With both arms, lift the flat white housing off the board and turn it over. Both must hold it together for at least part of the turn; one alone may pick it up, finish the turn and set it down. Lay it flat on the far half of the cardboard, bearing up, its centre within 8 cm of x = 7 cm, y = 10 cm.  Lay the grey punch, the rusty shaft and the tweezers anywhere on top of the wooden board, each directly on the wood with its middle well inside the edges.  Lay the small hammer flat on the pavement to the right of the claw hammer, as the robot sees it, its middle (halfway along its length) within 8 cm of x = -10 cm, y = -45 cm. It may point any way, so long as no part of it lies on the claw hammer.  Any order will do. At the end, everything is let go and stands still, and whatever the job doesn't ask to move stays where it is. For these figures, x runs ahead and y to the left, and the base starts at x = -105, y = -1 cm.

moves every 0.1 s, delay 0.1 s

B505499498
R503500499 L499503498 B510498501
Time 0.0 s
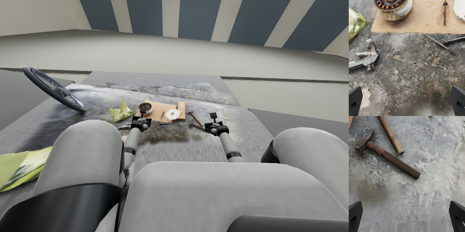C546 R588658380515568572598478500089e575601266 L444653384488565575598521498089e455601267

R503500499 L499503498 B515497502
R502501499 L499502498 B518497503
R502501499 L499502498 B519496503
R503501499 L499502498 B519496503
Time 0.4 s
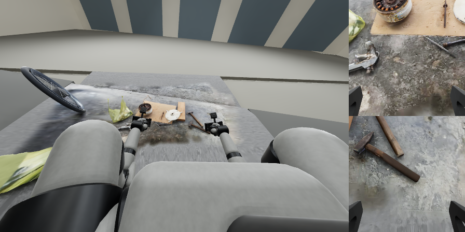C545 R584659387516568572598478500089e570603272 L439655392488565575598521498089e450603274

R503501499 L499502498 B519496503
R503501499 L499502498 B519496504
R503501499 B519496504
R503501499 B519496504
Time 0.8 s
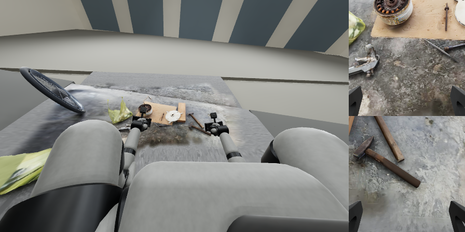C545 R588658384513568572597478503089e578601268 L444653384486565575598521501089e458601266

R502501499 B519496503
B519497503
B519497503
B519497503
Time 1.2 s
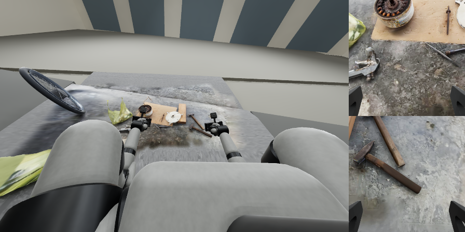C546 R586659387515568572598478501089e573602272 L441654391487565575598521499089e453602273

B519496503
B519496504
B519496504
B519496503
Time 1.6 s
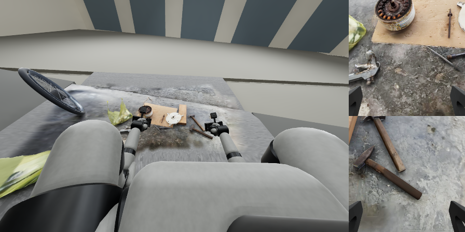C546 R589659386515568572598478501089e577603270 L445655389487565575598521499089e457602271

B519496503
B519496503
B519496504
B519496504
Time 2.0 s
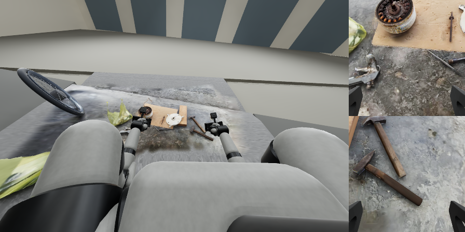C545 R585657386513568572597478503089e575600271 L441652386485565575598521501089e455600268

B519496504
B519496503
B519496503
B519496503
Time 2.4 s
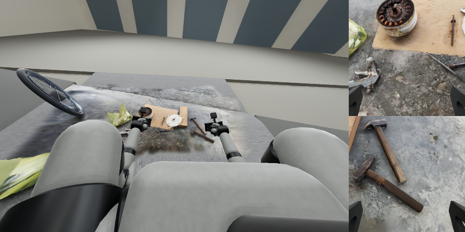C546 R589659384515568572598478501089e577603269 L444654387487565575598521499089e456602269

B519496503
B519496504
B519496504
B519496504
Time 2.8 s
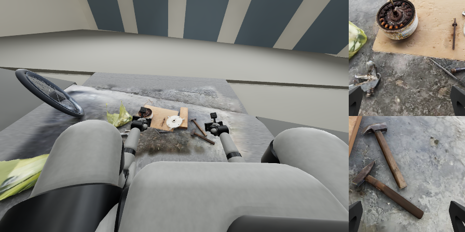C546 R588659382515568572598478500089e575603267 L443654386488565575598521498089e454602268

B519497503
B519497503
B519496503
B519496503
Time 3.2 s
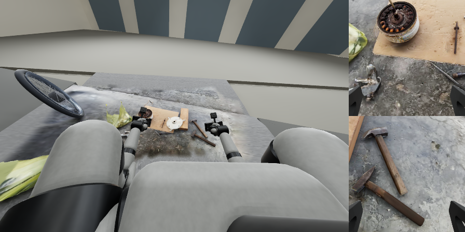C546 R588662382514568572598478501089e577605267 L444657385487565575598521499089e456605267

B519496503
B519496504
B519496504
B519496504
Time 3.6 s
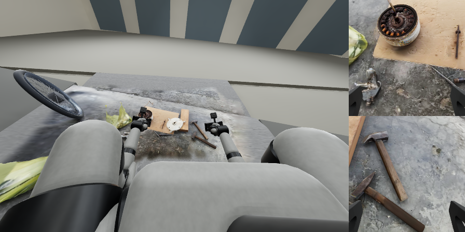C546 R588661382515568572598478500089e575605266 L444656387488565575598521498089e455604268

B519496503
B518496503
B518496503
B518496503
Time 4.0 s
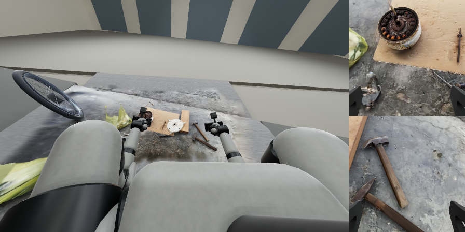C546 R588659383515568572598478501089e575603268 L443654387487565575598521498089e455602269

B519496504
B519496503
B519496504
B519496504
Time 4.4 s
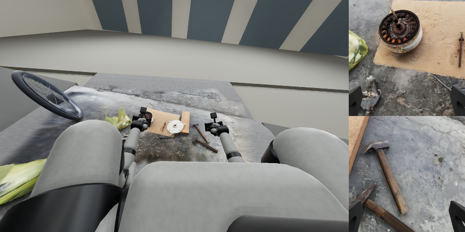C546 R589658388514568572598478501089e577602273 L444653391487565575598521499089e456601273

B519496503
B519496503
B519496503
B519497504
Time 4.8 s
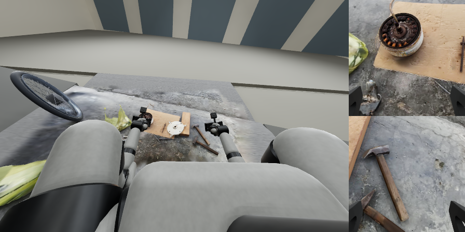C546 R587662382515568572598478501089e575605266 L443657385487565575598521499089e454605267

B519497504
B519496503
B519496503
B519496503
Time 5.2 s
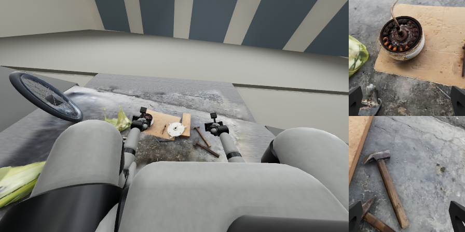C546 R587661381515568572598478501089e574604266 L442656385487565575598521499089e454604267

B519496503
B519496504
B519496504
B519496504
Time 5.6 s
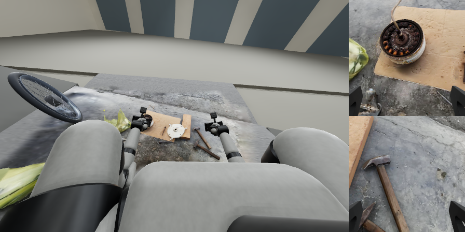C546 R585666381516568572598478500089e572609266 L441661386488565575598521498089e451609268

B519496503
B519496503
B519496503
B519496504
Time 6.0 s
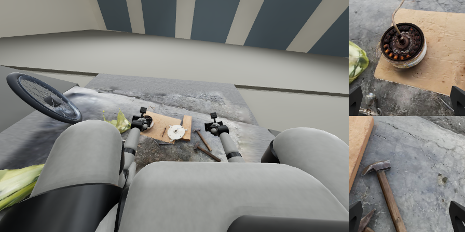C546 R589658383515568572598478501089e576601267 L445653386487565575598521498089e456601268

B519496504
B518496503
B518496503
B518496503
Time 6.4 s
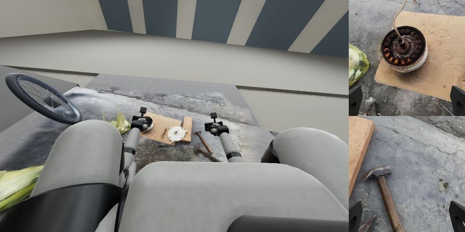C547 R588662378515568572598478501089e576605263 L444657381487565575598521499089e455605263

B519496504
B519496504
B519496503
B519496503
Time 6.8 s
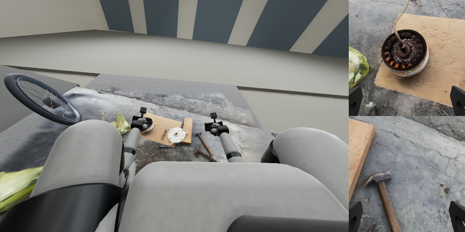C546 R589659379515568572598478501089e577602263 L445654382487565575598521499089e456602264

B519496503
B519496504
B519496504
B519496503
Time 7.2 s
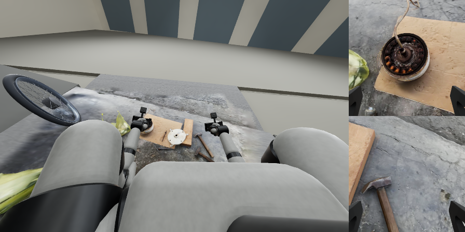C546 R585663382514568572598478501089e573606267 L440658384487565575598521499089e453606267

B519496503
B519496503
B519496504
B519497504
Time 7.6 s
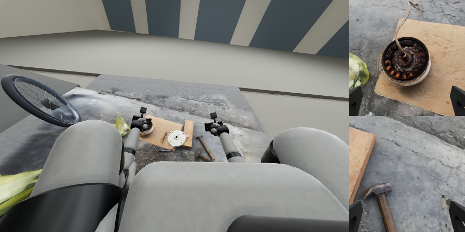C546 R590658382515568572598478501089e578602267 L446653385487565575598521499089e457602267

B519497503
B519496503
B519496503
B519496504
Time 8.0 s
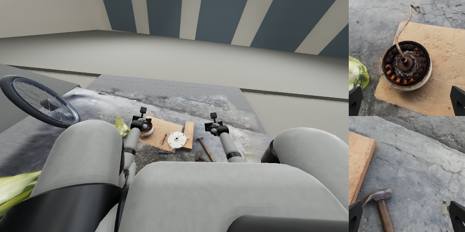C545 R587658385515568572598478501089e574601270 L442653388487565575598521499089e454601270

B519496504
B519496503
B518496503
B518496503
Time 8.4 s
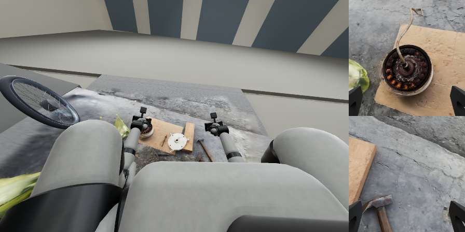C546 R587659384515568572598478501089e575603269 L442654387487565575598521499089e454602269

B518496504
B519496504
B519496503
B519496503
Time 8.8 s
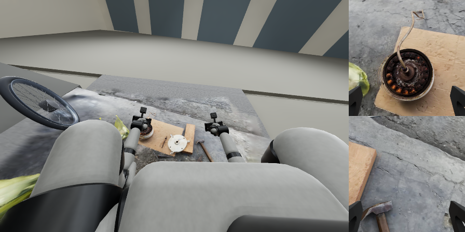C546 R586660382515568572598478501089e573603266 L441655385487565575598521499089e453603267

B519496503
B519496504
B514497502
B509498501
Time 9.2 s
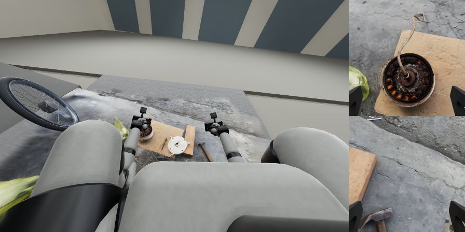C546 R587659384514568572598478501089e576603267 L443654386487565575598521499089e455602268

hold
hold
hold
hold
R500500499500500500467 L503504499499500500500
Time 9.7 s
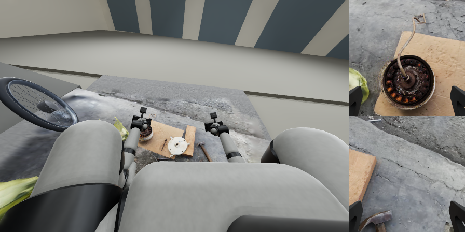C546 R587661379515568572598478500089e574605264 L443657383488565575598521498089e454605265

R499500498500499500467 L505507498497500499500
R499500495499498500480 L509515496495500499492
R499501491498497500500 L513523493492499498492
R497503488497495501500 L517524494491499498492
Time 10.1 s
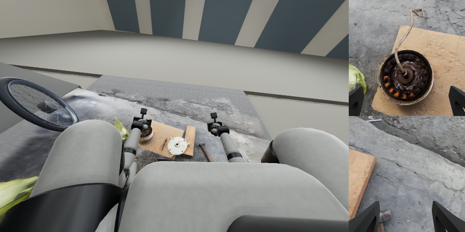C546 R588661378515568572597477502054e576605262 L445662381489570571598519497081e455604266

R495505485497494501500 L516521496492499498500
R495507482496494501500e506502485 L516520496492500498493
R494509480495493501500 L515521494492500499495
R496511479495493501500 L515521494492500499493e516499511
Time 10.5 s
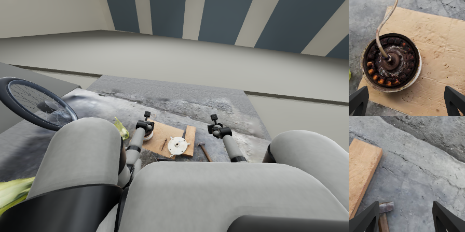C546 R585662372507571570597479511054e579605257 L451671379490578562599515496074e459604270

R498512478496492500500 L515522494492500499500e517498512
R495515475495491500500 L518522495492499497493
R493517474495491501500 L514521495492499498500
R493518474495490501500 L514520495492499498494
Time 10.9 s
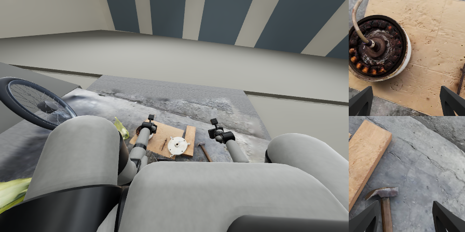C546 R585667363501575566595480522054e584605251 L457680376491584553599513495065e464602276

R493518473495490501500 L514520495492499498500
R493520471494490501500 L514520496492499499493
R492521471494489502500 L514519497492500499495
R492522471494489502500 L516517498493500498493
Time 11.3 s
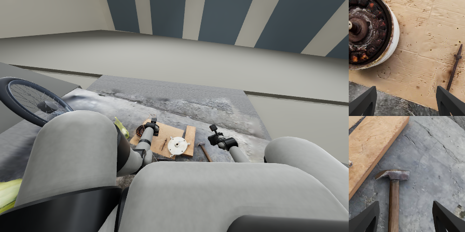C546 R583675353491580560591483536054e589603245 L462690372492591541599511494058e468597284

R493522471495489501500 L516516499493500498500
R492525470494489501500 L520517499493500497493
R492528470494489501500 L520521499493500497500
R495532470494490501500 L517527493492500498494
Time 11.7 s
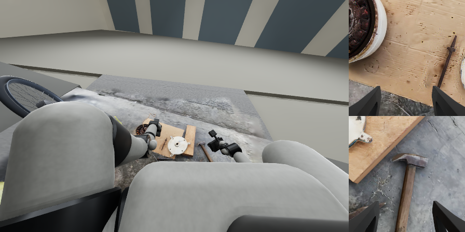C546 R583677344481583552584486552054e599599241 L470690373494594533600508496049e476589294

R496533469494490501500 L516528492491500498500
R497532471494491501500 L517528493491500498493
R495531473495490501500 L520526493493500497495
R497521484497494501500 L518518500495500497500
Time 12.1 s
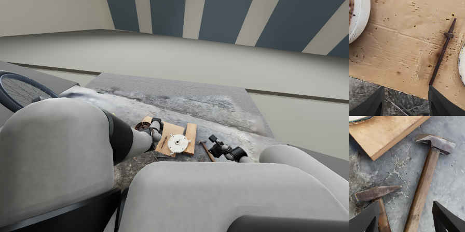C546 R576678333475587543578491563054e599595236 L470690369495597522600506495041e475585298

R498521484497495500500 L514519499494500498500
R496525481496493500500 L514521496495501498500
R497522483496495501500 L512518497495500498500
R497523482496495501500 L512520497494500498492
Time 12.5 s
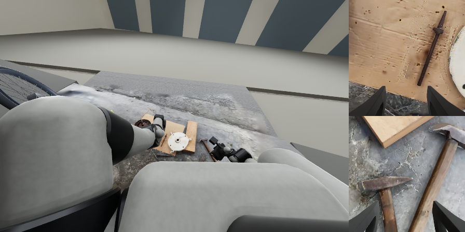C547 R579674324472588537573494568054e606589231 L477685366498599515600503495041e481582298

R496524483497493501500 L513521496495500498492
R497521486497495501500 L513518497495500498495
R496522485497496501500 L512519498494500499500
R496524485497494501500 L512520497495500498500
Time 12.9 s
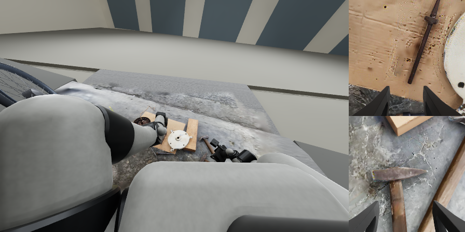C546 R577673323469589534568496573054e610588231 L480684366499600508600502495033e482582301

R498520488497496500500 L512517499495500498500
R496521487497497501500 L507514500495499499500
R495524487497496501500e510514502 L506511503497500500500
R497528486496496501500e509507507 L507509510503500499500
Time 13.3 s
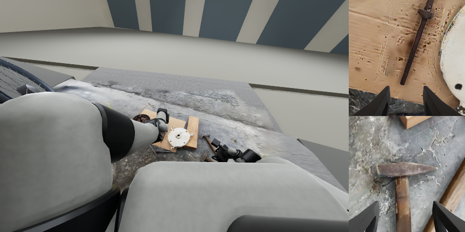C546 R575667320467590529565499576054e609581231 L481677367500600501600500495033e481577304

R498525490498496500500 L505506516507500499500
R502519497 L503501516511500499500
R503514503 L503499511512500499500
R502512504 L505509494509503497500e508549458
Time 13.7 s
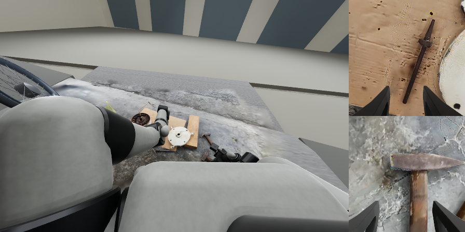C546 R577669315466591525562502579054e613577232 L485666377500598518600501494033e485581298

R501512503 L501518481505505498500e500538463
R502510503e499503506 L497517482507508499500
R502508504e500502506 L499512487509509498500
R502504504 L498509490506506498500
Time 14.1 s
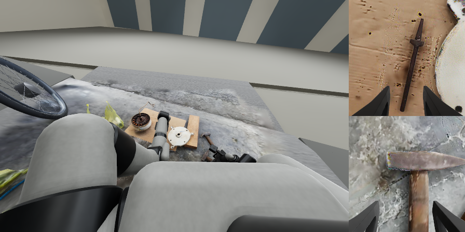C546 R577673315466590525562502579054e612578233 L485670372505596529599500484033e485595284

R501502503 L498510490504505499500
R500502502 L501507494506507498500
R501503501 L502506494507507498500
R501503502 L499508492504504499500
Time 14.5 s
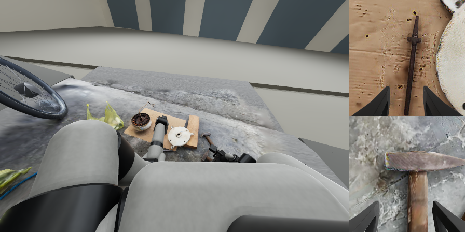C546 R577674315466590525562502579054e612578234 L484672370508593536597501476033e481600275

R501502502 L502508492504505498500
R500501502 L504505495506507497500
R501501501 L502505495504504499500
R501501501 L500506494
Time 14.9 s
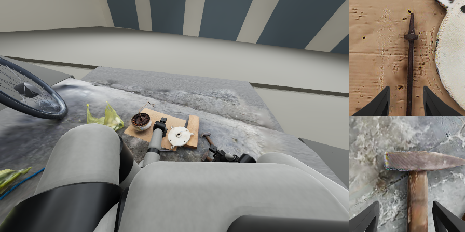C546 R577674315466590525562502579054e612578234 L484674368512590541595501470033e478603270

R501501502 L502502499
R500501502 L503499501
R501501502 L502500501
R501501501 L502500501
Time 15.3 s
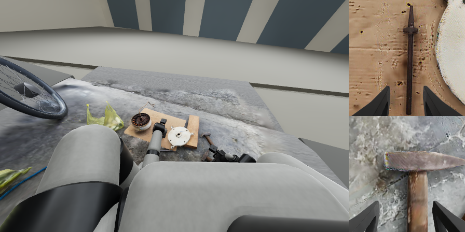C546 R577674315466590525562502579054e612578234 L484674367512590541595500470033e478603269

R501501502 L502501500
R501501502 L502501500
R501501501 L502501500
R501501502 L502501500
R501501502 L502501500
R501501501 L502501500
R501501502
R500501501
R501501501
R501501502
R501501502
R501501502
R501501501
R501501502
R500501501
R501501501
R501501502
R501501502
R501501501
R502504503 L500504501
R502506505 L501506502
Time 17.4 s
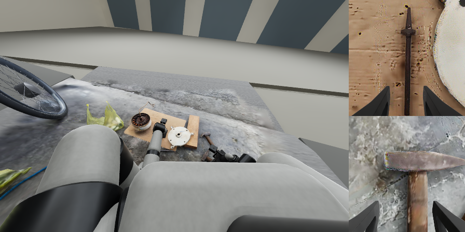C546 R577674316466590526562501578054e612579234 L485674368513590542595500469033e478603269

R502508505 L500509502499500500500
R501507505 L501510502
R501507505 L499508504
R500505503 L498504504
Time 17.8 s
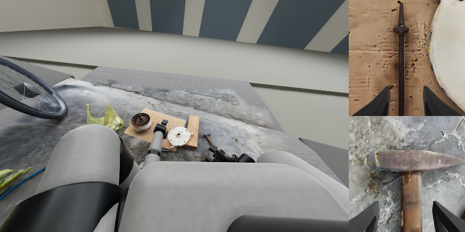C546 R578677317467591527563500578054e611580235 L487678368514590540595499468033e479603270

R499505503 L498506503
R500508503 L497509502500500500500
R500509502 L498510502
R500508503 L498509502
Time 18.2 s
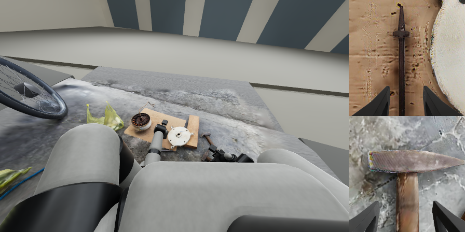C546 R579679318467591527563500578054e610582236 L487680368515590541595499468033e479602271

R499507503 L498508502
R498507502 L498507502
R498508500 L498509501
R498509500 L498510500
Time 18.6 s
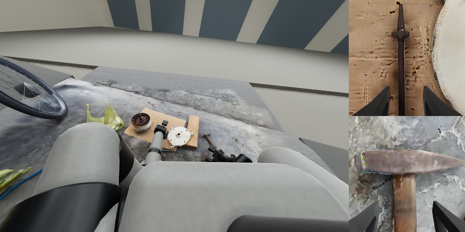C546 R579681319467590527563500578054e608583237 L488682369515590541595499467033e479602273

R499510500 L497510500
R498507500 L497507501
R498504500 L497504501
R498503500 L498503501
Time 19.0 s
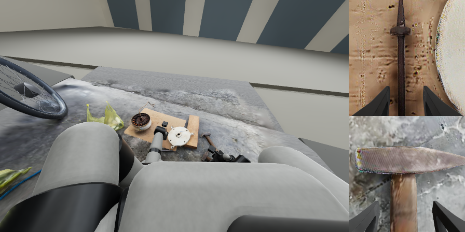C546 R579683319467590527563500578054e607585237 L487685369515590541595499467033e480601274

R498504500 L498504500
R499504500 L498504500
R498504500 L498504500
R498503500 L497504500
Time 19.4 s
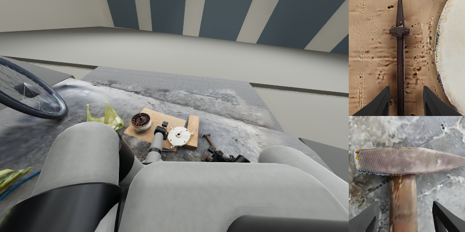C546 R579684319467590527563500578054e607585238 L488685369515590541595499467033e480601274

R498503499 L497504500
R498504499 L497505500
R498504499 L498504500
R498504499 L498505500
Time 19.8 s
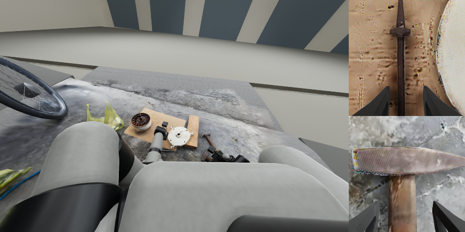C546 R579685319467590527563500578054e607585238 L487686369515590541595499467033e480601274

R498504499 L497505499
R500500500 L500500500500500500500
R500500500500500500500
hold
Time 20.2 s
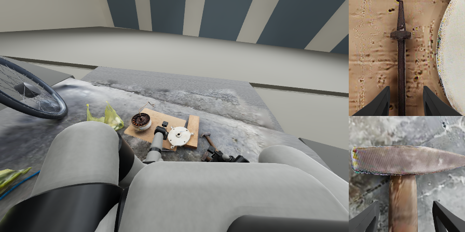C546 R579685319467590527563500578054e606586238 L487684371515589542595500468033e480601275

L499502500
R500500501500500500460 L499502500499500500467
R500500501500500500460 L499502499499500500467
R500501500500500500460 L499503498499500500481
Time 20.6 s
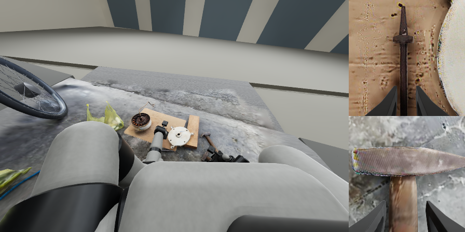C546 R579685319466590527563500578023e606586238 L487684371515589542595500468006e480601275

R500501500500500500478 L499504498499500500494
R501501501500500500478 L499504498499500500495
R501501501500500500478 L499504498499500500495
R501493501 L499496497
R500486500 L499488497499501500495
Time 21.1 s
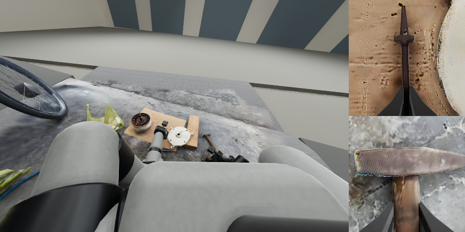C546 R579685319467591526563501578023e608584237 L487684370514590541595500468006e479601274

R503472502501501500490 L501474500501508500495
R506462505 L502469498501514500495
R522462505502504499490 L510466488500516501495
R534467501501507499490 L517465479500516502495
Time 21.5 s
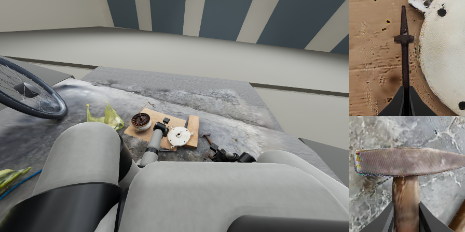C546 R582671320466590528565501576023e612578234 L491671369522589539588499453006e473602270

R537482496500509498490 L523471478500514501495
R530495493499508499490 L517480479500510502495
R528500493499509501490 L515483480500509502495
R521501497500506501490 L511489488500506501495
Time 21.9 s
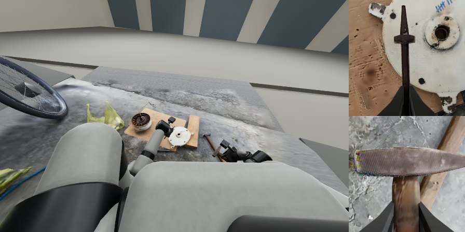C546 R596666317472591531574500567023e615574230 L502660360529589535578499438006e465603265

R523499502501506500490 L512496488500504501495
R525498502501508501490 L518498482500505501495
R536498503501510500490 L528497477501507501495
R524498503501507500490 L516500486501504501495
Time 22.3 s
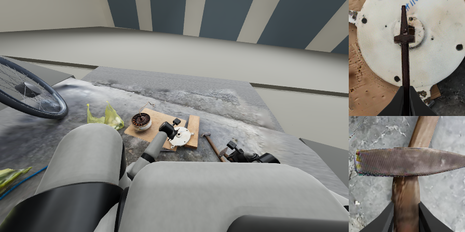C546 R608666317477591534581499558023e614574227 L511658352532589531573498431006e464603263

R513498502501504501490 L512501488501502501495
R510498502501503502490 L515499487501503502495
R513497504501504501490e493508496 L520499484501504501495
R512497505502503500490e492510496 L515500487501503501495
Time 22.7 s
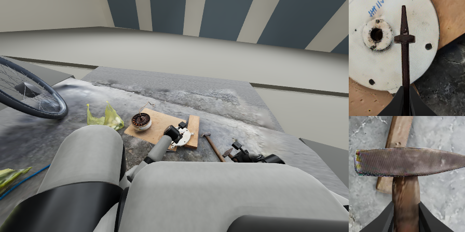C546 R613667316477591534584501553023e613575226 L519658346534589529568498427006e465604260

R509497505502502500490 L508500492
R507495507 L508499495501501501495
R505495508 L506500496
R503495507 L505499497501501501495
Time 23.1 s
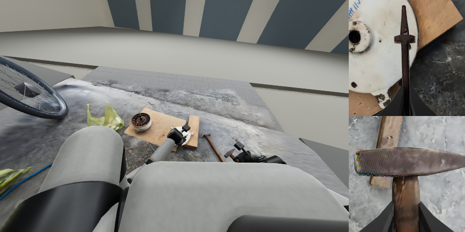C546 R615667315478591535586501552023e611577224 L522659342534590528567498426006e465604259

R502496507 L505499497
R502496506e494507499 L505499498
R502496506e493508498 L504499499502500501495
R501496507 L506498498502501500495
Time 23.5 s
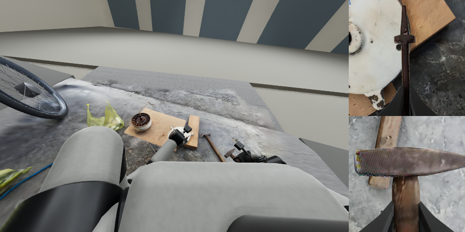C546 R615668315478591535586501552023e610578224 L524659340534590528566499425006e466604258

R501495508 L503498500
R501494508 L500498502
R500496506 L499499503
R500496506 L499499503
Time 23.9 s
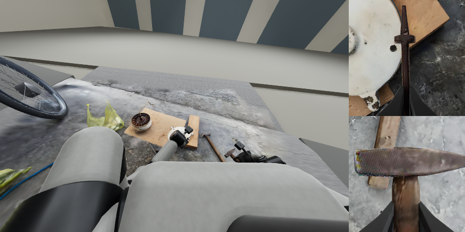C546 R615667316478591535586501551023e610579224 L525659339534590527565498424006e466604258

R500496506 L498499503
R500496506 L498499503
R500496506 L499498503
R501496506 L499498504
R501497504 L499498503
R501499502 L498499503
L499499503
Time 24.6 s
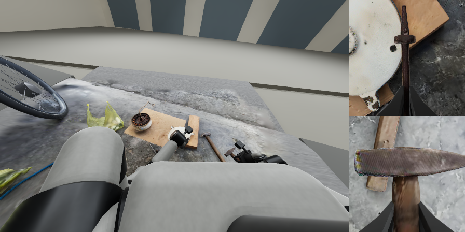C546 R616666317478591536586500552023e610579224 L525659339534590527565498424006e466604258

L499499503
L498499503
L498499503
L499499503
L499499503
L498499503
L498499503
L499499503
L499499503
L498499503
L498499503
L499499503
L499499503
L499499503
L498499503
L498499503 B505496505
L499499503 B509493509
L499499503 B513491512
L499499502 B515489512
L499499502 B515488513
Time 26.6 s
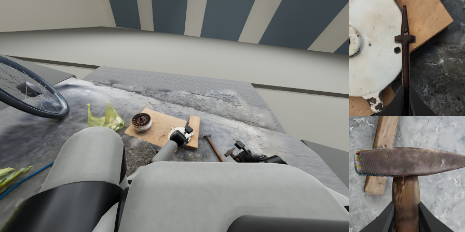C546 R614667318478591536585500552023e609580225 L524660341534590528566499425006e465605259

L499499503 B515488512
L499499503 B515488513
L499500502 B516488513
L499500502 B516488513
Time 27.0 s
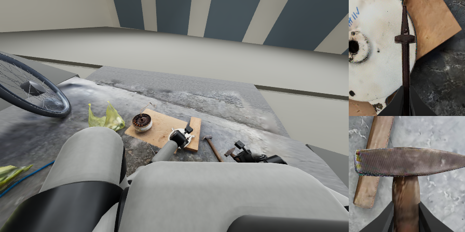C546 R614670319477591535584500554023e611583225 L523663339533590529568499426006e467608256

L499500502 B516488513
L499500502 B515488513
L499500502 B515488513
L499500502 B515488513
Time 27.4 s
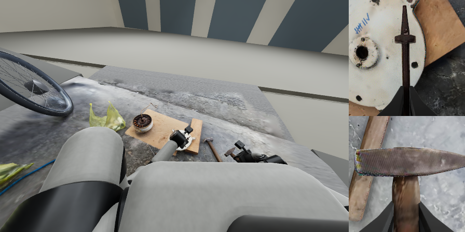C547 R613670316478591536585500553023e608583223 L522663338534590529566499425006e464608255

B515488512
B515488512
B515488513
B515488513
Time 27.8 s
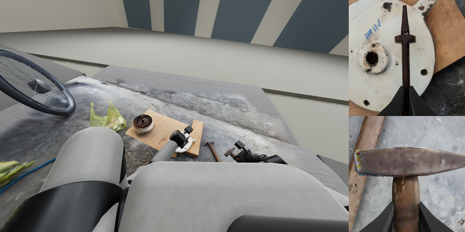C546 R614667317478591536585500553023e609580224 L523660339533590529566499425006e465606256

B515488513
B515488513
B516488513
B516488513
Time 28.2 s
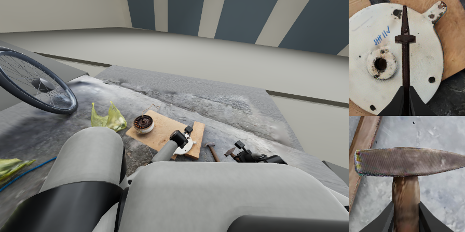C546 R616670315478591536585500552023e611583222 L526663337533590529566500425006e467609255

B516488513
B515488513
B515488513
B515488512
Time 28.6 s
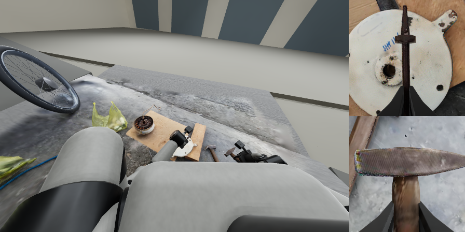C546 R615669317477591536585500553023e611582224 L524662339533590529567500426006e466608256

B515488512
B511491509
B507494505
hold
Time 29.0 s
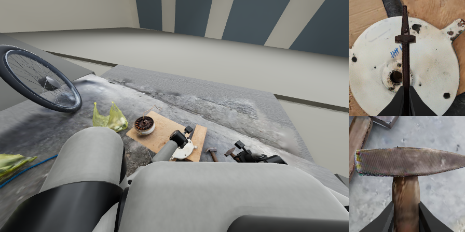C546 R612673320478591536586500552023e606586226 L522665343534590529566500425006e463611260

hold
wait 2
R500505500 L504501496500501500495
R500508499 L509502493500503500495
R499515498 L518504484499505500495
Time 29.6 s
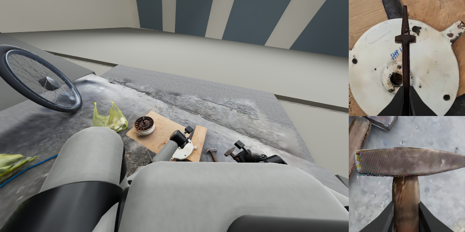C546 R611674319477590536585500552023e606586226 L524665341535589528564500423006e463611260

R501521497499501500490 L523506478499507501495
R502514499 L516506484499505501495
R502511501e495508502 L514510484498504501495
R503513503e494509504 L517512482499505502495
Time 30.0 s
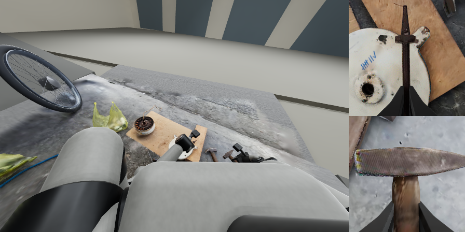C546 R612679318478591536585500552023e605588228 L531666335536590526558500419006e464612259

R500516500 L522511479499507501495
R498517497 L521517479499507501495
R500514499 L515521484499506502495
R502509502 L511518486498504501495
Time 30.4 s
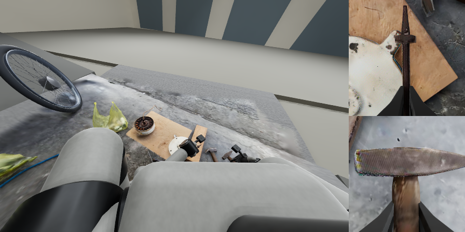C546 R612685317477591535585502552023e604590230 L540671327538590522550500413006e466612258

R502509503 L507517491499502500495
R501510502 L503519496500502501495
R500510501 L502521494
R500508500 L499515497
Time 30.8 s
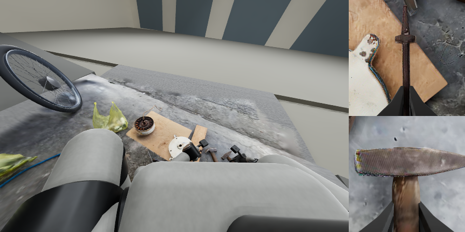C546 R612688318477591535585502552023e603591231 L544676324539590520546500411006e468612257

R501506501 L498512500
R501506501 L496513501
R500507500 L496514499
R499507500 L497513499
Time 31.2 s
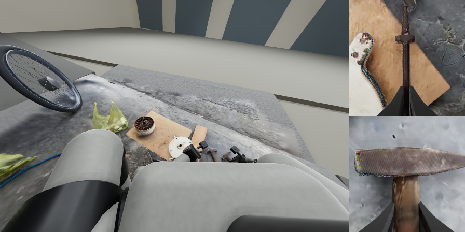C546 R612690318477591536585501552023e603592232 L544679324539590520546500411006e469612257

R500506500 L497510500
R500505501 L496510500
R500505501 L496511500
R500505500500501500528 L496510499499500501517
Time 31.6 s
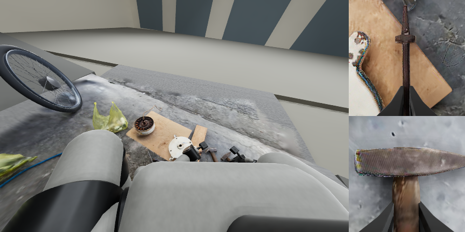C546 R612691318477591535586501552023e603592233 L544681324539590520546500411006e470612257

R500504500500501500528 L496507499499500501517
R500503500500501500524 L497505499499499500514
R499505495499501500505 L497505499
R499506493 L496505499
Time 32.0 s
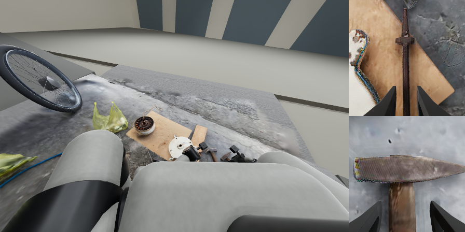C546 R612690320477590537586501552049e603592234 L544682324539590520546500411021e470613257

R500506494 L496505499
R500507493 L496505500
R499507493 L497505500
R498507493 L496505499
R499506494 L497504500
R499506494 L496505499
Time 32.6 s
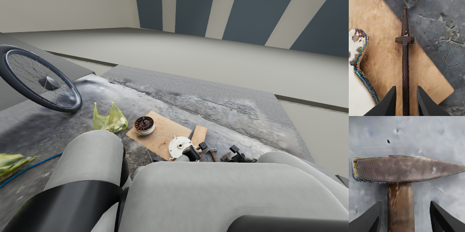C546 R612690320478590537586500552049e603592234 L544682324539590520546500411021e470613257

R499505495 L496505499
R499505496 L496505499
R499505496 L496505499
R499504496 L496505499
R499504496 L497505499
R499504496 L498504499
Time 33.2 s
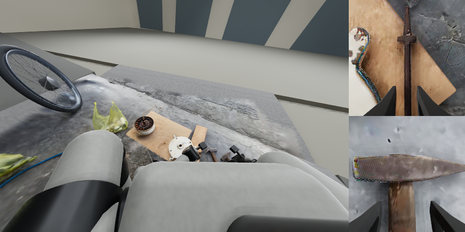C546 R612690320478590537586500551049e602593233 L543682324539590520547500412021e470613257

R500504496 L499503500
R500505496 L499503499
R499504496 L499503499
R499504496 L499503499
R499504496 L499503499
R500504496 L498504499
R500504496 L499504499
R499504497 L498503499
R499503497 L499503499
R499503497 L499502500
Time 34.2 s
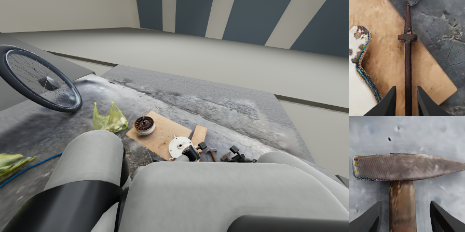C546 R612691319478590537586500551049e603592233 L543682324538590520547500412021e470613257

R500504497
R500503498 L499502500
R499503498
R499503498
R499503498 L499502500
R499497498 L500496500
R499491498 L500490500
R498481498499498500500 L497477500500500500533
R498474499499496500500 L496467500501501499533
R493478498499492500500 L487467505501500498540
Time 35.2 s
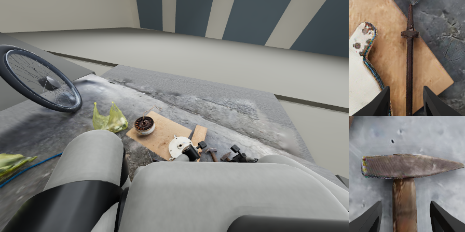C546 R612683320478590537585499552049e604590230 L541675324538590521548500412050e467612256

R487487494497489500500 L478472506501499499530
R486493493496490500500 L478478503500498499518
R488492495497489500500 L476483504501498498506
R489490498498487499500 L471486506501497497500
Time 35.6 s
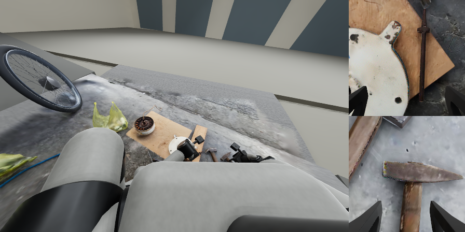C546 R608678319474591532578500563049e607585229 L533664327539589524551501414078e459611256

R487491498498486499500 L467488506501496497500
R486492497498486500495 L468490505501496497500
R487492497498486499495 L469494503501497496500
R487492497497486499500 L467496504502496496500
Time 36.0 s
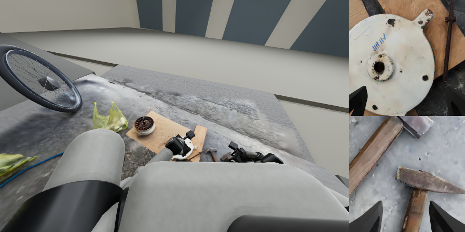C546 R604673319471592526565499576044e610582230 L518659332540587530557503418079e451610252

R490496497498491500500e499502499 L482499500501498497500
R490497498498491499500e498504498 L484499498500499497500
R483496498498490500500 L478495502500498496500
R478494500499487500500 L464494508502495497500
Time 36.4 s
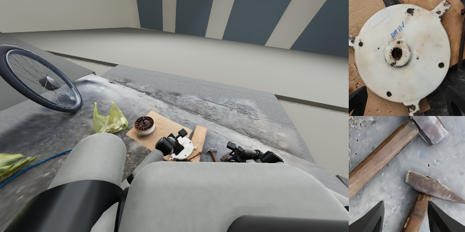C546 R600671318469593520555500584044e611581230 L507658335541584535561503421079e446609247

R486497499499491500500 L482497502501498497500
R483500497498491500500 L485499498500498497500e489497491
R475501497497488499500 L479496502501498495500e488496490
R468500499497486499500 L463494510503495497500
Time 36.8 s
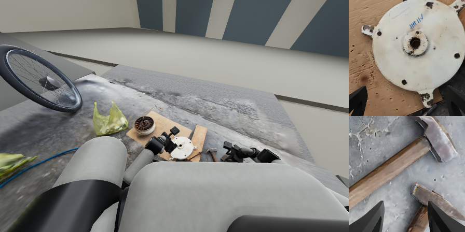C546 R592670318467593515543501590044e612579233 L497656338543582539565502424079e443608243

R482498502499491499500e503499509 L481496503501498498500
R484498503499491499500e502499510 L487498499500499497500
R476500500498489499500 L479495503501498495500
R468500500498487499500 L466494508503495496500
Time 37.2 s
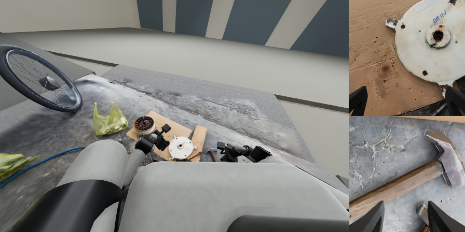C546 R582670318466594509529502596044e614577238 L485654341542579544570502429079e440607239

R482498502499492499500 L484496502501498497500
R483497505500492498500 L487498500500499496500e495498495
R475499502499488498500 L478494505502497495500e494498495
R466499500498487500500 L469495507502496498500
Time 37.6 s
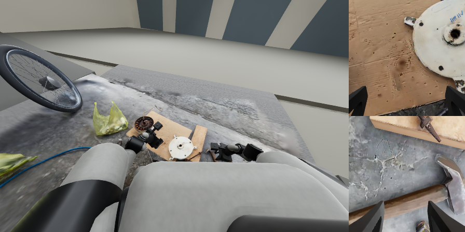C546 R573670318468595502514502599044e613578243 L474651344543576549574502433079e439607236

R468498504498487499500 L482500502500498498500
R465497506499486499500 L489502500500499497500
R470497504499488500500 L491501500
R471498504499488500500 L497502499
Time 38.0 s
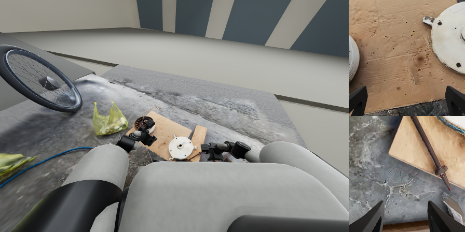C546 R559670319469595495496504600044e610583247 L466650346542574552576503435079e438606234

R468500503499486498500 L503503498
R469500501499488499500e490510516 L504503498
R470499502498488499500e489509517 L504502498
R470500504498486498500 L504502498
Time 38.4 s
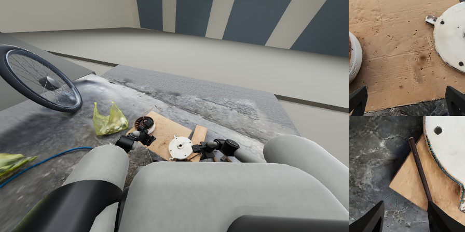C546 R547670319472595488478506597044e605588253 L466650346542574552576502435079e438606234

R470499504499488499500 L504502498
R469499502499487500500 L504502498e495499501
R469501502498486498500 L504502498e495498502
R470500501498488499500 L501503499
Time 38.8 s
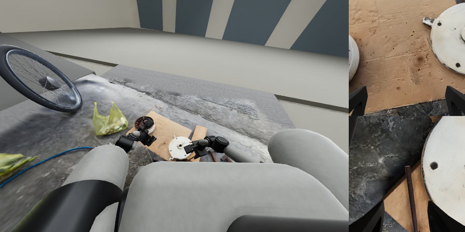C546 R535670320477596482461508592044e599592259 L467650345544574551576501435079e438606234

R469499502499488499500 L501503499
R469501502499486498500e483504526 L501502499
R470500500498487499500e485501526 L502502499
R471501504499487498500 L502502499
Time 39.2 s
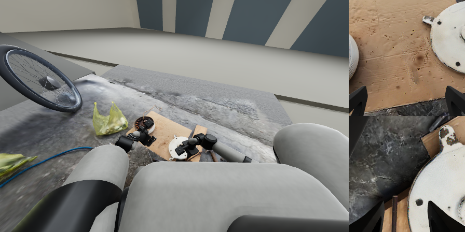C546 R521670319480595476445509583044e592595267 L467650345544574551576501435079e437605234

R471505506499486497500 L502502499
R470505499498487499500 L501502499
R474508498498490499500e481499522 L502502499
R482512501499491498500e483496523 L501502499e494497502
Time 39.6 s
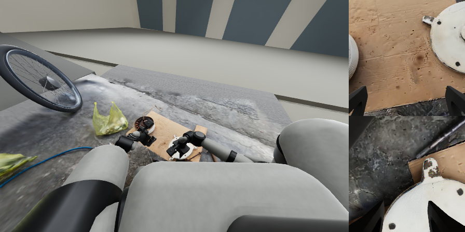C546 R511672320487595473432512573044e583596275 L467650345544574551576501435079e437605234

R485512504500492499500 Le493497502
R484508504500494500500 L500503499
R487507501500495500500 L501502500
R492506499500496500500e493496511
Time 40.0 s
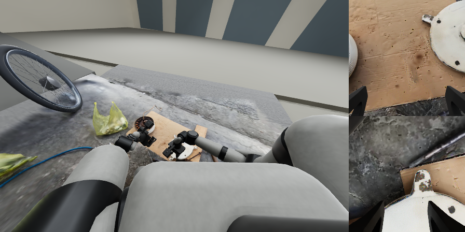C546 R505676321490595471426513566044e578596281 L467651345544574551576500435079e436604234

R495506500500497499500e495494512
R495505502
R493505502500498500500
R494506499500497500500
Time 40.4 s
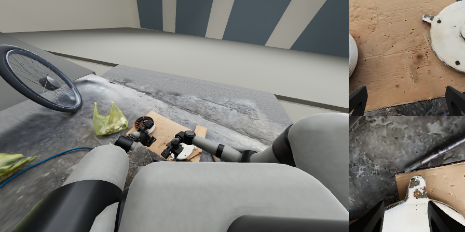C546 R503678321492595470424513564044e575595284 L467651345543574551576500435079e435604235

R494506499500497500500 Le494497502
R496505500e495496509 Le493497502
R498503500e497495508
hold
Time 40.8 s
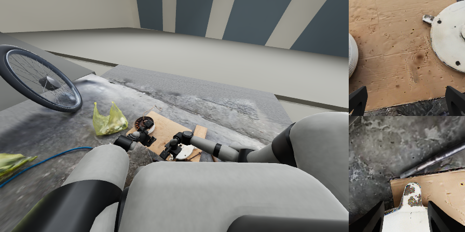C546 R502679320493595470422513561044e573594285 L467651345543574551576500435079e434603235

R500501502
hold
hold
hold
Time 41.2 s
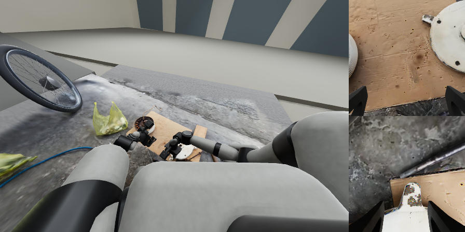C546 R502679321493595470422513562044e573594286 L467651345544574551576500435079e434603235

hold
R500504500
R500507501
R500509500
R500508500
R499508500500498500500
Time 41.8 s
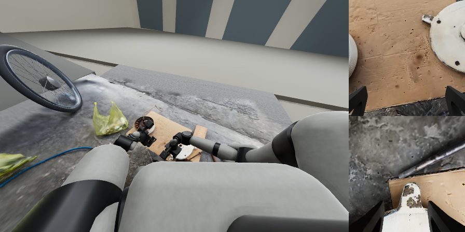C546 R502681321493595470423514562044e572594286 L467651345544574551576500435079e434603235

R500509500e495500504
R499509500
R500507500
R498507499
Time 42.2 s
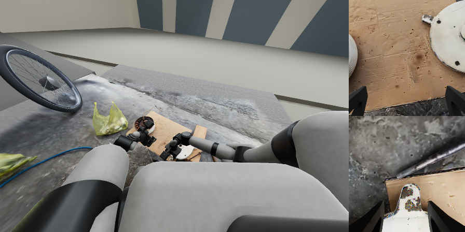C546 R502685321494595470423514562044e570594287 L467651345544574551576500435079e434603235

R499508499
R500509499
R500509500
R500509500
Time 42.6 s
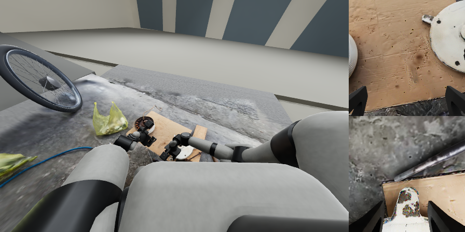C546 R502687321494595470422514561044e568594287 L467651345544574551576500435079e434603235

R499509499
R499509499
R499509499
R500506500
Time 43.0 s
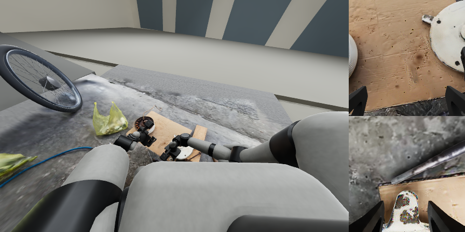C546 R502690322494595470422514561044e567595287 L467651345544574551576500435079e434603235

R500504499
R500504499
R500504499
R500504499
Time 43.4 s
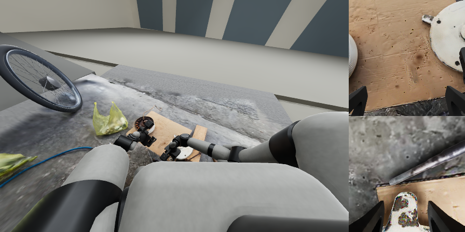C546 R502691321493595470422514561044e566595287 L467651345544574551576500435079e434603235

R500504499
R501504499
R500504499
R500504500
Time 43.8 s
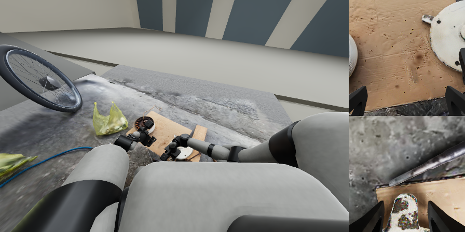C546 R502692321494595470422514561044e565595287 L467651345544574551576500435079e434603235

R500504499
R500504499
R501504499
R500500500
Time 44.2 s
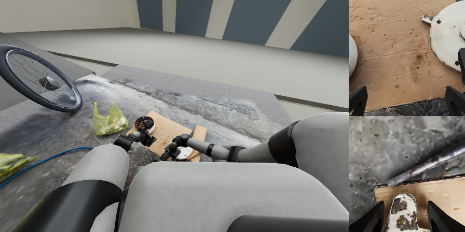C546 R501692322493595470422514561044e565595288 L467651345544574551576500435079e434603235

hold
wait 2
R500501498
R500501496
R500501497500500500460
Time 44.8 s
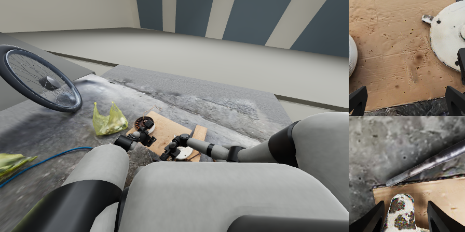C546 R500691322492595471422513561044e565595287 L467651345544574551576500435079e434603235

R502502497499500500460
R502503497499500499471
R501502498500499499478
R501502498500500500478
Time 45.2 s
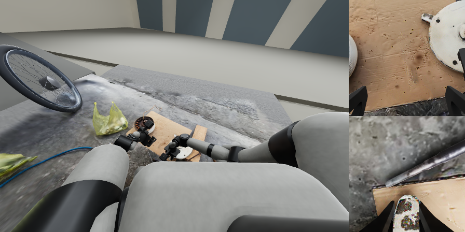C546 R500691322493595471422513561023e566595287 L467651345544574551576500435079e434603235

R502503498499500500478
R501500498
R501498497
R501492498498500502490
R501486498496500504490
R502479499493500507490
R502473501491501510490 Le494497502
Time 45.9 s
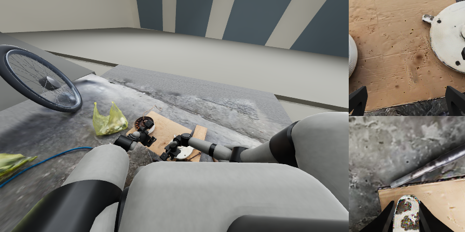C546 R500686320487593466422511561023e569594287 L467651345544574551576500435079e433603235

R503468503490501513490 L501500501500500498500e494498502
R505467504489501515490 L502499501500500496500
R508466507489501515490 L504496503500501492500
R510466508490500514490 L505494504499501488500
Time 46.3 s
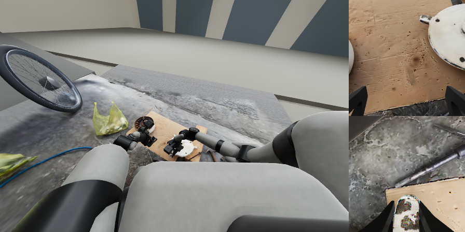C546 R501673322467582453421504562023e574592288 L469650345549572550575495434079e433603236

R508478506494500508490 L502496503499501491500
R509478510495500506490e506486511 L504494504500501490500
R510471513493500507490e506482515 L508492504500502486500
R510473515495500506490 L505493504500501488500
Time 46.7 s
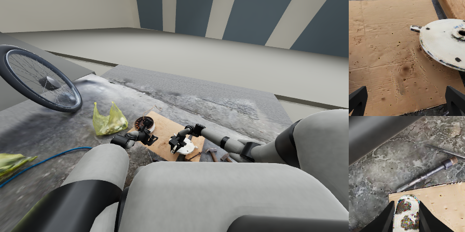C546 R503663324457571444422501562023e578589289 L471648346561563548572482432079e434604236

R510475519497502504490 L505493504500501489500e500502503
R510471523497503503490 L507491505500501486500e500502504
R510473522498503503490e506480514 L505493504500501488500
R510475526500505501490e507476515 L504493504500501489500
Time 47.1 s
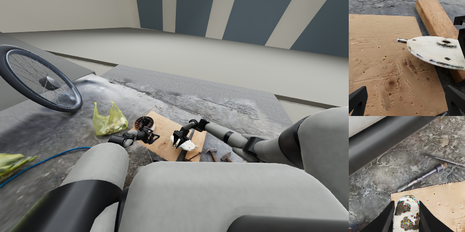C546 R507653329451565441424501565023e580584293 L474645347571553546567470432079e435604237

R510473530502506501490 L507491504500502486500
R509476528502507501490 L504492505501501488500
R512477529502507500490 L504492505501501488500
R515476531502508500490e507479509 L507491505500502485500
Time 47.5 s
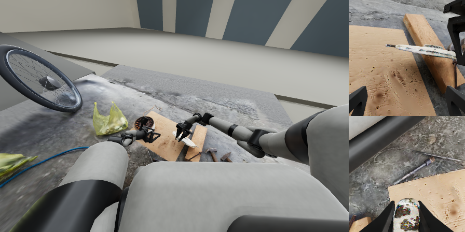C546 R510646337447564445429502571023e582577296 L477643348580540544559459430079e437606239

R514478529502507500490e505478510 L505492505500501488500
R516479531503507500490 L506491505500501488500
R519480530502508501490 L509489504500502485500
R517482527502508501490 L506492504500502488500
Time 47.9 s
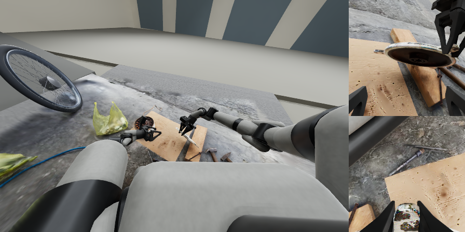C546 R516640346441564451437502577022e584572298 L479639350587525543549448430079e439607241

R519477528502508500490 L508491504501502487500
R519473526501508501490e507480505 L510489504501502483500
R514475522502505502490e504481506 L508493503500502487500
R505468519503506501490 L508492503500502487500
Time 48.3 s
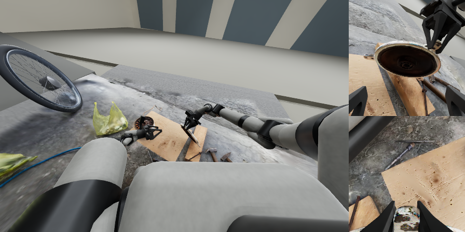C546 R524635353438565456445504583022e588567298 L482637351591509540537440429079e442609245

R496460515502510503490 L510488505500502483500
R486455510503511504490 L511489505500503482500
R483455509504512502490 L510490504500503484500
R485463506503510501490 L506490505501501488500
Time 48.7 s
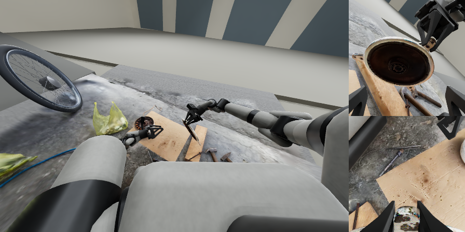C546 R520623355431563466459503591022e593559296 L485633352592489537521433429079e445610248

R484464505503510502490 L507490504501501487500
R481463505503513502490 L509490503501502485500
R480463503503511502490 L508492503500502487500
R481462505503511502490 L507491504501502487500
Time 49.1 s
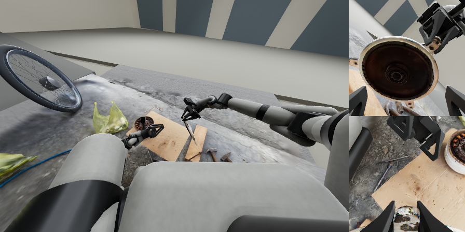C546 R513613354426563477474504596022e598552294 L488631353590474536508430429079e448611252

R480462505503511502490 L507490504501502487500
R480464502503509502490 L508491503500502487500
R488474504503506502490 L505493502500501492500
R490477504503505502490 L504495502501501494500e498499505
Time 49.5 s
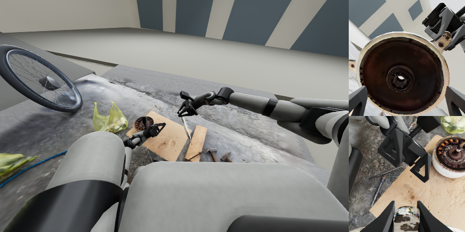C546 R507604353423562488486503599022e600546292 L490628354586461535497430429079e451611255

R490479503502506501490 L504495501501501493500e497499506
R488477502503504501490 L503497501500502494500
R489477504504503502490 L500497501500501495500
R490479504503503502490 L502496501501501496500
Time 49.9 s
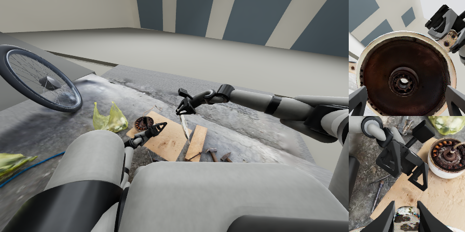C546 R504600353423563494494503600022e600544292 L491627355583455534491430429079e451611256

R492483503502502502490 L502497500501501496500
R493484503503502502490 L503497500500501496500
R493483504503503501490 L502497500500501496500
R492482503503502501490 L503497500501501496500e496499503
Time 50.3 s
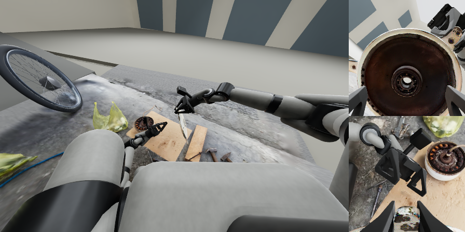C546 R503598353422563497499504600022e600543292 L491626355581452533488431429079e451611257

R493483503503502502490 L503497500501501496500e495499503
R494485503503501502490
R496488503503500502490 L498500501
R497489504503499501490 L498500501
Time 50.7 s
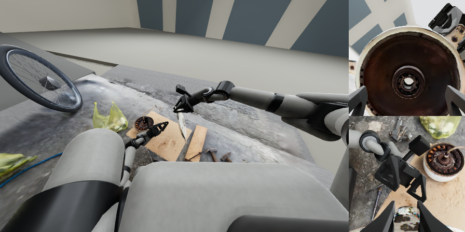C546 R502596353422563498500503600022e600542292 L492625355580449532485431429079e450610258

R496489504503499501490 L498500500
R497489504503499501490
R497490504
R497490504
R497490504
R498490504 L503499499500500499500
R497490504 L507499499
R498491503 L515498499500500497500
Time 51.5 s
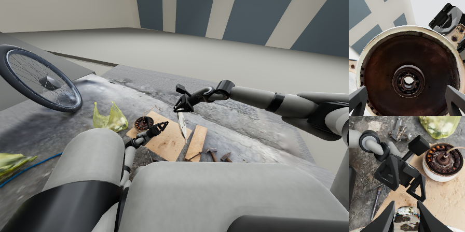C546 R502596353422563498500503600022e600542292 L492625355580449532485431429079e451611258

R498492503 L523495499501500495500
R497492503 L531495497500500494500
R497492503 L533495497500499494500
R498492503 L531494498500500495500
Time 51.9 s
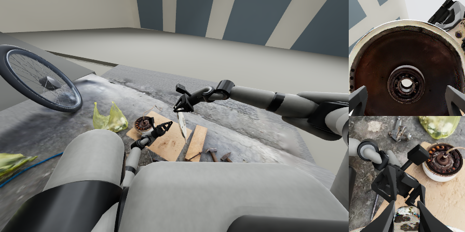C546 R502596353422563498500503600022e600542292 L502623354576443532480433429079e455612258

R498492503 L528495498500500496500e510503499
R497492503 L521495500
R497492503 L518495500
R498492503 L514495501
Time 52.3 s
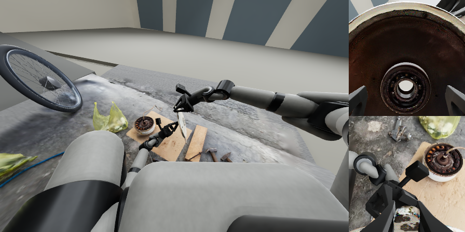C546 R502596353422563498500503600022e600542292 L511622354574441532477433429079e459613257

R497492503 L514495500
R497492503 L511497500
R498492503 L508497501
R498492503 L505498501500500500460
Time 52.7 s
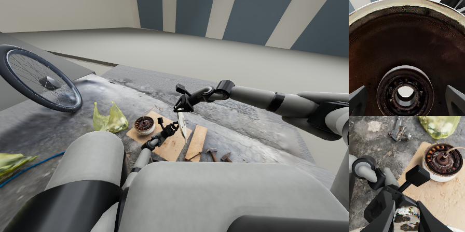C546 R502596353422563498500503600022e600542292 L514620354573440532477434429079e460613257

R498492503 L504499500500500500460
R497492503 L503499500500500500460
R498492503 L503498500501500500460
R498492503 L503499500501500500460
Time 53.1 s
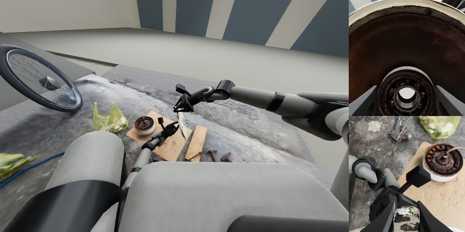C546 R502596353422563498500503600022e600542292 L514620354573440532477433429057e460613257

R498492503 L503499499501500500460
R500491503502500505490 L503499500500500503490
R502489503502500508490 L502498500500500506490
R506487502501500513490 L501498499500500512490
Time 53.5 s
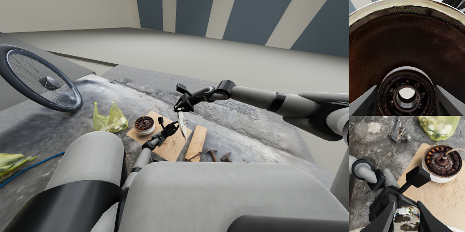C546 R503594354420559499500501600022e602543290 L514619355575442533480433428057e459613256

R508488501500500516490 L500499497500501515490
R511489501500500518490 L500500497500501518490
R512489501500500520490 L500500497500501519490
R514491501500501521490 L501500497500501520490
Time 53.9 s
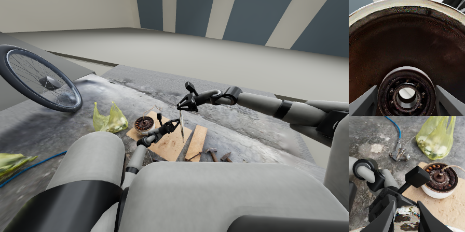C546 R507590354408540499499501600022e606547286 L513617355586460533496431428057e453612254

R514492501500501521490 L501500496500501520490
R514492501500501521490 L500500497500501520490
R514492501500500521490 L500499497500501520490
R514493502500501520490 L500500497500501520490
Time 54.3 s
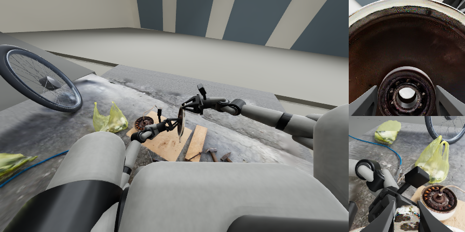C546 R514589353401514499499501600022e608554282 L512616354593485533514431429057e446610253

R511494502501501518490 L500499498500501517490
R507495502501501514490 L501500498500501513490
R505495503501500512490 L501501498500501511490
R505495502500500511490 L501500498501501511490
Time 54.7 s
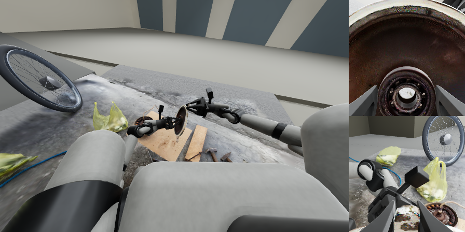C546 R518589353400497499499501600022e608561279 L512616354594502533526434429057e442607254

R505494502501501512490 L501500498500501511490
R504493503501501510490e497518497 L501500498500501509490
R503494503501501510490 L501501498500501508490
R503495502500500510490 L501501497500501508490
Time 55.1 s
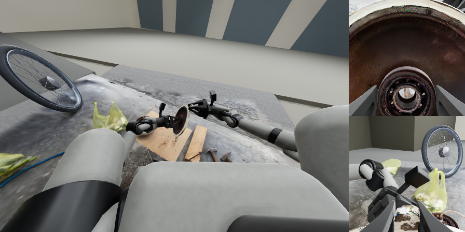C546 R521589354401486500499501600022e607566278 L512615354594512533533438429057e440606256

R502495501500500508490 L501501497501501506490
R499494502500501505490 L502501498501501503490
R499493503501501503490 L502502498
R499493502501500503490 L502502498
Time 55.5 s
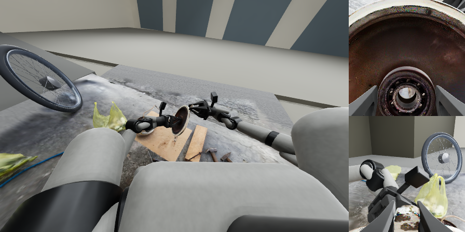C546 R522589353402482500499501600022e606568278 L511615354593516533535439429057e439605256

R499493502501500503490 L502502498
R499493503501501503490 L503502498
R499493503501501503490 L503502498
R499493502501500503490 L503502498
R499493502501500503490 L503502497
R499493503500501503490 L502502498
R498493503500501503490 L502502498
R498493502500501503490 L502502498
R498493503500501503526 L502502498
R498493503500501503526 L502502498
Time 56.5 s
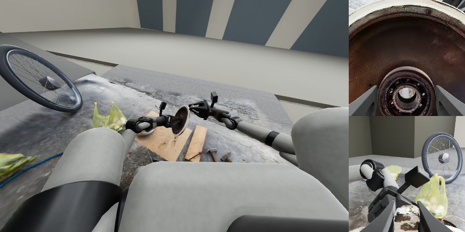C546 R522589354402481499499501600024e606568278 L511615354593517533536440429057e439605256

R498495502500500502523 L502501498
R499507498498500500505 L503488502503500497490
R499511496497500500500 L504486503503500497490
R499511496497500500500 L504486502503500497490
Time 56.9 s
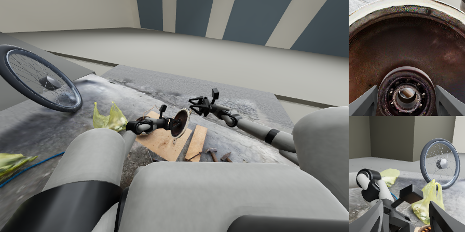C546 R521584355402479499500497600047e606568279 L511620353592522532539439431057e438605256

R499511496497500500500 L504486502503500497490
R506510496497500500500 L504491504503500499490
R512509496497500500500 L503495506502499501490
R522510497498500497500 L500506511501498506490
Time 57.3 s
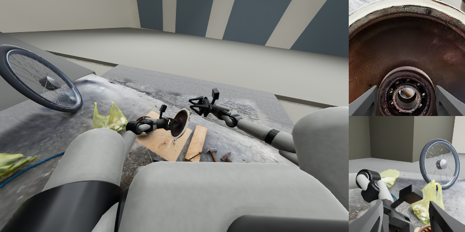C546 R523584355402479500500499600047e607567278 L511621353591523533540440431057e439605256

R530511498498500493500 L499516514500497509490
R530518498498500488500 L498523517500495511490
R527524499498500484500 L498523519500495512490
R519521498498500487500 L500512515501496508490
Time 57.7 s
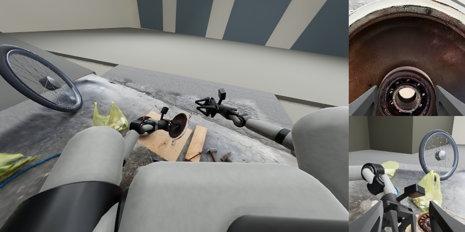C546 R533588355400492500501499600047e610562276 L509634357584540537554445436057e439605259

R519521498498500488500 L499511516501496509490
R521526497498500485500 L500517519500496511490
R519523497498501487500 L498514517500496509490
R520523498498501486500 L499513517501496509490
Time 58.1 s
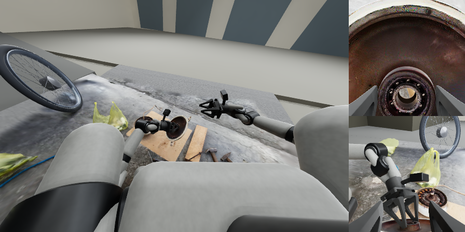C546 R540593355400508501501497600047e612556275 L507644361575554539565453441057e442605264

R523528498497501483500 L500516521501495511490
R519523499497502488500 L500510518501496508490
R521522499498502488500 L500508517501496509490
R524529498498502483500 L499510522501495513490
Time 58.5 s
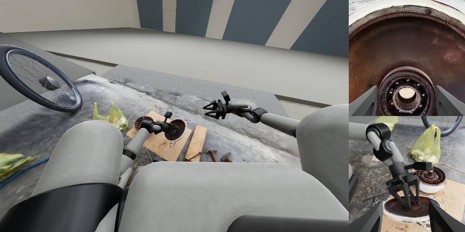C546 R546599355403525501500497600047e613551274 L506653364564565541574461446057e446605268

R530532499498503480500 L498512526500494515490
R531530499498502481500 L497511525499494515490
R530530498497502481500 L499507527500494515490
R530530497497503481500 L500506527501494515490
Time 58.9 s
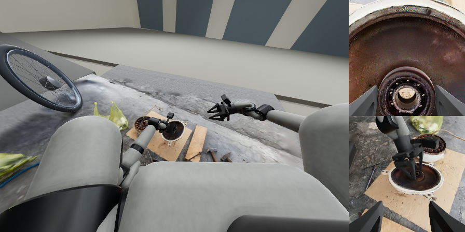C546 R556608356413550503501497600047e614547273 L503663370543580541586478454057e453604276

R523524497498502485500 L500507526501495514490
R518518497498501490500 L499509525500495514490
R510513497498501495500 L500512522501496511490
R506511496498502497500 L502514519502497509490
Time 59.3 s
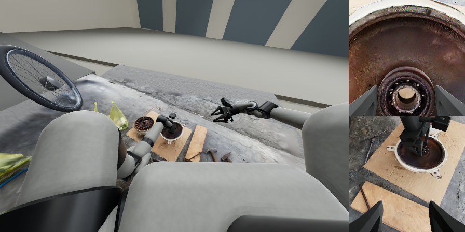C546 R562613356421561503501496600047e614545273 L501672376524588540592494460057e462601284

R505511496498502498500 L504515515502498505490
R505510496e502506497 L503514513502499502490
R503509496 L504504513503499500490
R503510494 L501500514504499500490
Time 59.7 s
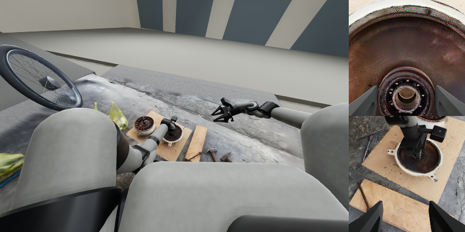C546 R563612357422562506503495600047e615545272 L502682376519590539592498462057e467599288

R503512493497500499500 L502500514504500500490
R503511493497500499500 L503499511
R503510494497500499500 L502499510
R502510494 L503498513503499499490
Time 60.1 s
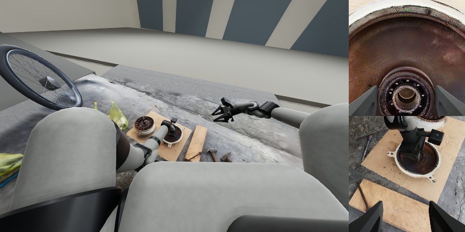C546 R563613357422562505503496600047e615546272 L502685376518590540592498461057e469599290

R502510494497500499500 L503495513503500499490
R503510494 L503494512503500500490
R503510494 L503495512504500500490
R503510494 L503497511503500500490
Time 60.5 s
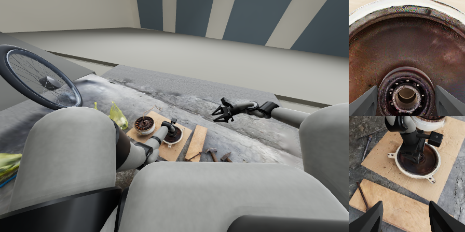C546 R563613357422562505503496600047e615546272 L502687377519589541592498461057e470598291

R502510494 L502498511
R502510494497500499500 L501499509
R502508495 L501501506
R502508495 L500501504
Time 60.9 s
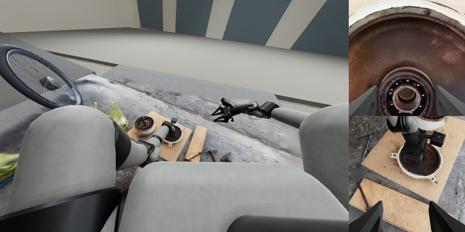C546 R563613357422562505503496600047e615546272 L503687379519589542592499461057e472597292

R501508495 L500501503
R501508495 L500501502501499500523
R501507495 L500501502501499500523
R502508495 L500501501500500500521
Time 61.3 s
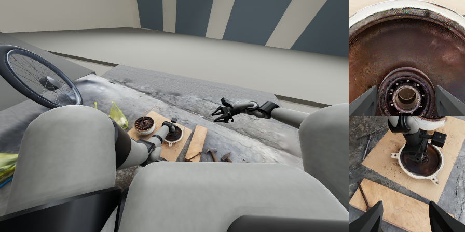C546 R563613356422562505503496600047e615546272 L503687380519588544592499461075e472596293

R502508495 L498503499499500501505
R501508495 L497503499
R502508495 L497504497
R502508495 L497504497
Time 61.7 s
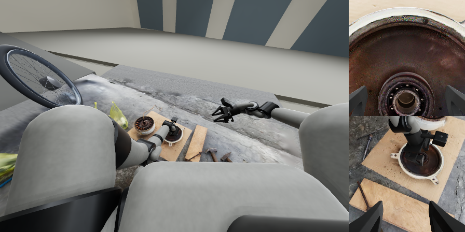C546 R563613356422562505503496600047e615546272 L503686381519588544592499461079e473596293

R501507495 L497505497
R502507495 L497505497
R502508495 L497504497
R502508495 L497504497
R502508495 L497504497
R502507496 L497505497
R502508495 L497505497
R501506496 L497504497
R501506496 L497505497
R501506496 L497505497
R501506497 L497504497
R501506497 L497504497
R501504497 L497504497
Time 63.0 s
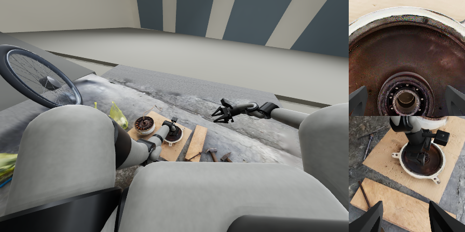C546 R563614356422563504503497600047e615546272 L503686381519588544592499461079e472596293

R500503498 L497505497
R501504498 L498504498
R501503498 L497504497
R500503498 L497504497
R500503498 L497504497
R501503498 L497505497
R501503498 L497504497
R501503498 L497504497
R501504498 L497504497
R501503498 L497504498
R500503499 L497504498
R500503499 L497504497
R500502499 L497499497
R500502499 L497494497499500500500
R501502499 L497485497499505501491
R501503499 L496480495499509502491
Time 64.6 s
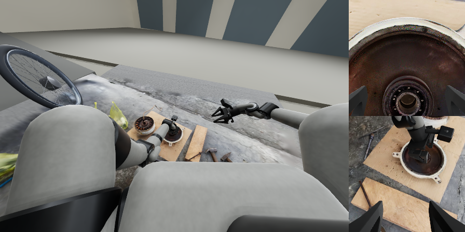C546 R563614356422563504503497600047e615546272 L504681382520587544591500458076e469596292

R500502499 L493483491499514501470
R500502499 L490485490499517502475
R500502499 L486490485498518503472
R501503499 L487489485499518502486
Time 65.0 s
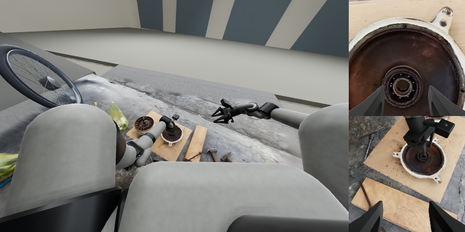C546 R563614356422563504503497600047e615546272 L504674378530588537578500438037e458595289

R501503499 L485493478499518502493
R500502499 L482498471499518503500
R500502499 L481501466499517502500
R500502499 L481503465499516502500
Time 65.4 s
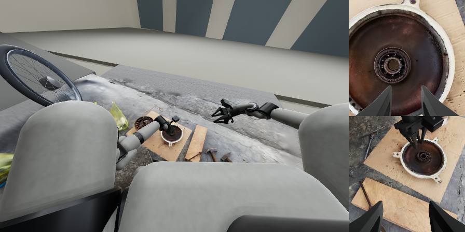C546 R563614355422563504503497600047e615546272 L500670367537588528559500419029e444591287

R501502499 L484504475499511502500
R501502499 L485504474499511502500
R500502500 L486501470500514502500
L486503474500511502500
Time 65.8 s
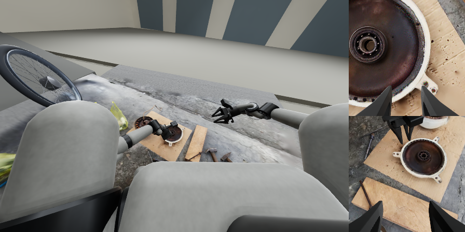C546 R563615355422563504503498600047e615546272 L498670355542588519542499409029e434586283

L482505475500511503500
L485503470500515502500
L487504473499512502500
L483504476500511503500
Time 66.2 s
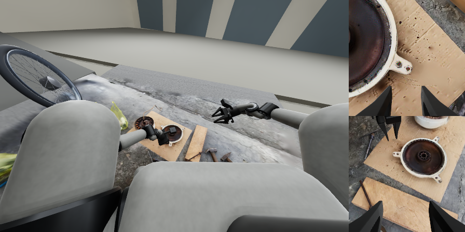C546 R563615355422563504503498600047e615546272 L493671343544589511526499404029e426581279

L485501472501514502500
L487502474500512502500
L484508475499511502500
L486509473500514502500
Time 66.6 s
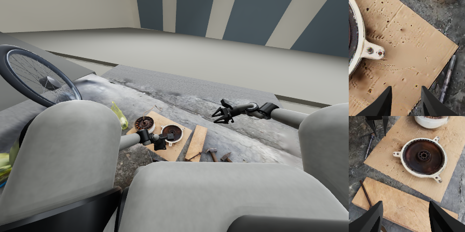C546 R563615355422563504503498600047e615546272 L489671334545589504509500400029e421576276

L488509475500512502500
L489513480500509502500
L490514484500508501500
L490517483499507502500
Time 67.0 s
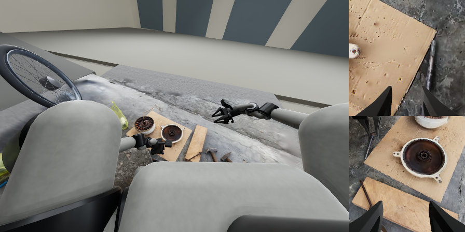C546 R563615355422563504503498600047e615546272 L488673326545589498492502400029e419574274

L487517484499505503500
L491514486499504502500
L492511491499503502500
L492511492499502502500
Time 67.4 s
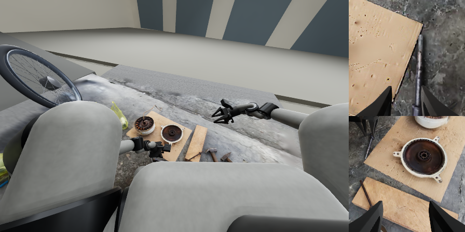C546 R564615355422563504503498600047e615546272 L485677322544590495486501401029e419574273

L492511492500502501500
L493511491500503501500
L492511492499502502500
L492511493499502502500
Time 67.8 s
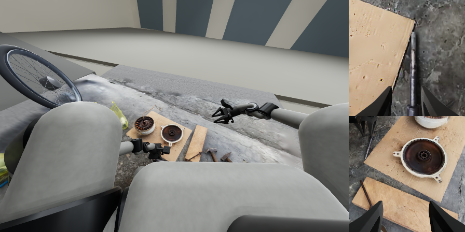C546 R564615355422563504503498600047e615546272 L485679320544590494483501402029e419575273

L494509494
L495508495
L496506497
L496505497
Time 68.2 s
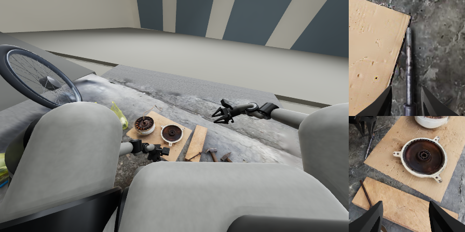C546 R564615355422563504503498600047e615546272 L484680319543590493481501402029e419575273

L496505497
L496505497
L497505497
L497505497
L497505498
L497505499
L496504499
L497504498
L497504499
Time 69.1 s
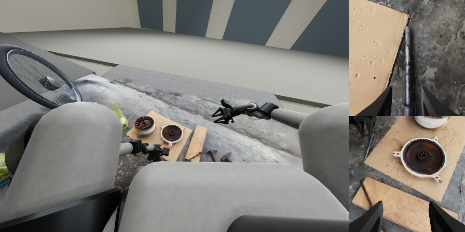C546 R564615355422563504503498600047e615546272 L483681318543590492481500402029e419575273

L497504499
L497504499
L497504499
L497504499
L498503500
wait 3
L499508498
L498514497
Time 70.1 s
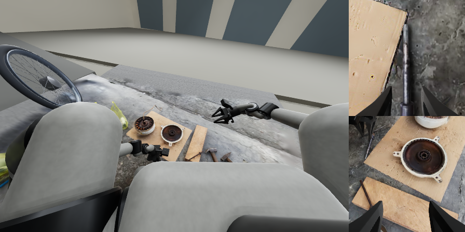C546 R564615355422563504503498600047e615546272 L483682318542590492481500402029e419576273

L498518496
L499517500502499500500
L500516502
L502516501
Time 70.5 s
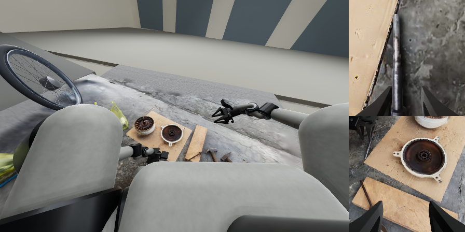C546 R564615355422563504503498600047e615546272 L481689315541591491481499402029e421579272

L502512503
L501508503
L501505502
L500504503
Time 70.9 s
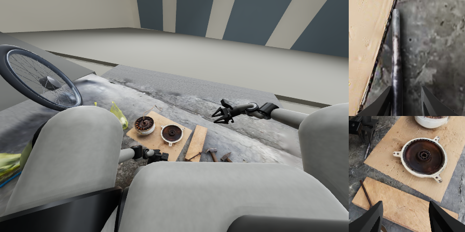C546 R564615355422563504503498600047e615546272 L482693315541591491481499402029e423582272

L501502503501499500470
L501501503501499500470
L501500503501500499484
L501500503501500499491
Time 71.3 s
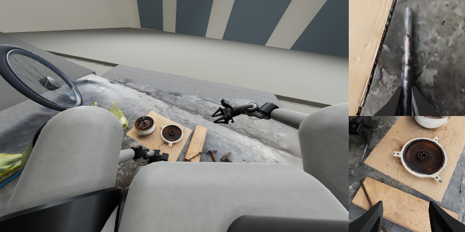C546 R564615355422563504503498600047e615546272 L482693315541591491481499402010e423583272

L500500503501499500491
L500500503501499500491
L504500502
L506500502
L510496501
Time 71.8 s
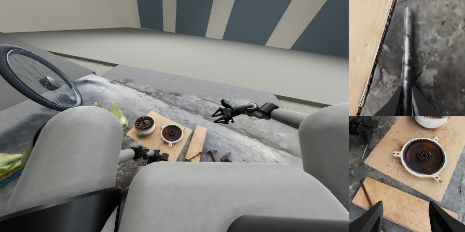C546 R564615355422563504503498600047e615546272 L482693316541591491481499402010e423583272

L514491501
L518479502
L518471503501498499491
L519464509501493499491
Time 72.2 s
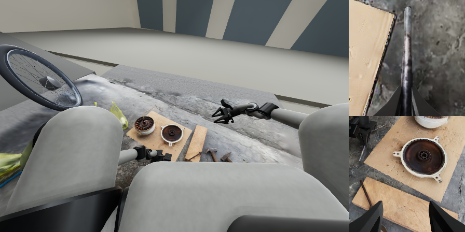C546 R564615355422563504503498600047e615546272 L488688314541591491482499402010e423582272

L524461513501491500491
L535465513502488499491
L541470514502486499491
L544480513501486498491
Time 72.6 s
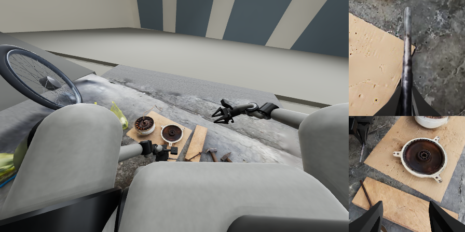C546 R564615355422563504503498600047e615546272 L498675319540592500500500400010e423581273

L546486512501487497491
L536492510501489498491
L535494510501488498491
L536494514501486498491
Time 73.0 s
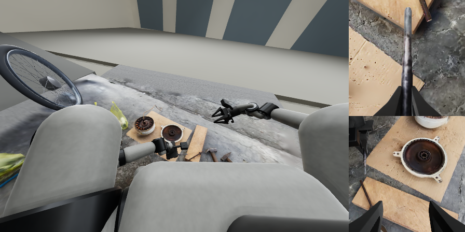C546 R564615355422563504503498600047e615546272 L511672323539592507516501401010e431589275

L535495511500488497491
L535497510500488498491
L532499511501487500491
L534497510501488498491
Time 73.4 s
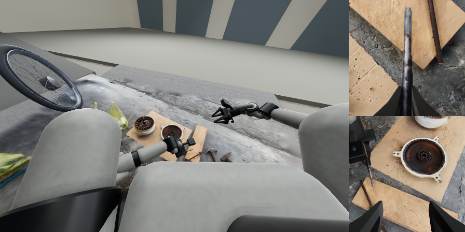C546 R564615355422563504503498600047e615546272 L525671327538591514533501406010e442597274

L529496509501490498491
L520498509500491499491
L517499507500493499491
L514498507501494500491
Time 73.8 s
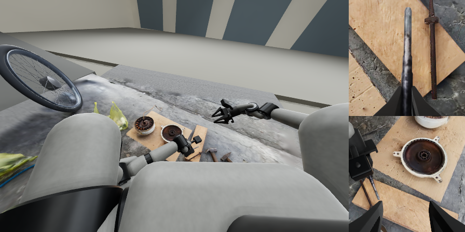C546 R564615355422563504503498600047e615546272 L534670329538590518544499410010e453603273

L511499505501495500491
L508499505501496500491
L505499506501496500491
L505499507501496500491
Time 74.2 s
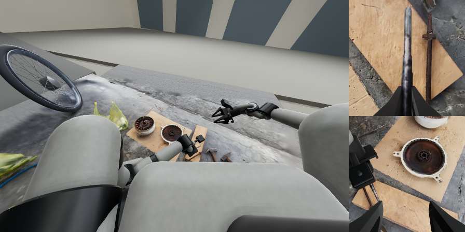C546 R564615355422563504503498600047e615546272 L538670330538590520549499413010e458605272

L506499507501496500491
L506499506501496501491
L503499505
L501499504
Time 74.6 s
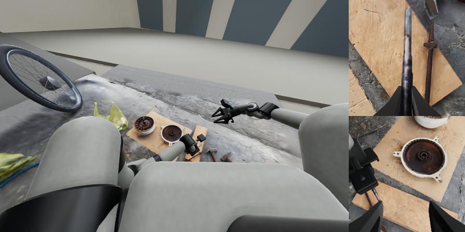C546 R564615355422563504503498600047e615546272 L541670331537591521552499414010e462606272

L498499504
L498499504
L499499503
L499499503
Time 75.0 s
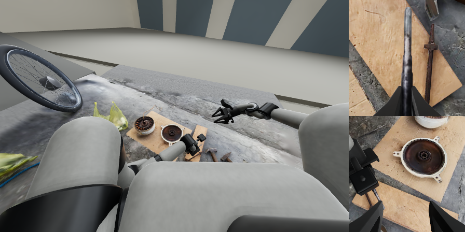C546 R564615355422563504503498600047e615546272 L540670331536591522552499415010e462606272

L499499503
L499499503
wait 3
L500504501500501499491
L501507500
L500513499
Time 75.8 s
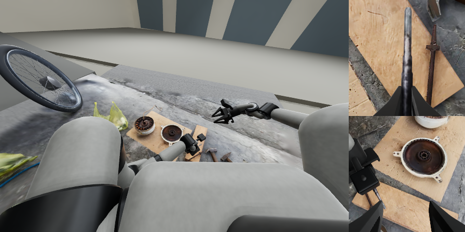C546 R564615355422563504503498600047e615546272 L541671332537590522552500415010e462607272

L499518499500501499491
L500520500
L501521497
L502519496
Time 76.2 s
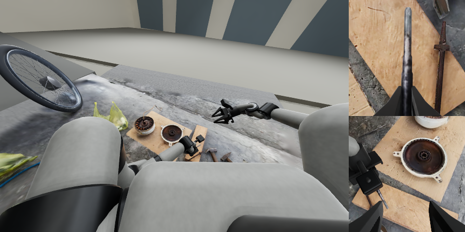C546 R564615355422563504503498600047e615546272 L539678333536590523552501415010e462607272

L503515498
L503510499
L502508498
L503505498499501499517
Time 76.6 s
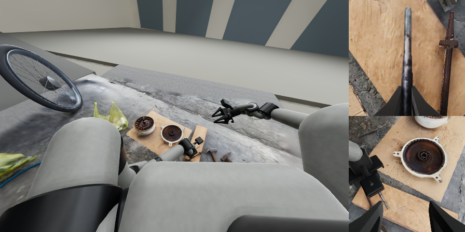C546 R564615355422563504503498600047e615546272 L540682333537590523552501415010e464607272

L502503498499501499517
L502501499499501499514
L501502498
L501502498
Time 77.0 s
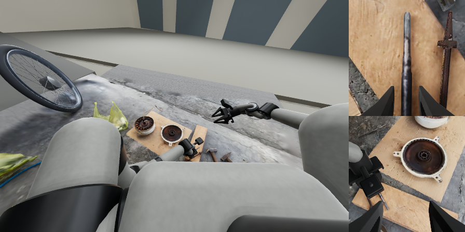C546 R564615355422563504503498600047e615546272 L540682332537590523552500414024e464607272

L501502498
L501502498
L501497498
L501491498500502500500
L501481498500507500500
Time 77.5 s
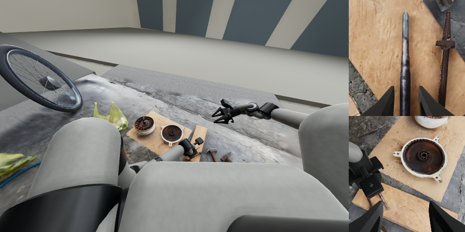C546 R564615355422563504503498600047e615546272 L540681332537590522552500414024e462606273

L498476497500511500500
L489480499500515500500
L481487498500518500500
L470496496500520501500
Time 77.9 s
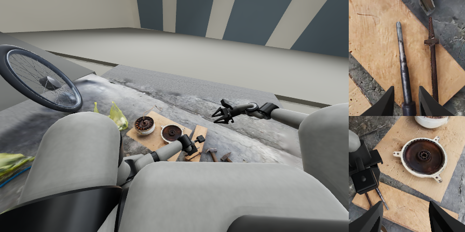C546 R564615355422563504503498600047e615546272 L537672332542590515534500406024e454601278

L465499496500520501500
L462502496500520501500
L462501496500520502500
L463501495500520502500
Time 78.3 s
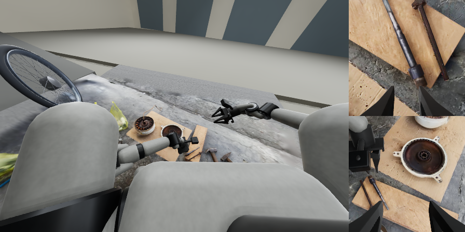C546 R564615355422563504503498600047e615546272 L525672330544590502505499400024e440590283

L462501496500519501500
L461502496500519501500
L458505495500519503500
L459505494500520503500
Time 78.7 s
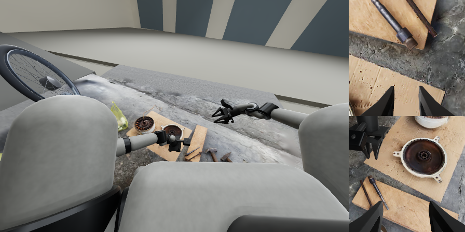C546 R564615355422563504503498600047e615546272 L512671329544589491477501403024e432580284

L460504495499520502500
L459503496499519502500
L459503496500518502500
L460502498500518502505
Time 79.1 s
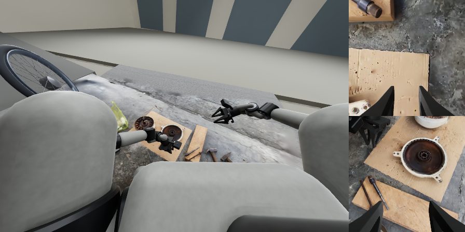C546 R564615355422563504503498600047e615546272 L499671326539589478450501413024e427574285

L460502499500519502505
L461501498500519501500
L461501497500518501500
L460507497500518502500
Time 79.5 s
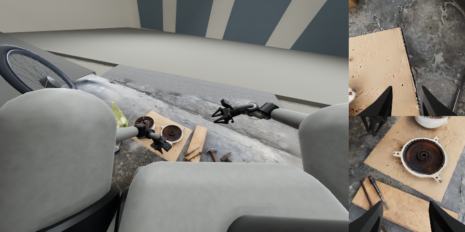C546 R564615355422563504503498600047e615546272 L485671325532589469428501431028e426571286

L462512498500518502500
L477510498500511501500
L489510498499508500500
L489512498500508499500
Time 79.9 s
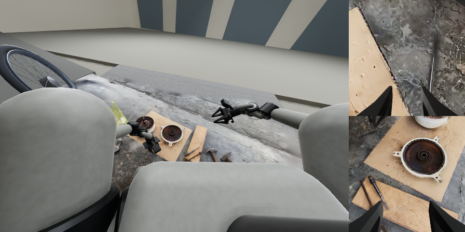C546 R564615355422563504503498600047e615546272 L473674326524590464416501446028e427572288

L485513499500507500500
L489513495499506500500
L494510497499505499500
L498507499500503499500
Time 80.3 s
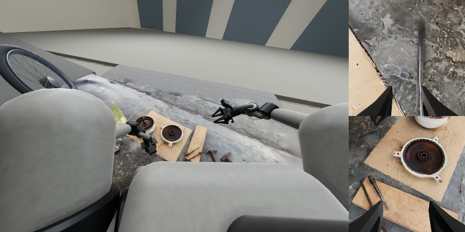C546 R564615355422563504503498600047e615546272 L467678325519590462411500454028e430574289

L498506499500502500500
L497507498500502499500
L496507498500502499500
L495507498500503500500
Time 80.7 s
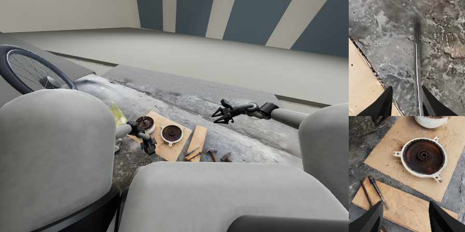C546 R564615355422563504503498600047e615546272 L465680326518591462410500457028e432576290

L497507498
L500505499
L501503498
L501502498
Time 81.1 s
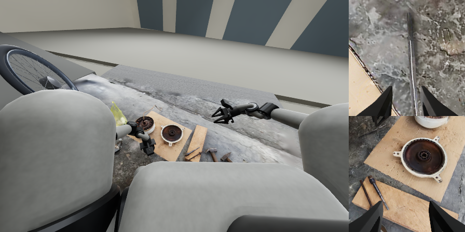C546 R564615355422563504503498600047e615546272 L464681325517591462409500459028e433577290

L500502498
L500502499
L500502499
L500502499
L501502498
L501502498
L501502498
L500501499
L501501499
L500501499
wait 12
L500508494500499500500
L500515489500498500500
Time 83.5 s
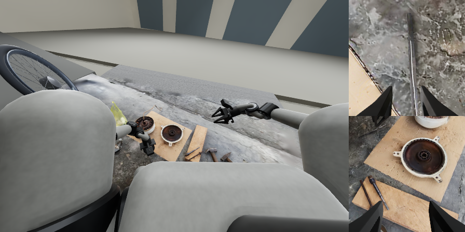C546 R564615355422563504503498600047e615546272 L465681325518591462409501458028e433578290

L499519487499497500500
L500519490
L500518497500498500500
L504518499
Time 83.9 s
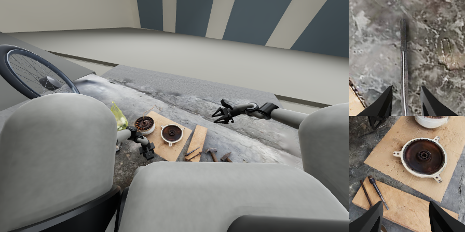C546 R564615355422563504503498600047e615546272 L463689321519590462411500455028e434581288

L505513499
L505509499
L503506501
L502504502
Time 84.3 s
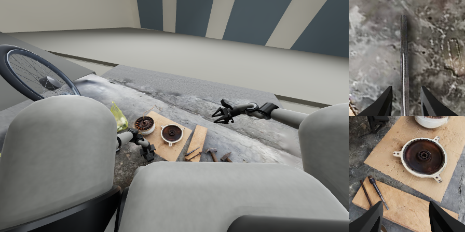C546 R564615355422563504503498600047e615546272 L464693321519590462411500455028e437584289

L503503501500500500471
L503502501500500500471
L501501501501500500485
L500501501500500500495
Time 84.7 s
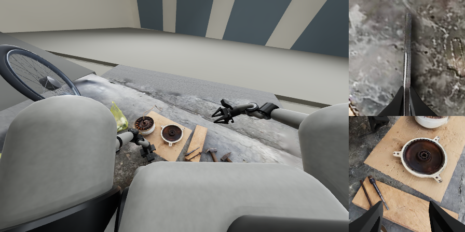C546 R564615355422563504503498600047e615546272 L464693321520590462411500455005e438584289

L500501501500500500495
L501501500500500500495
L501496501
L501491501
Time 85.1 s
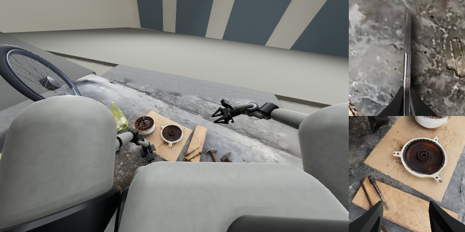C546 R564615355422563504503498600047e615546272 L464693320520590462411501454005e437583289

L504480502500499501495
L506472504500497502495
L514464511501493501495
L520463514501490501495
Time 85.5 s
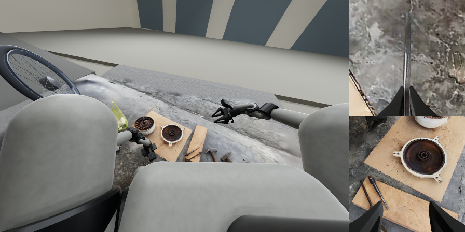C546 R564615355422563504503498600047e615546272 L469683321523590463414501449005e430578286

L529468512500487501495
L533474513500485501495
L534484511500485501495
L533491510500485501495
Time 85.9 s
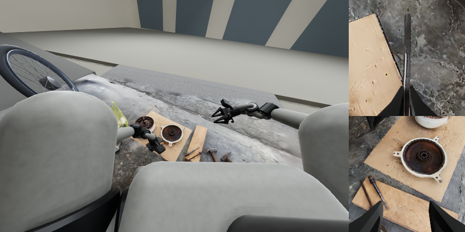C546 R564615355422563504503498600047e615546272 L483672326530591470427501431005e426573285

L522496505499490500495
L526498506499490499495
L533499509500486499495
L531497505500491498495
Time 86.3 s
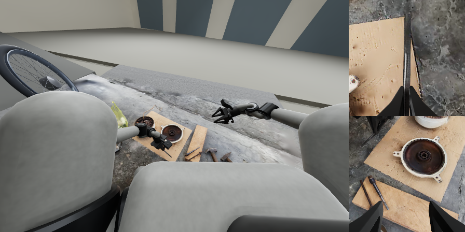C546 R564615355422563504503498600047e615546272 L491671331533591476442500419005e427574285

L532498504499490498495
L533500508499485499495
L530498505500490498495
L533497505500491498495
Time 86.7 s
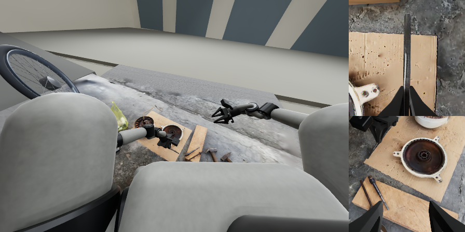C546 R564615355422563504503498600047e615546272 L502671333538591481455500411005e430578285

L534499510500485499495
L530498505500490498495
L534496505500490497495
L533498510500485499495
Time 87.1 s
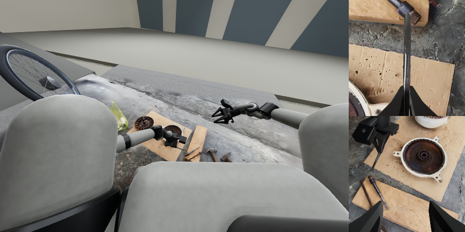C546 R564615355422563504503498600047e615546272 L510671337539591489472500404005e435583286

L530498505500490498495
L534494507500490497495
L534497512500485499495
L529497508500490498495
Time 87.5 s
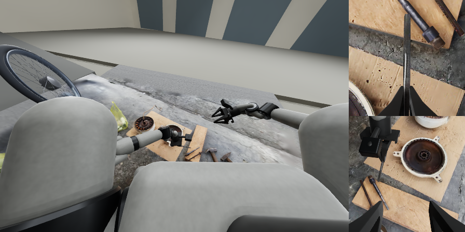C546 R564615355422563504503498600047e615546272 L521671340541591497491501400005e442588286

L531498506500490498495
L528501511500484500495
L527499507499489498495
L529497506500491498495
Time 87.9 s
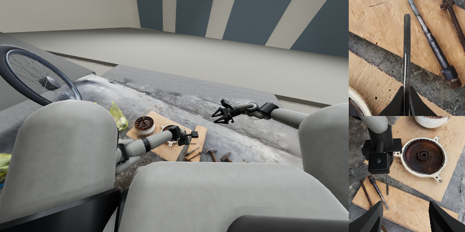C546 R564615355422563504503498600047e615546272 L533670342543590503506501400005e451594287

L524500510500487500495
L527499507499488499495
L526497505499491498495
L517499507500492499495
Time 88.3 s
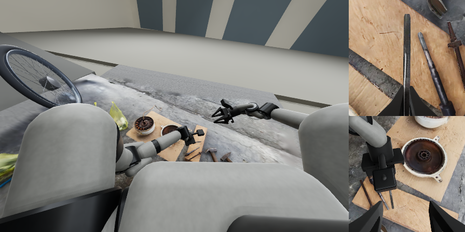C546 R564615355422563504503498600047e615546272 L541670345542590509522500402005e460597286

L514500506500493499495
L513500504500495500495
L510500505500496500495
L508499504501497500495
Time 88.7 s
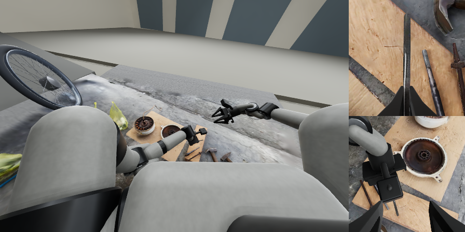C546 R564615355422563504503498600047e615546272 L546670346542590512529499404005e466599286

L506500505501496500495
L507500504500496500495
L508500504500496500495
L506499504
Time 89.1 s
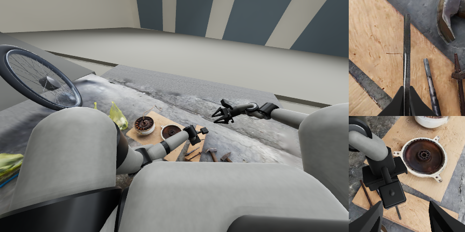C546 R564615355422563504503498600047e615546272 L548670347541590515534500406005e469600285

L503500503
L500500502
L500500502
L500500502
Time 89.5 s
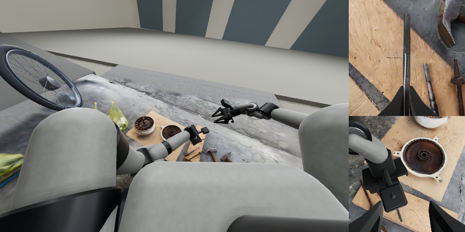C546 R564615355422563504503498600047e615546272 L549670347541590515534500406005e470600285

L500500503
L500500503
L501500502
L501500502
L501500502
L500500502
L501500502
L500500502
L500500502
hold
L500500502
L500500502
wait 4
L501504500500499500495
L503507500499498500495
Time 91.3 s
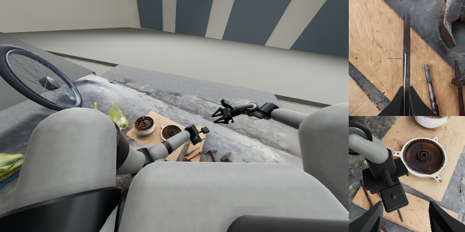C546 R564615355422563504503498600047e615546272 L549670348541590515535500406005e471600285

L505511499499497500495
L506514499500497500495
L506518498
L504520498
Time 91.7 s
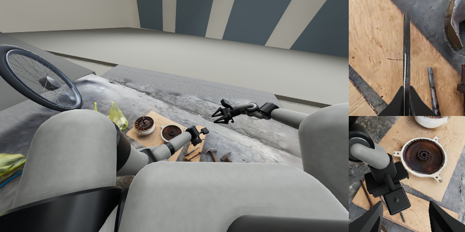C546 R564615355422563504503498600047e615546272 L550675348539590516539500408005e475601285

L502518499
L502515500
L503510500
L503506499
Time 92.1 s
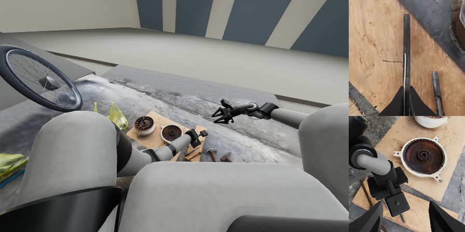C546 R564615355422563504503498600047e615546272 L550682348539591516539500408005e477601285

L502503500500500500517
L502502500500500500517
L502500500500500499514
hold
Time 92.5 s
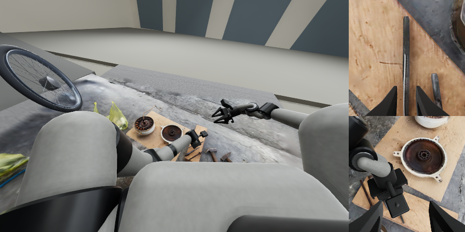C546 R564615355422563504503498600047e615546272 L550682348539591516539499408020e478601285

hold
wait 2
L501496500
L500491500
L499479500501500500509
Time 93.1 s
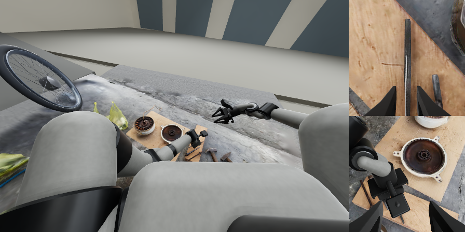C546 R564615355422563504503498600047e615546272 L550680349540590517540500408020e476601284

L498472498500500499509
L495467497502501495519
L488465499503501492515
L481470496503501491515
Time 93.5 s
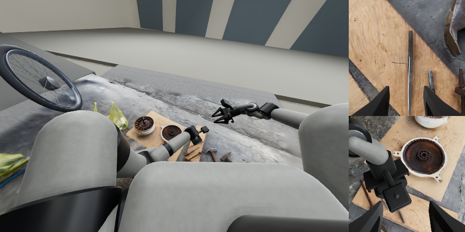C546 R564615355422563504503498600047e615546272 L549666349546586521540501408041e469602282

L479473495503501491509
L483480497502501493505
L489489495501501495500
L496496495500501497500
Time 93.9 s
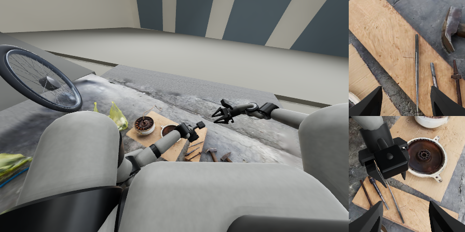C546 R564615355422563504503498600047e615546272 L542656349554580525540502408049e458603278

L500500496
L501501497
L501501497
L501501498
L502501498
L502501498
L501501497
L502501497
L502501498
L502501498
L502501497
L501501497
L502501498
L502501498
L502501497
L502501497
L502501498
L502501498
L502501498
L502501498
L501501497
L501501498
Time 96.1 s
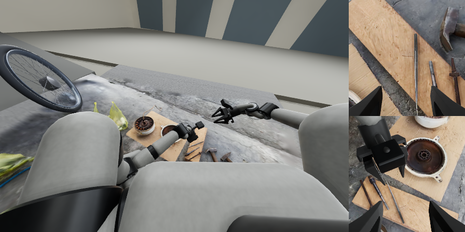C546 R564615355422563504503498600047e615546272 L542656349555580525539501408049e457603277

hold
hold
hold
hold
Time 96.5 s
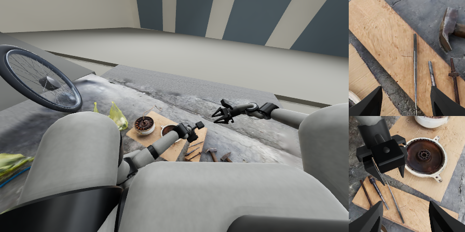C546 R564615355422563504503498600047e615546272 L542656349555580525539501408049e457603277

hold
hold
hold
hold
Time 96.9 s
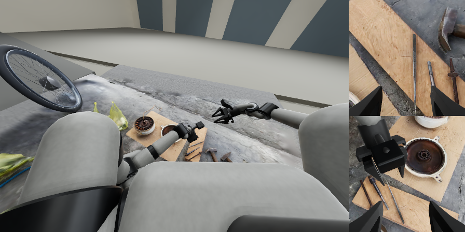C546 R564615355422563504503498600047e615546272 L542656348555580524539501408049e456603277

hold
hold
hold
hold
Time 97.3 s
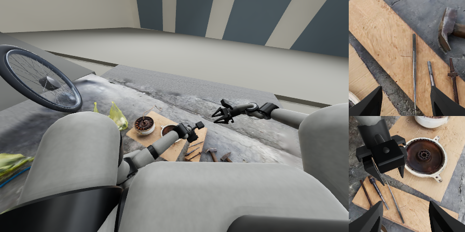C546 R564615355422563504503498600047e615546272 L542656348555580524539501408049e456603277

done
